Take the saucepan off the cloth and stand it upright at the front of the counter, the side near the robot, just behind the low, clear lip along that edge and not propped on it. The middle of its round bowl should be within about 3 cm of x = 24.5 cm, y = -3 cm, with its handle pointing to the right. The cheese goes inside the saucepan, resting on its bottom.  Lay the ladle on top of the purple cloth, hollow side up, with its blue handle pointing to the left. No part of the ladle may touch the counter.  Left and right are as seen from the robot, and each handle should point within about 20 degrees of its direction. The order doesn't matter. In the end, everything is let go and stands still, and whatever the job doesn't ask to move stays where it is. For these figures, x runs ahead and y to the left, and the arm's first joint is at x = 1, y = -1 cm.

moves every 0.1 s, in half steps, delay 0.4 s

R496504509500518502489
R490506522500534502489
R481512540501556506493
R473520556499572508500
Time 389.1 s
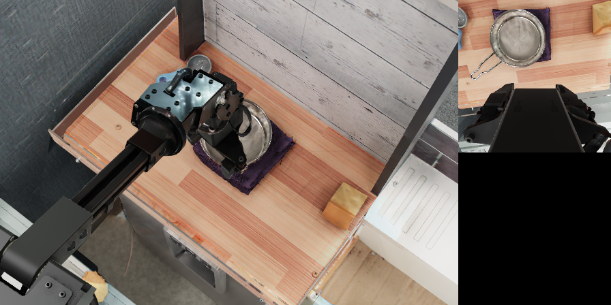C568 R494687325503600502431501572051

R469526564501576508500
R467532567503574508500
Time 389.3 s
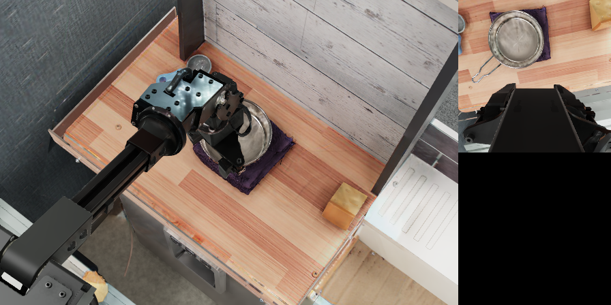C568 R494688326502600501439500579044

R467538565505558505500
R469542563505544503500
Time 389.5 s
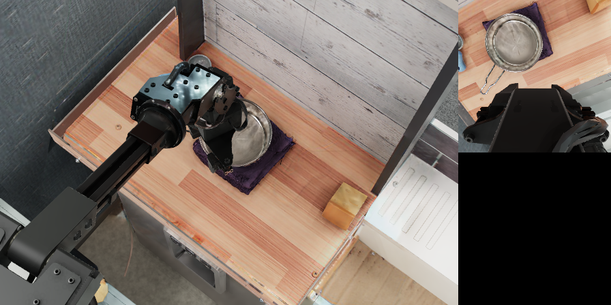C568 R492689329500600501461499592041

R476544545503522504500
R483542531
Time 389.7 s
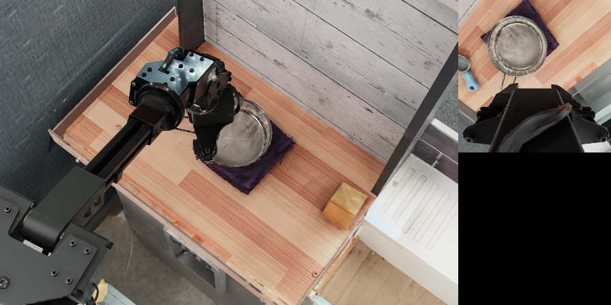C568 R489693335497600501498499600041

R493524519
R496508513
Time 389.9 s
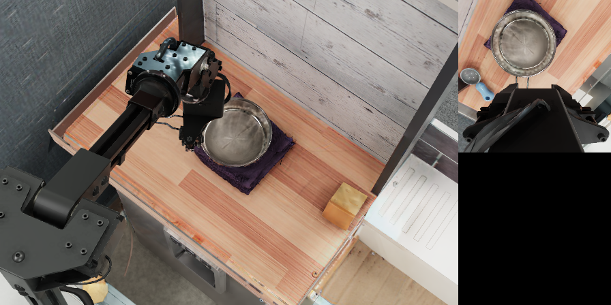C568 R486697341497600503516498599041

R498498511
R500496512
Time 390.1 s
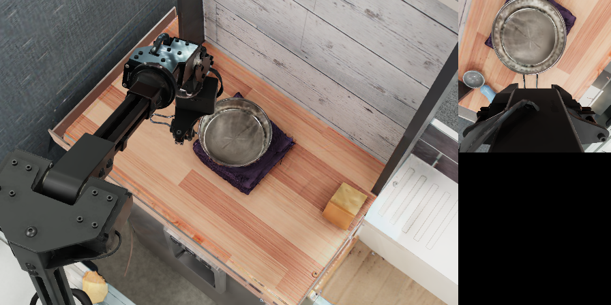C568 R485701343496600503518498598041

R498498513
R498496511
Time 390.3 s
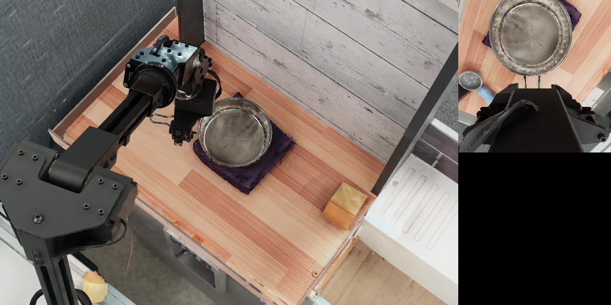C568 R485703343496600502518499598041

R497498507
R499500504
R500500502
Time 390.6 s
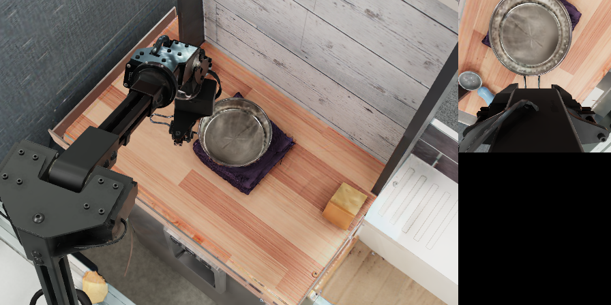C568 R485703344496600503518498598041

hold
hold
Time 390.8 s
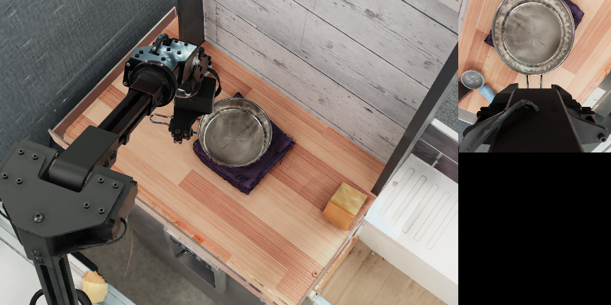C568 R484702344496600503518498598041

hold
hold
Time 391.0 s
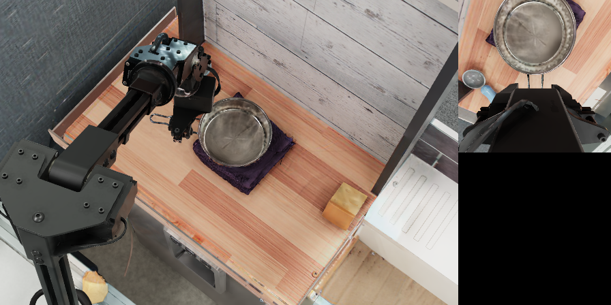C568 R484702344496600504518497598041

R497514494502498498500
R494528489504496497500
R494536487
R496540487
R498534490
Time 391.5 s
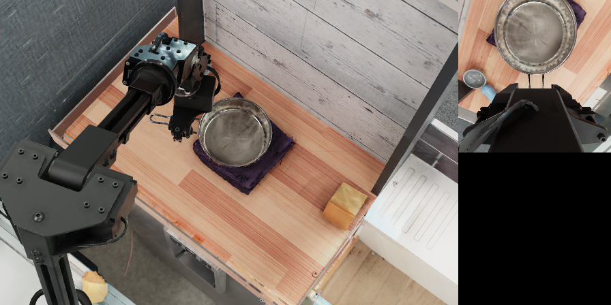C568 R485702345496600505518496598041

R496528491
R499516492496500501460
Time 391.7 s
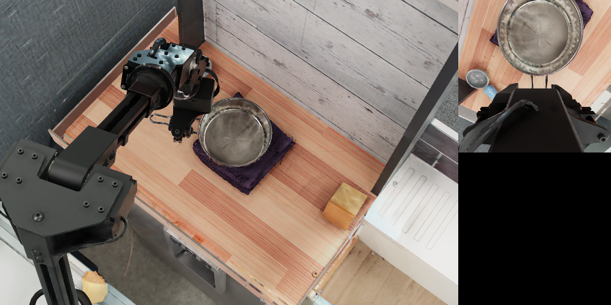C568 R484705345497600508517493598041

R499510492496498501460
R499506492498498500474
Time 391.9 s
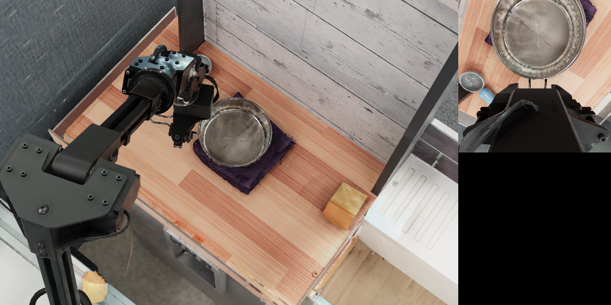C568 R484708345497600508517493598041

R499506492498498500479
R499506492498500500479
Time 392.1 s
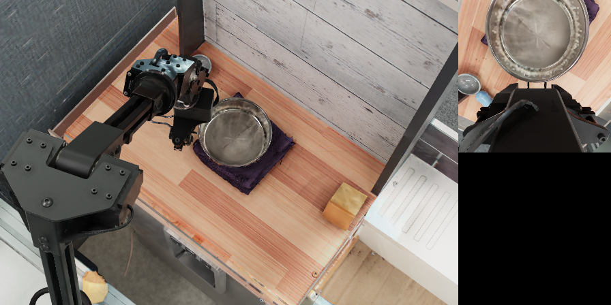C568 R484710345497600507517493598027

R499506492498500500479
R499504494
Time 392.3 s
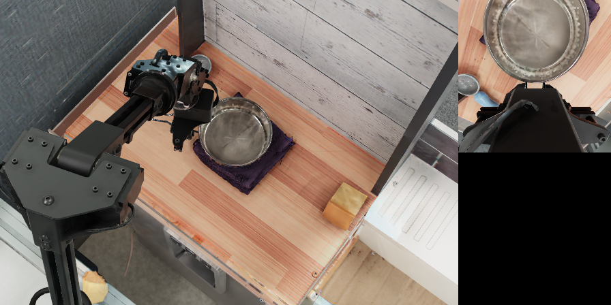C568 R484710345497600507517493598022

R499504494
R499504494
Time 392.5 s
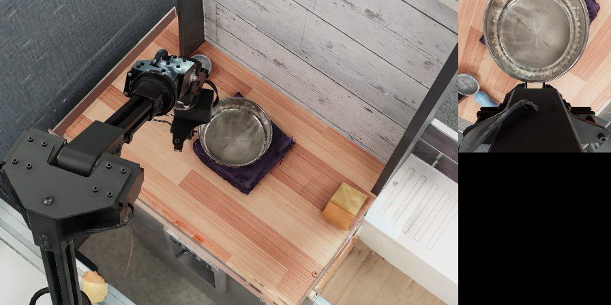C568 R484710345497600508517493598022

R499502496
R499502496
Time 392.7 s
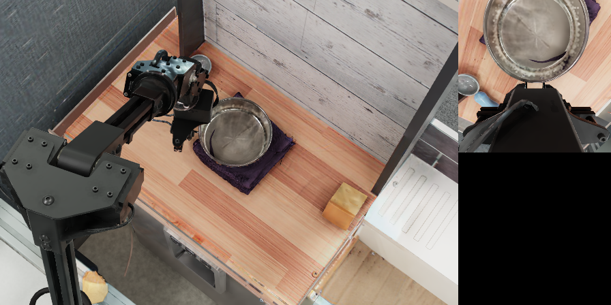C568 R484710345497600508517493598022

hold
R503484506
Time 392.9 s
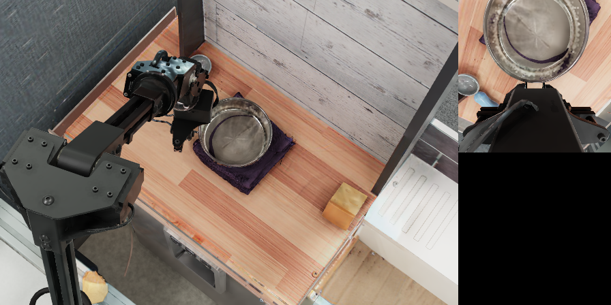C568 R484710345497600508517493598022

R505466515
R506440509500488500490
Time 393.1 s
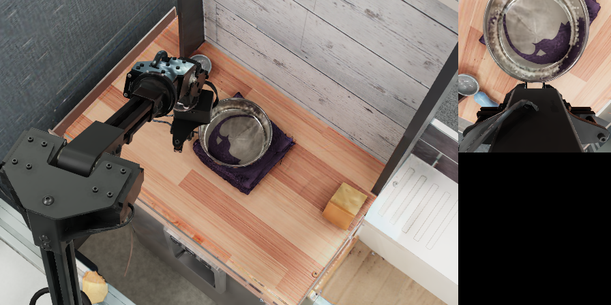C568 R484710345498600508517492598022

R509422503504478497490
R517436481508452497490
R522462464508430497490
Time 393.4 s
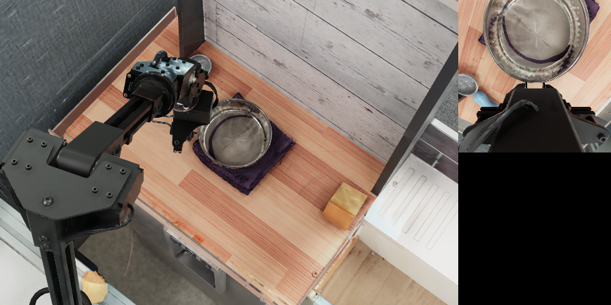C568 R484710344497600506517495598022

R527480448506428497490
R531488444504428497490
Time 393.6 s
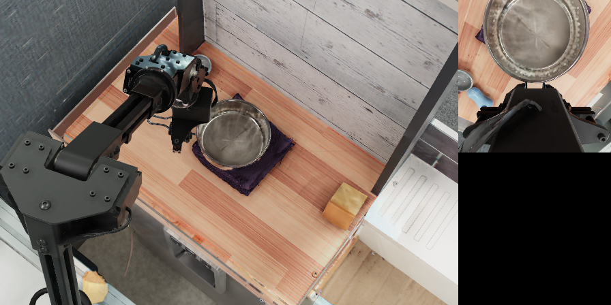C568 R483706343495600501511499599022

R538486449506430497490
R541488448506428497490
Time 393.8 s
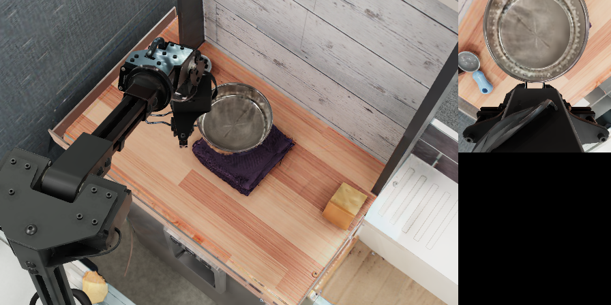C568 R484701341496600502486497599022

R546488451505430495490
R546490453503430495490
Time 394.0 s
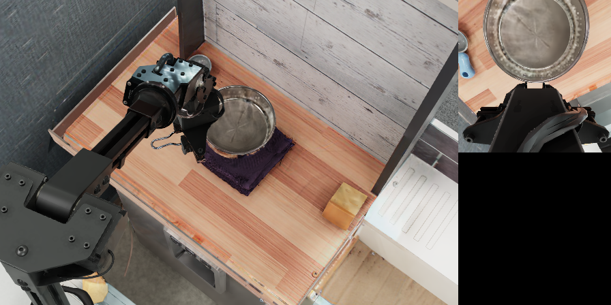C568 R486700334495600500458498591022

R551490456506428497490
R553492456506428497490
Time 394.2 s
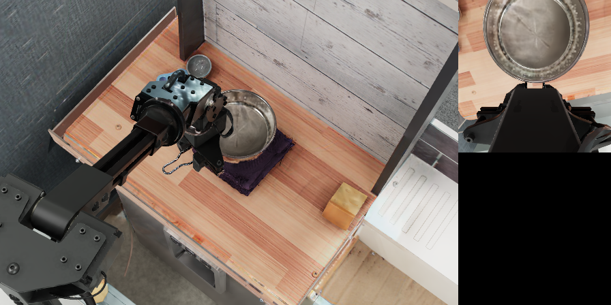C568 R489700327495600498428498569022

R556494460506430497490
R554496462506430497490
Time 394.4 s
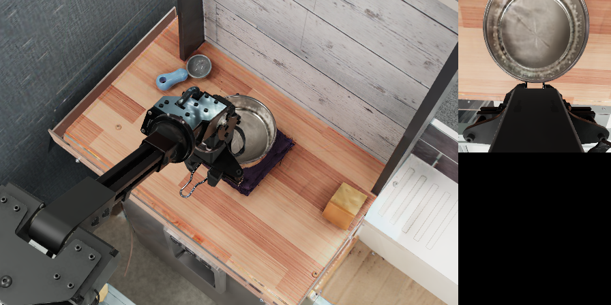C568 R492700323496600497415498552022

R555496466506428497490
R557498467506426497490
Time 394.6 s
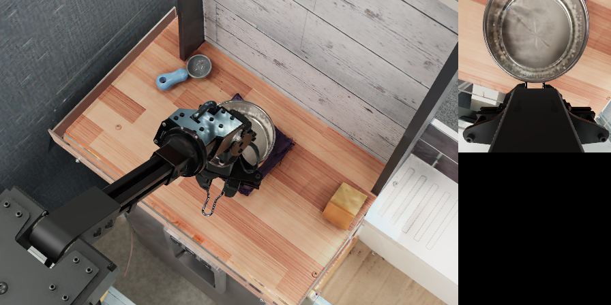C568 R497700318497600498402497517022

R557502467506428499490
R559502469506430497490
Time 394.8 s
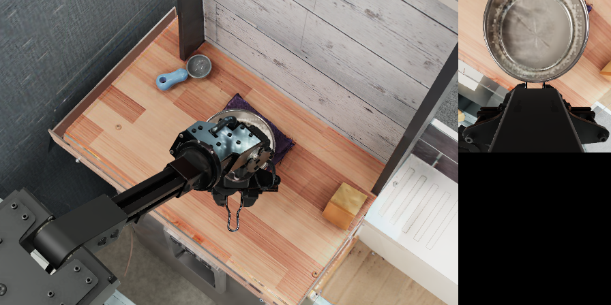C568 R502700313498600498401498488022

R553506466506446497490
R548512463504460497490
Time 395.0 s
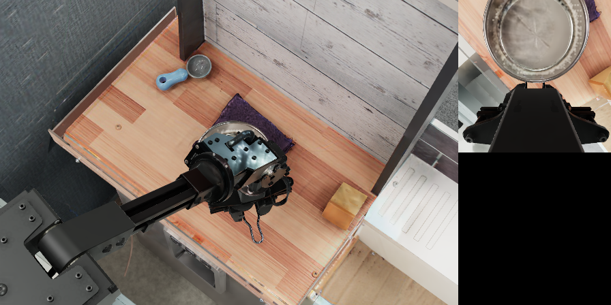C568 R506701309499600498409498458022

R539518469504482497490
R528522477
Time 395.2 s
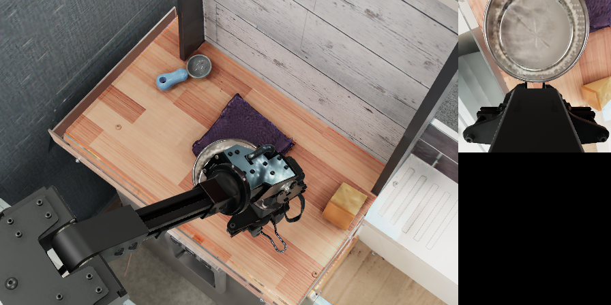C568 R509702307498600499420498440022

R521510490
R512500500
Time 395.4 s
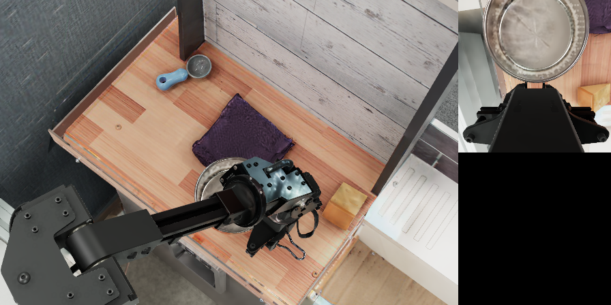C568 R513704302497600499437497422022

R511496504
R511494504
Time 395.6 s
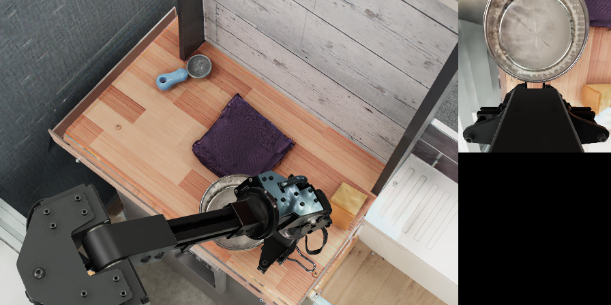C568 R515706300497600499438498421022

R511494504
R511492504
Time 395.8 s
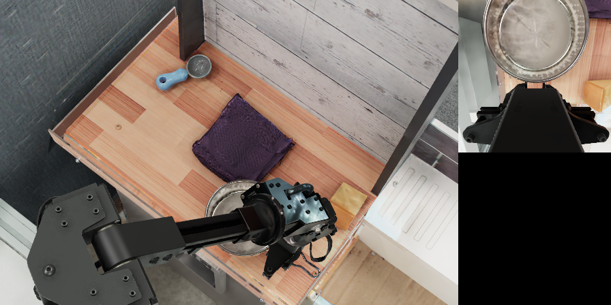C568 R516707299497600499438498422022

R509496503
R506496501
R504496501
R502498502
R504498501
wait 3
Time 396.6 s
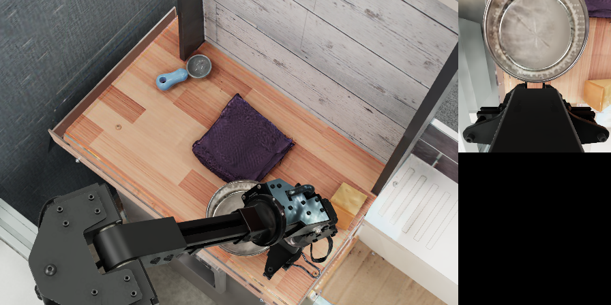C568 R516707299497600500437498422022

hold
R492506501
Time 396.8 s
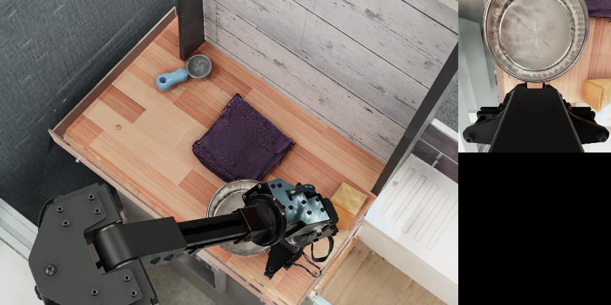C568 R517707299498600500437499422022

R487510506
R487518504
R488522500
R490532500
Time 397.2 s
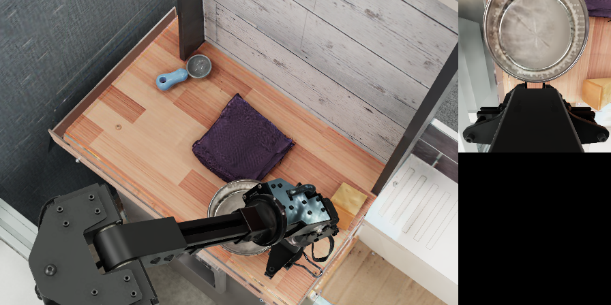C568 R517707299499600501437500422022

R490540500
R487536498
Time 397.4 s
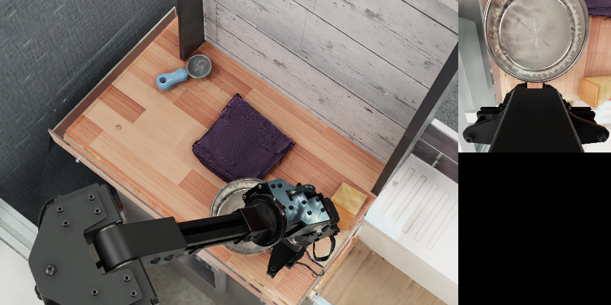C568 R517707300500600502437501422022

R487528498
R488516500498498502520
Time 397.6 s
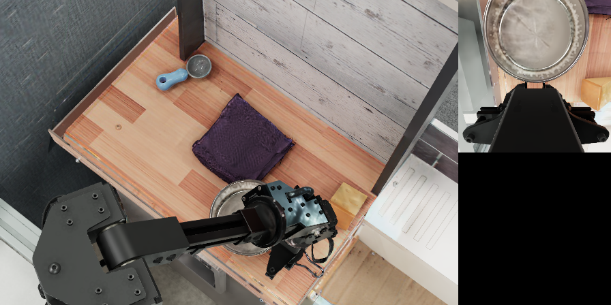C568 R518709300501600502437502423022

R490508500498496502520
R490504500498498502516
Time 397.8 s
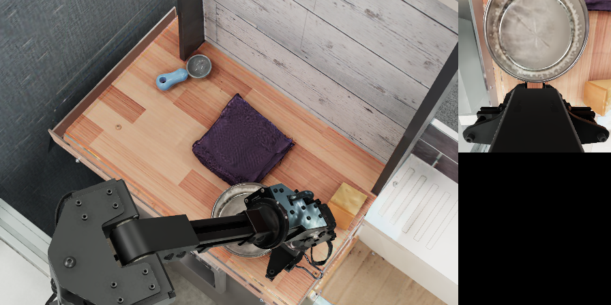C568 R518712300501600502436502423022

R490504500
R490504500
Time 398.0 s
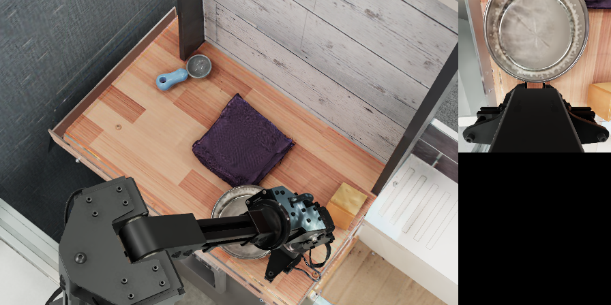C568 R517714299500600502436501423024

R490504500
R494504501
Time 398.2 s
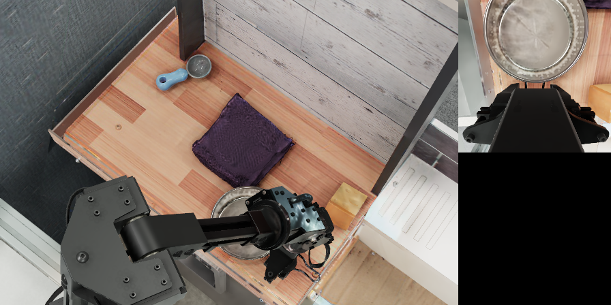C568 R517714300500600502436501423039

hold
hold
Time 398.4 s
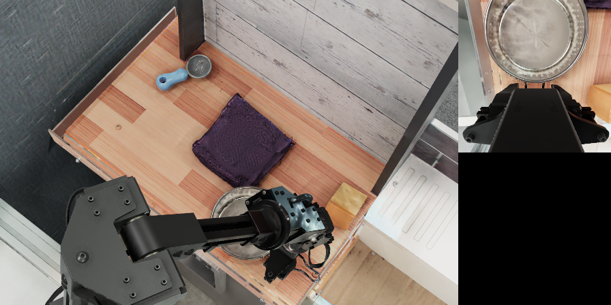C568 R517714300500600501437501423040

hold
hold
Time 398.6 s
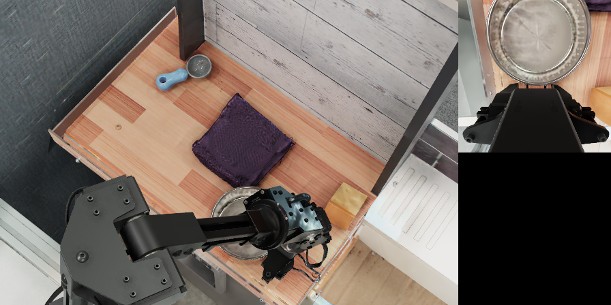C568 R516715300500600501437501422040

R502480500
R506458501
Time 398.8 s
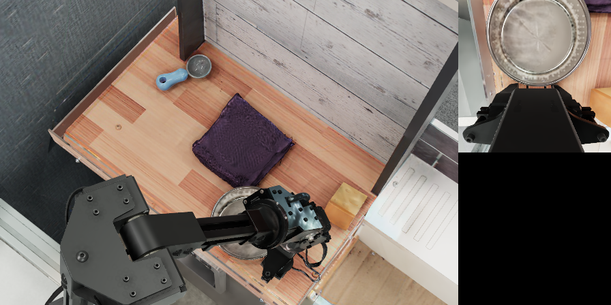C568 R516715300500600501437501422040

R516440509502524498511
R527428517503548493511
R535444524503568491506
R537462528502584489500
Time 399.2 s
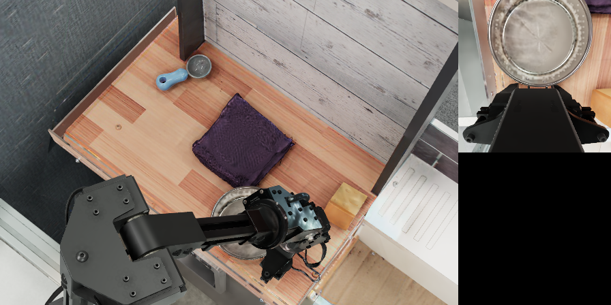C568 R515713299497600500437498422040

R538478530503588491500
R538484532501586492500
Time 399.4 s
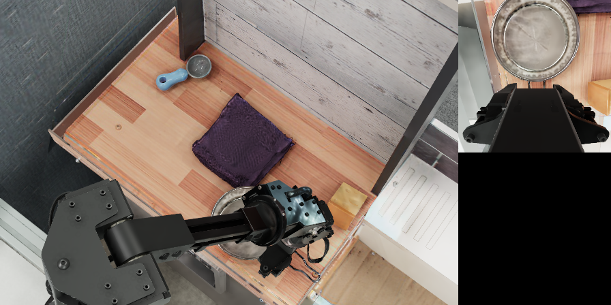C568 R517707301498600501424499435050

R540492531499584492500
R541496533497582494500
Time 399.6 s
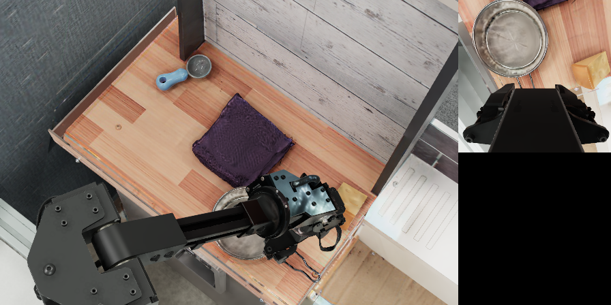C568 R521703303502600502407503463050

R538502532497570496500
R538506532497556494500
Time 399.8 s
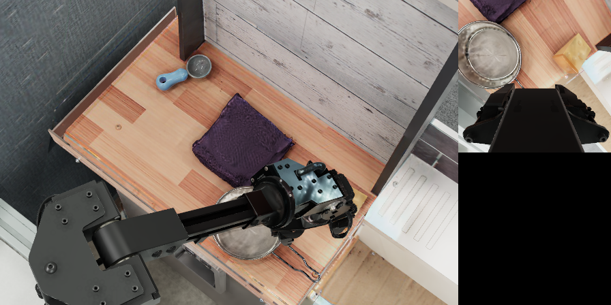C568 R524701306505600502401505488050

R531516525498532498500
R527522524498510500500
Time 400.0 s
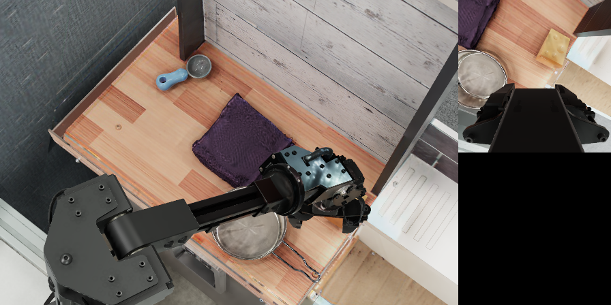C568 R529701309508600499404508529050

R516514511
R507504503
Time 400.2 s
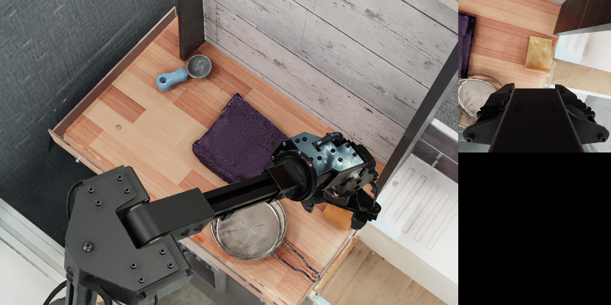C568 R532701312509600496413510549050

R504496501
R504494501
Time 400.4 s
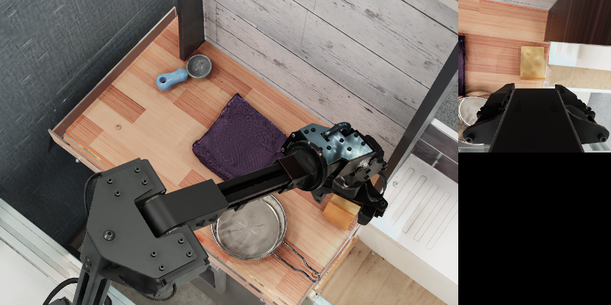C568 R535704315509600496415510552050

R504494501
R502496500
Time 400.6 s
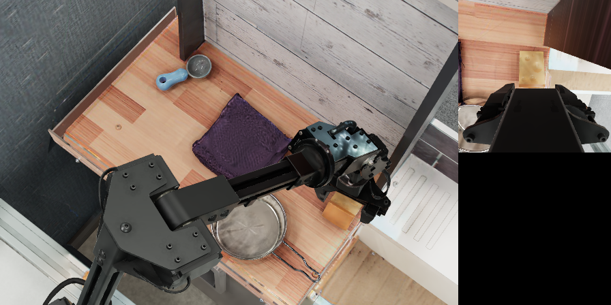C568 R535705315508600495415509552050

hold
hold
hold
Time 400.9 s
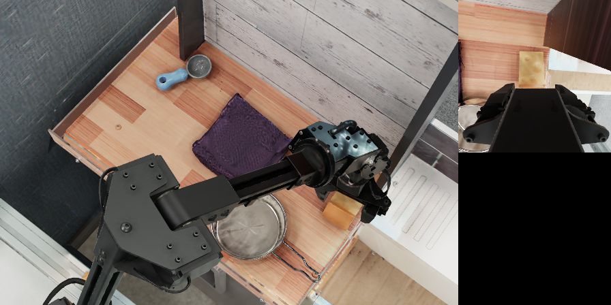C568 R535705315508600495415510552050

hold
hold
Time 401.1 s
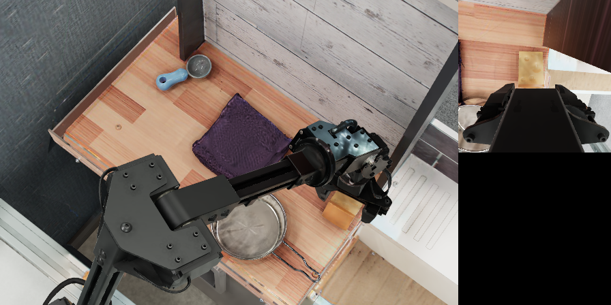C568 R536704315508600495415510552050

R496512499
R493528495
R493536495
R495540493
R497534494
R497526494
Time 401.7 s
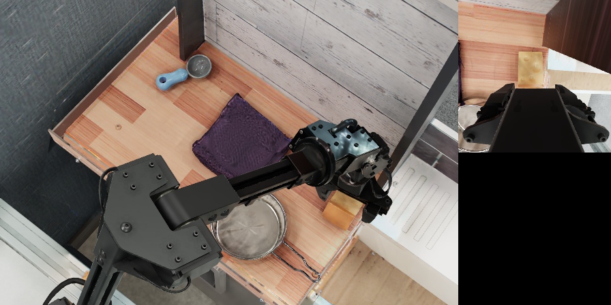C568 R536705315510599495416511553050

R497518494500500500474
R495510493500502500474
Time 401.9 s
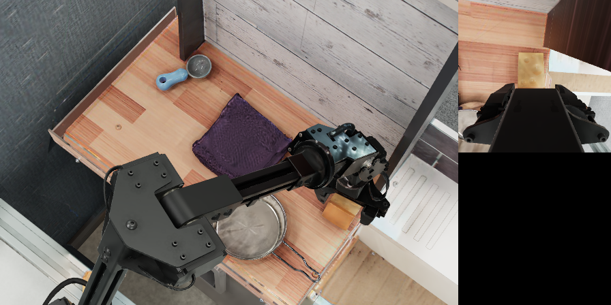C568 R536709315509599495415510552050

R497508494500502500484
R497506494500500502487
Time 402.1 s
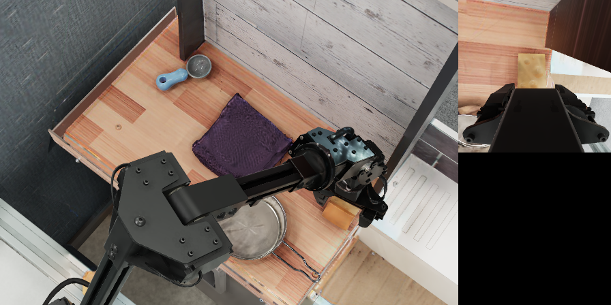C568 R536711315509599495415510552050

R497506494500500502487
R495506495500500502487
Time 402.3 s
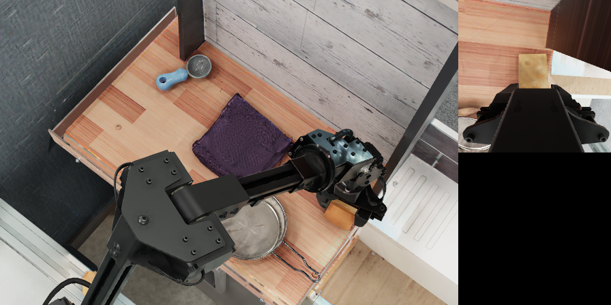C568 R536711315509599495415511552037

R495506495
R497506496
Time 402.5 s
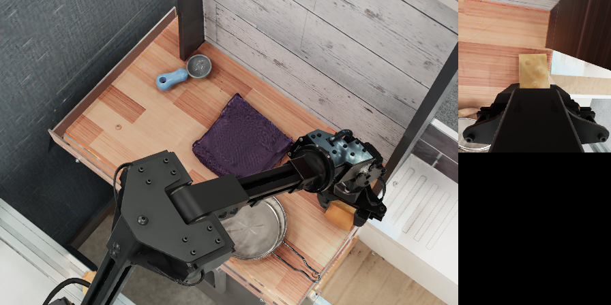C568 R536711315509599495416511553037

R498504498
R495504497
hold
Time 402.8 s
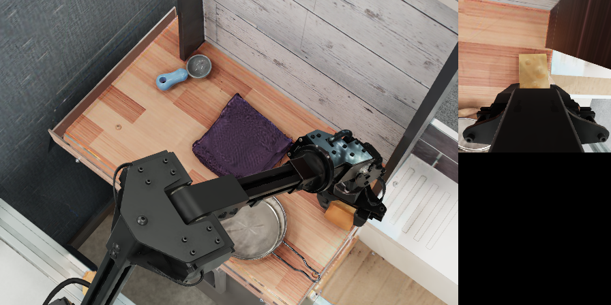C568 R536711315510599495416511553037

hold
hold
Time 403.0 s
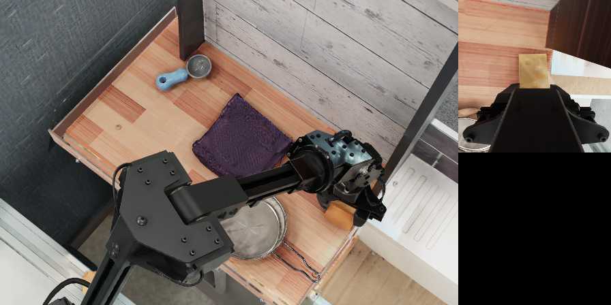C568 R536711315510599496415511552037

hold
R500478502
R503456504
R471430495
R444410492503502493490
R412422485503502493490
R394446486503500493490
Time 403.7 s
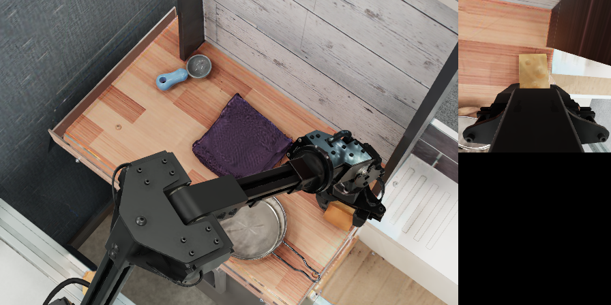C568 R534711314506600493415509552037

R396472486503498495490
R409484490505496493490
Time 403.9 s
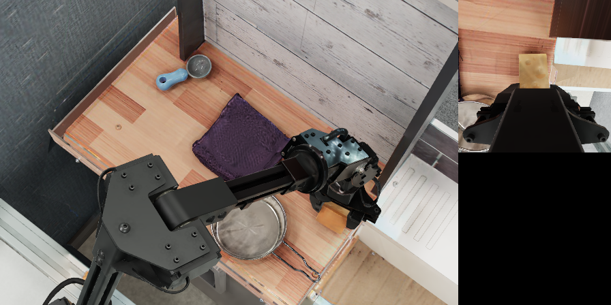C568 R529703312506600493415509553037

R438500495505498493490
R462510501505498493490
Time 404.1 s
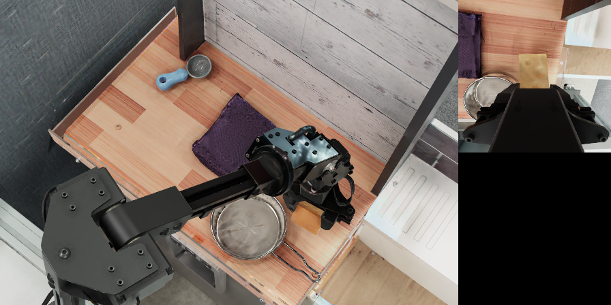C568 R520700310506600493416509554037

R487504504503498493490
R499494506
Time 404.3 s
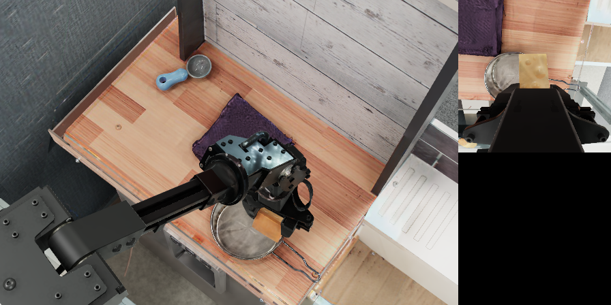C568 R507699307505600492416508553037

R507488507503500495490
R507490507
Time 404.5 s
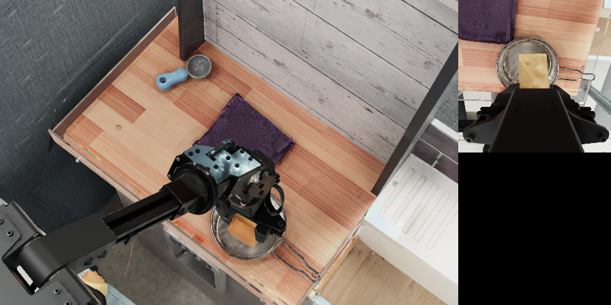C568 R502701307506600493416509553037

R508490509503500495490
R508490509503500495490
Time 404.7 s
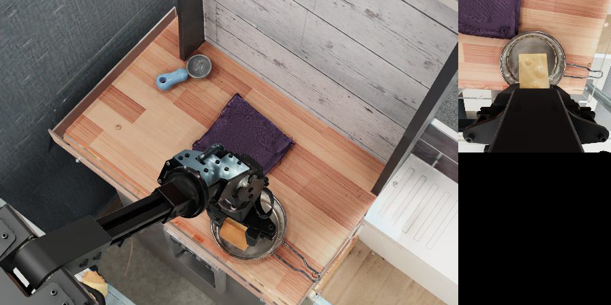C568 R501702306506600493415509552037

R507490507
R505494503
R505496503
R503498504
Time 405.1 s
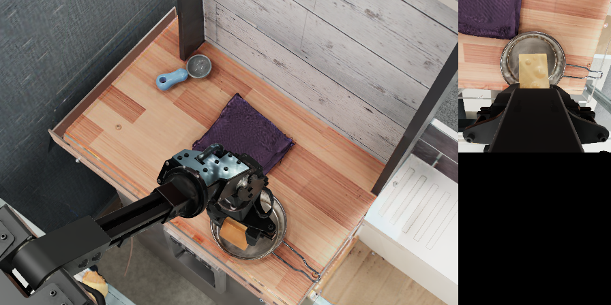C568 R501702306506600493415509552037

hold
hold
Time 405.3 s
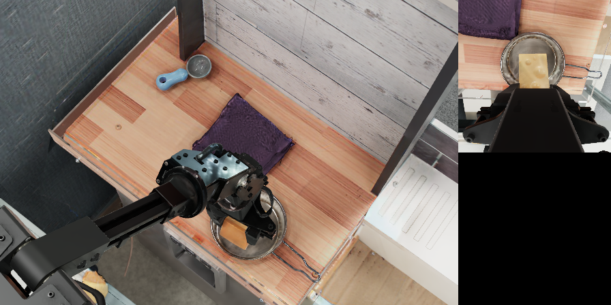C568 R501701306507600493415509552037

hold
hold
R509500506
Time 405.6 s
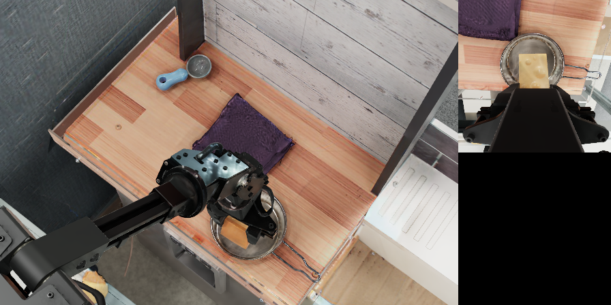C568 R501701307507600493415510552037

R517500513
R514500510
R504504501
hold
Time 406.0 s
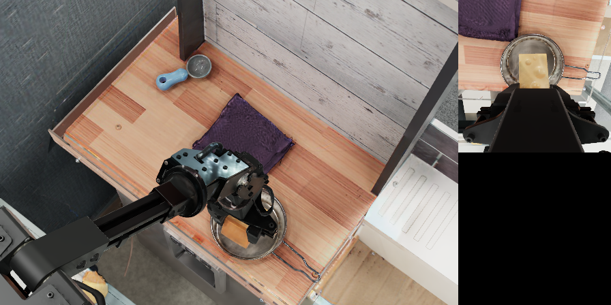C568 R502700308508600494415510552037

hold
hold
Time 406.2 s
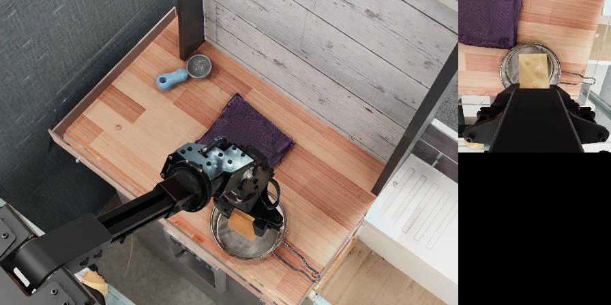C568 R504700309509599495416510553037

R495520495
R492538491
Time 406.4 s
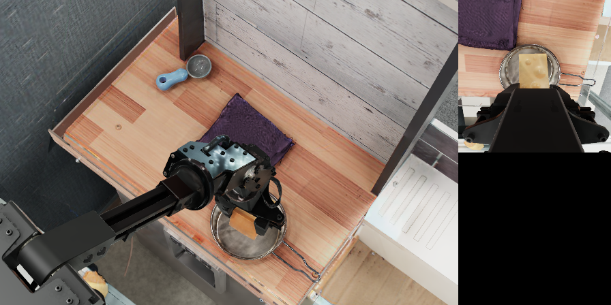C568 R504700309509599495416510553037

R492548491
R494550489
R496542491
R494532491
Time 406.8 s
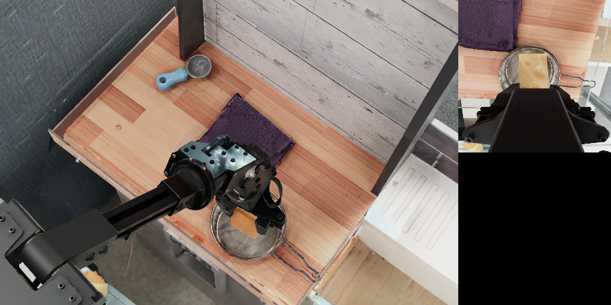C568 R504703310510599496415511552037

R495518493498502502514
R495510493498502502510
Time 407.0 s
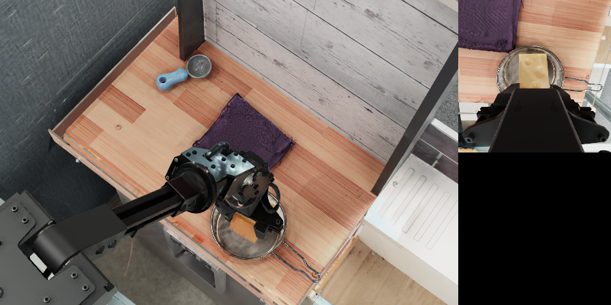C568 R504707309510599496415511552037

R495506495498500500507
R493506493
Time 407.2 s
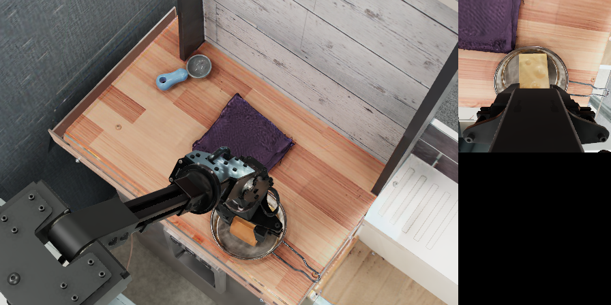C568 R504709309510599496415510552037

R495504493
R495504495
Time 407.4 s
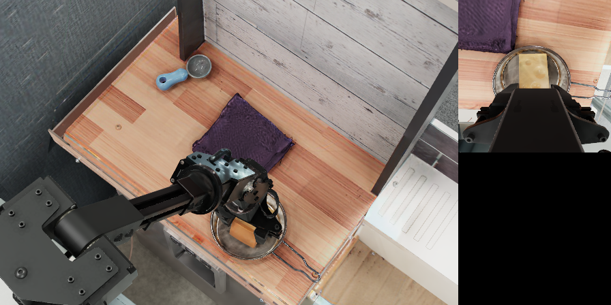C568 R504710309509599496415510552043

R497504496
R498502498
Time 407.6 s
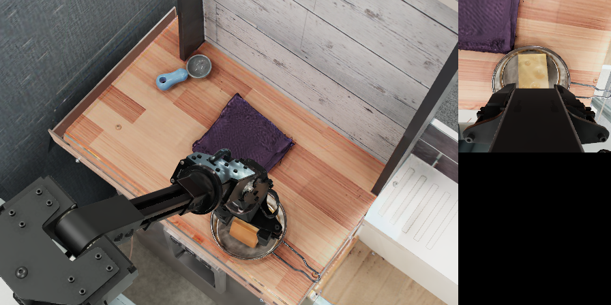C568 R504711309510599495415511552047

hold
hold
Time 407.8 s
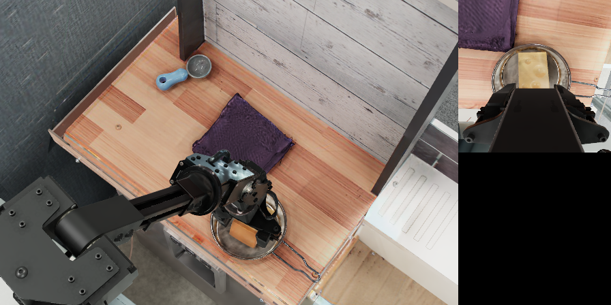C568 R504711309509599495415511552047

hold
R502480502
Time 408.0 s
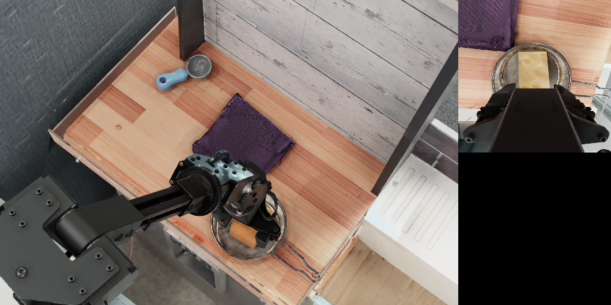C568 R503711308509599495415511552047

R505462503
R489458539504512501500
R475464574506524501500
R456478597507526503500
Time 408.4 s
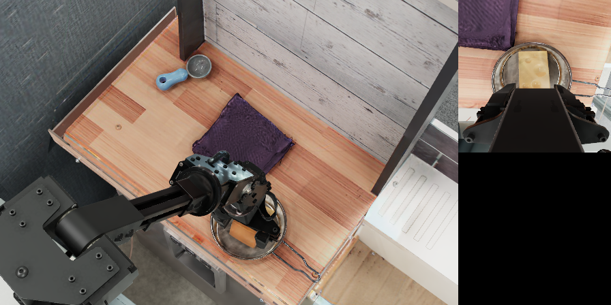C568 R503711308509599494415510552047

R450486606507524503500
R446496605505522505500
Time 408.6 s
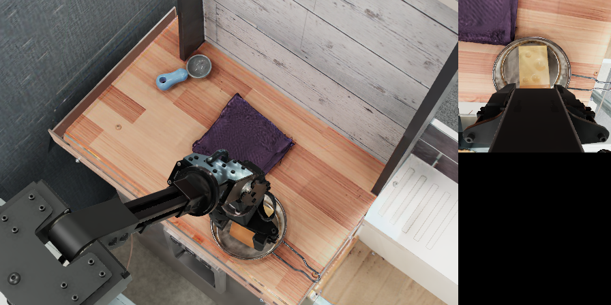C568 R503708308507599493417510554047

R444498608505524505500
R444502606505522503500
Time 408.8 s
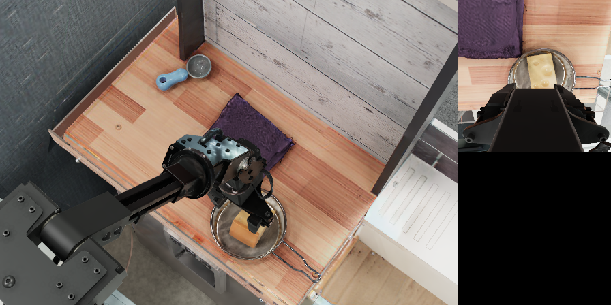C568 R500705318507600495426508566047

R442504606505520503500
R439508604503520504491
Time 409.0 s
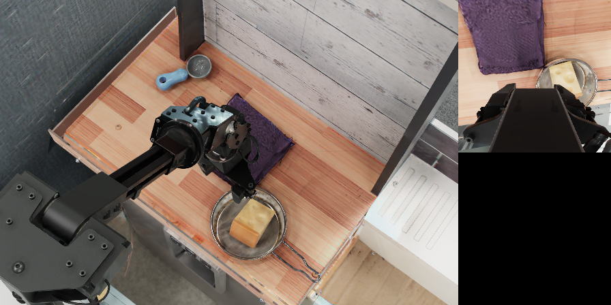C568 R495704328505600496433506574047

R441510602503518504491
R447514591503510504494
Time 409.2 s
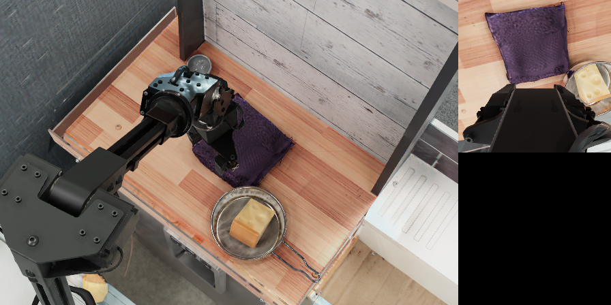C568 R491704338504600498442504581047

R453516577503504504500
R465520557
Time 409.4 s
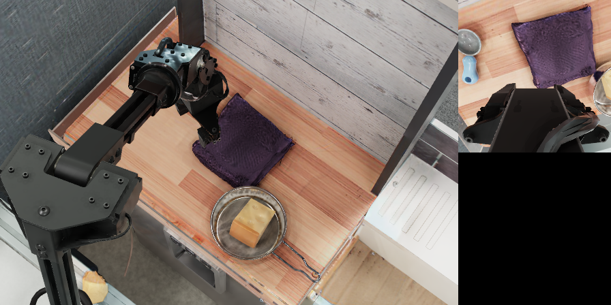C568 R487705345503600499448502585045

R474524537
R485512519
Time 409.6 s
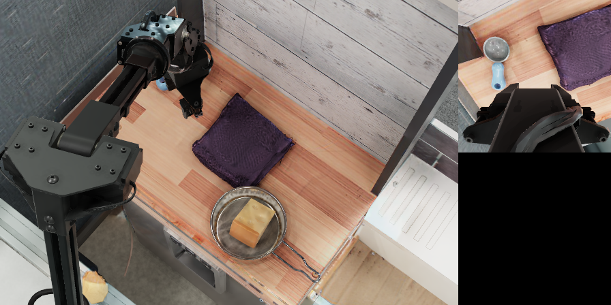C568 R481706357502600500454501589039

R492502510
R497496507
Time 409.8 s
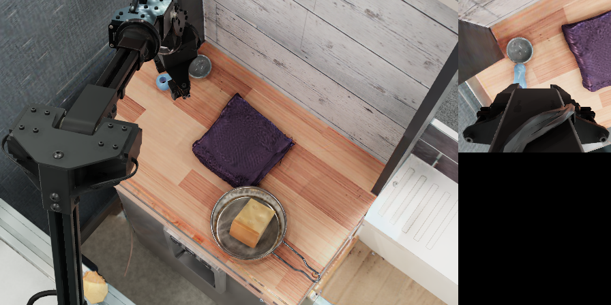C568 R478708363501600501455500589038

R497494507
R497494507
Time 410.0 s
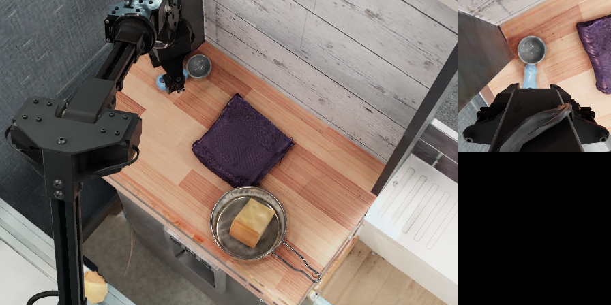C568 R476710364501600500454500589038

R497494507
R496496503
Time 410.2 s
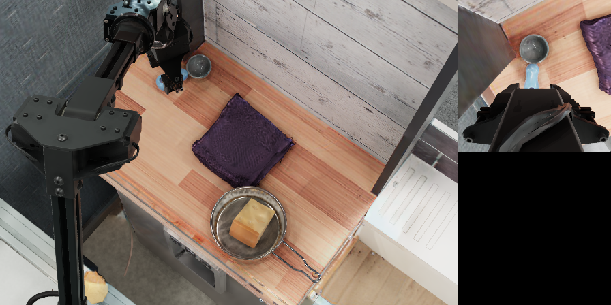C568 R476710364501600500454500589038

hold
hold
hold
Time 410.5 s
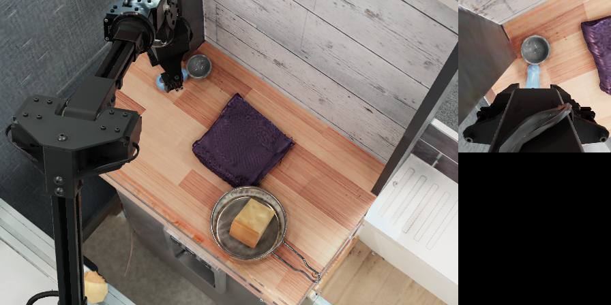C568 R476710365501600501455500589038

hold
R498514498
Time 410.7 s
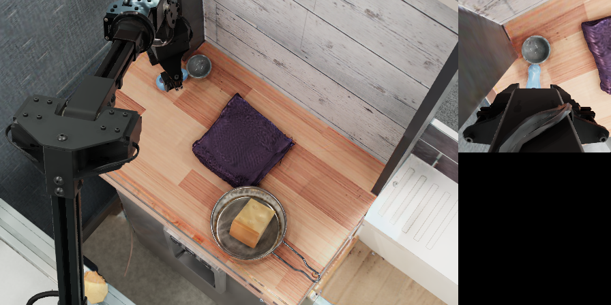C568 R476710365500600500455500589038

R497528494
R497538492
R499540492
R501536492
R501528494
R501516494498500498462
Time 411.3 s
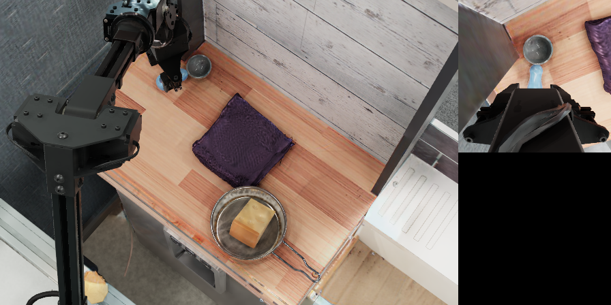C568 R476712365500600501455499589038

R501510494498500498462
R499506496498498500476
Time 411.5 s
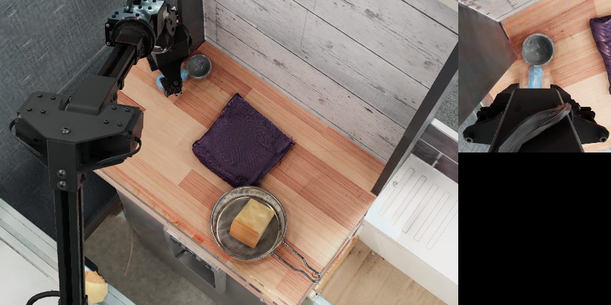C568 R476715365500600501454499589038

R499504496500498500478
R501506496500498500478
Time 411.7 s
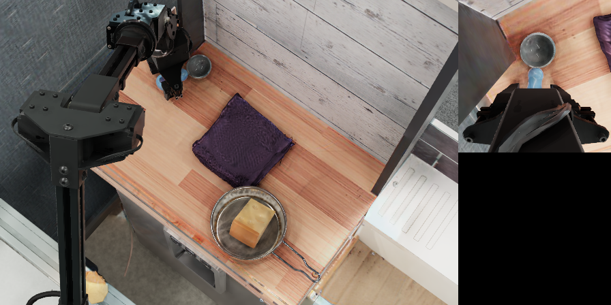C568 R476717365500600501455499589031

R501504496498500498478
R501504496
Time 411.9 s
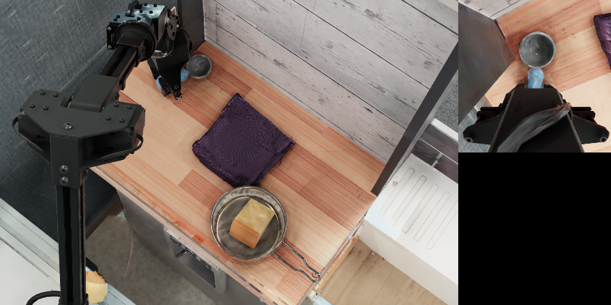C568 R476717365500600501455499589022

R499504496
R499504496
R502504498
R499504496
hold
R504478497
R505452495
R532436476502516500490
R558426461506534499490
R567442454506564499490
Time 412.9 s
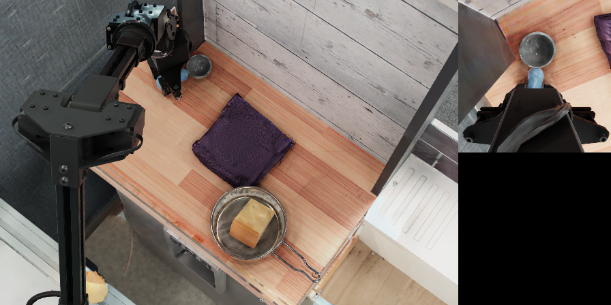C568 R476717365500600501455500589022

R571462455506588499490
R563478456504592499490
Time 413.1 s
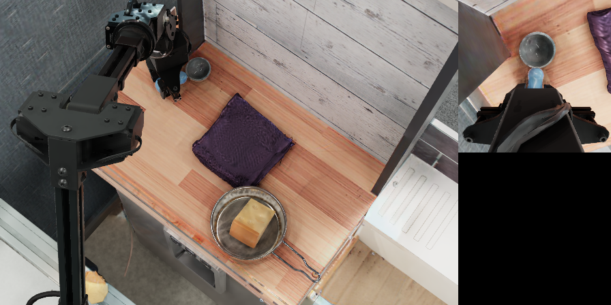C568 R476713363500600498456501590022

R560486459504594499490
R556492463504584497490
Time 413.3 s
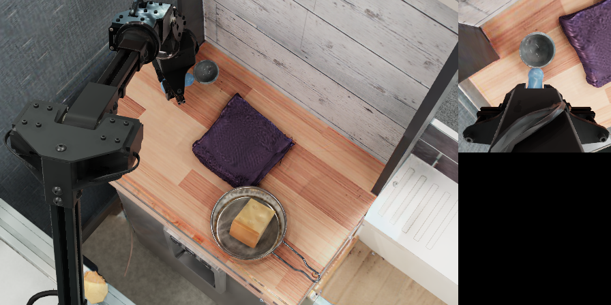C568 R482708357500600499477501597022

R553496466502572498490
R542504474502550498490
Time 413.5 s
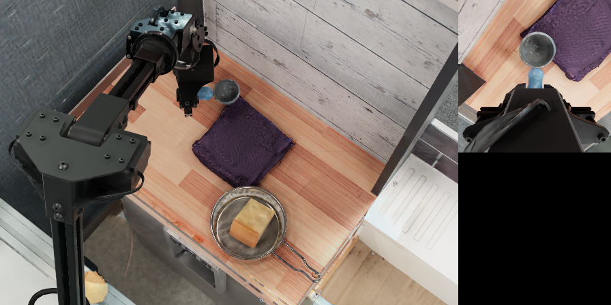C568 R487707353499600499511501599022

R535512481504530497490
R523506492504514499490
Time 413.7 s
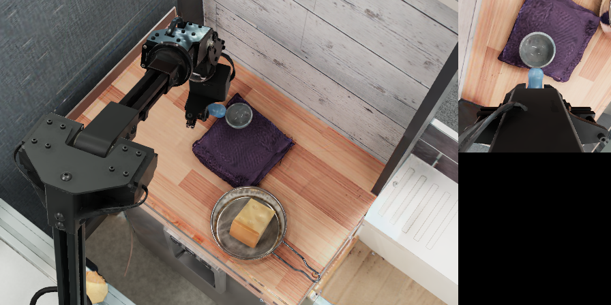C568 R491707349499600499534502594022

R514496498
R509492503
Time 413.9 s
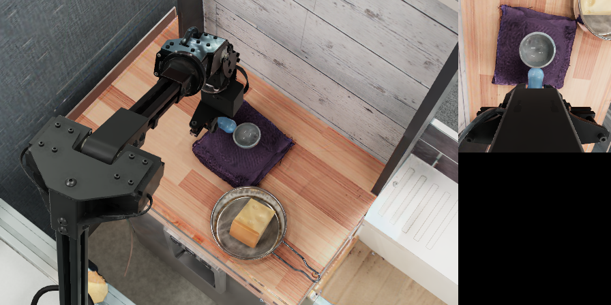C568 R495708346499600498555503584022

R507492505
R507492505
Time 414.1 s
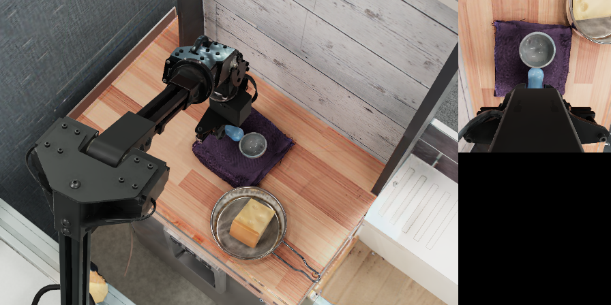C568 R497709344500600499562501578022

R505494503
R505494503
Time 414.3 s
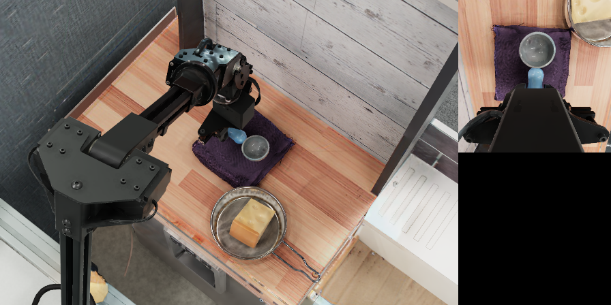C568 R498709344500600499562501578022

R505494503
hold
hold
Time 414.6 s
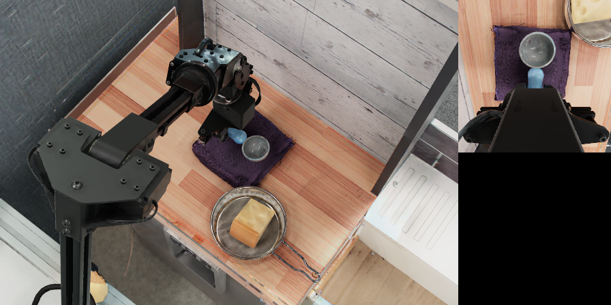C568 R498709343500600499562501578022

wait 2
R496512501
R494528501
R496528501
R495526497
R496516499500500500517
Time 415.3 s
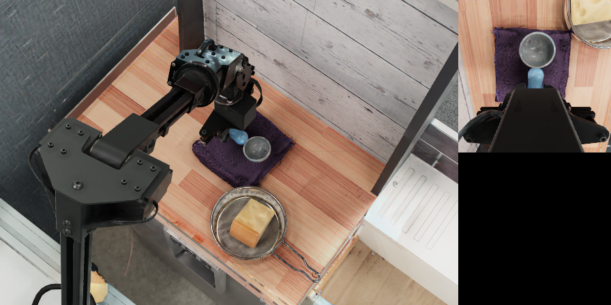C568 R498709344500600499563500578022

R495508497500500500517
R495504497498500500515
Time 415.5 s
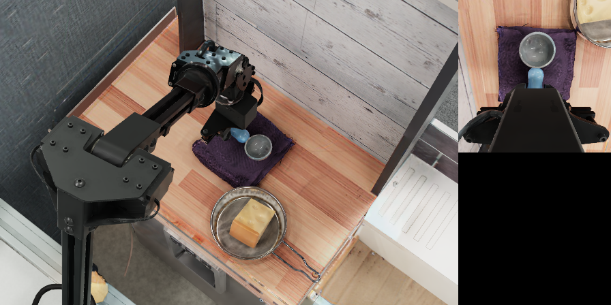C568 R499711344500600500563499578022

R495504497
R496504499
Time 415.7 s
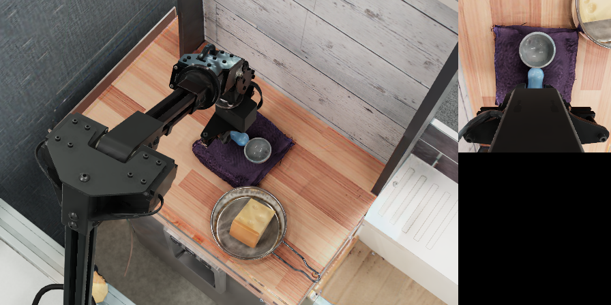C568 R499713344500600501563499578024

R496504499
R498504498
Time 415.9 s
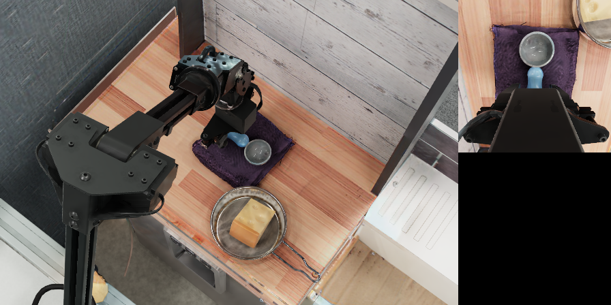C568 R499713344500600501563499578037

R498502498
hold
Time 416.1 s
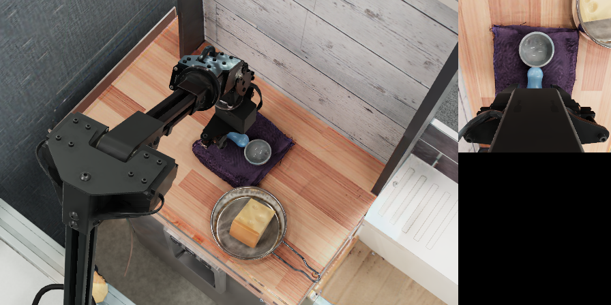C568 R498713344500600500563500578038

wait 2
R502486502
R503472506
R503446508
R504424509
R504420511508498497500
R502428510508498499500
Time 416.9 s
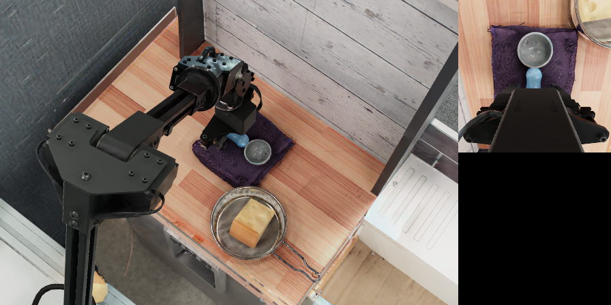C568 R498713343500600499563501577038

R501448508
R503464508
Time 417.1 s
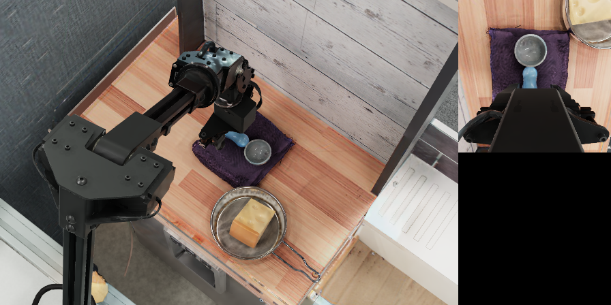C568 R498709343499600497564503577038

R501480506
R501486506
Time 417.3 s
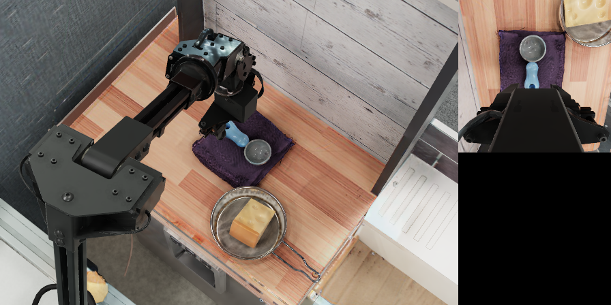C568 R498700343500600498564502577038

R499490506
R499490506
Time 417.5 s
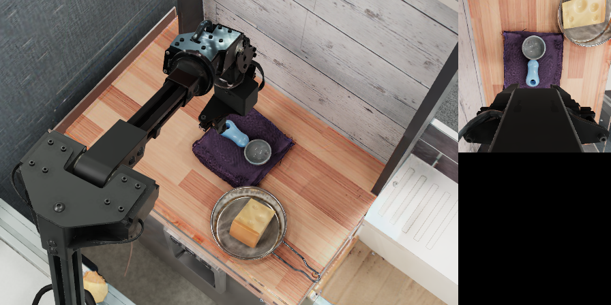C568 R498698343500600499563501577038

R501492506
R501492506
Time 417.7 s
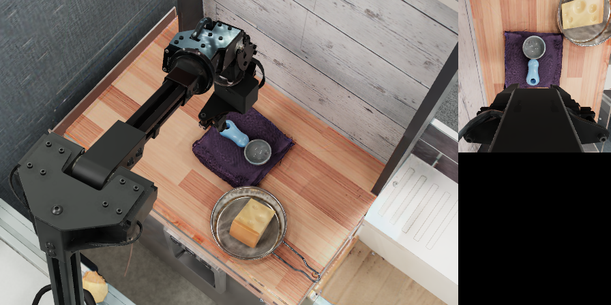C568 R499697343500600499563501577038

R501492504
R500496502
hold
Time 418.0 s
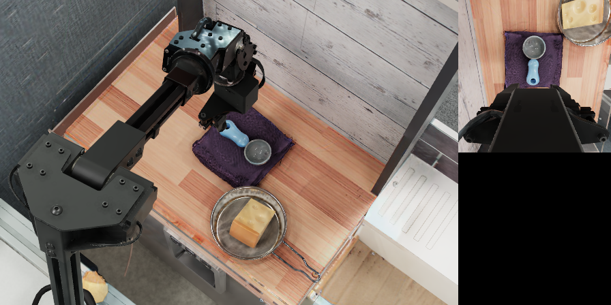C568 R499697344500600499563500578038

hold
hold
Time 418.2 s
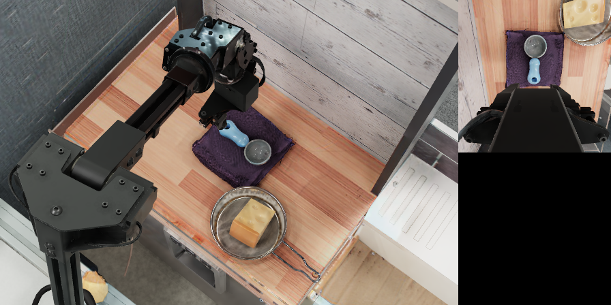C568 R499696344500600500563500578038

hold
hold
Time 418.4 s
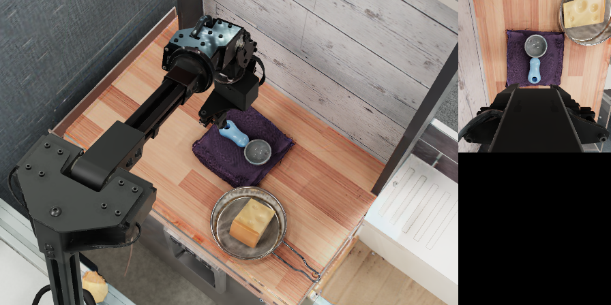C568 R499696344500600500563500578038

hold
hold
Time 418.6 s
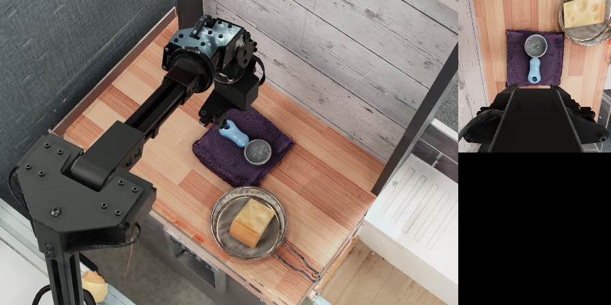C568 R499696344500600500563500578038

hold
hold
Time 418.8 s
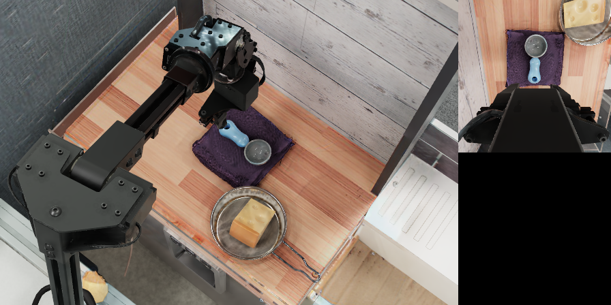C568 R499696344500600500563500578038

hold
hold
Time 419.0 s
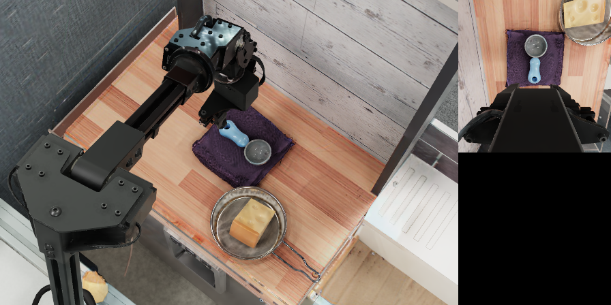C568 R499696344500600500563500578038

hold
hold
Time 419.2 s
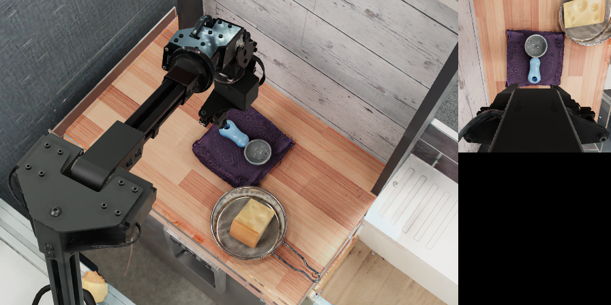C568 R499696344500600500563500578038

done
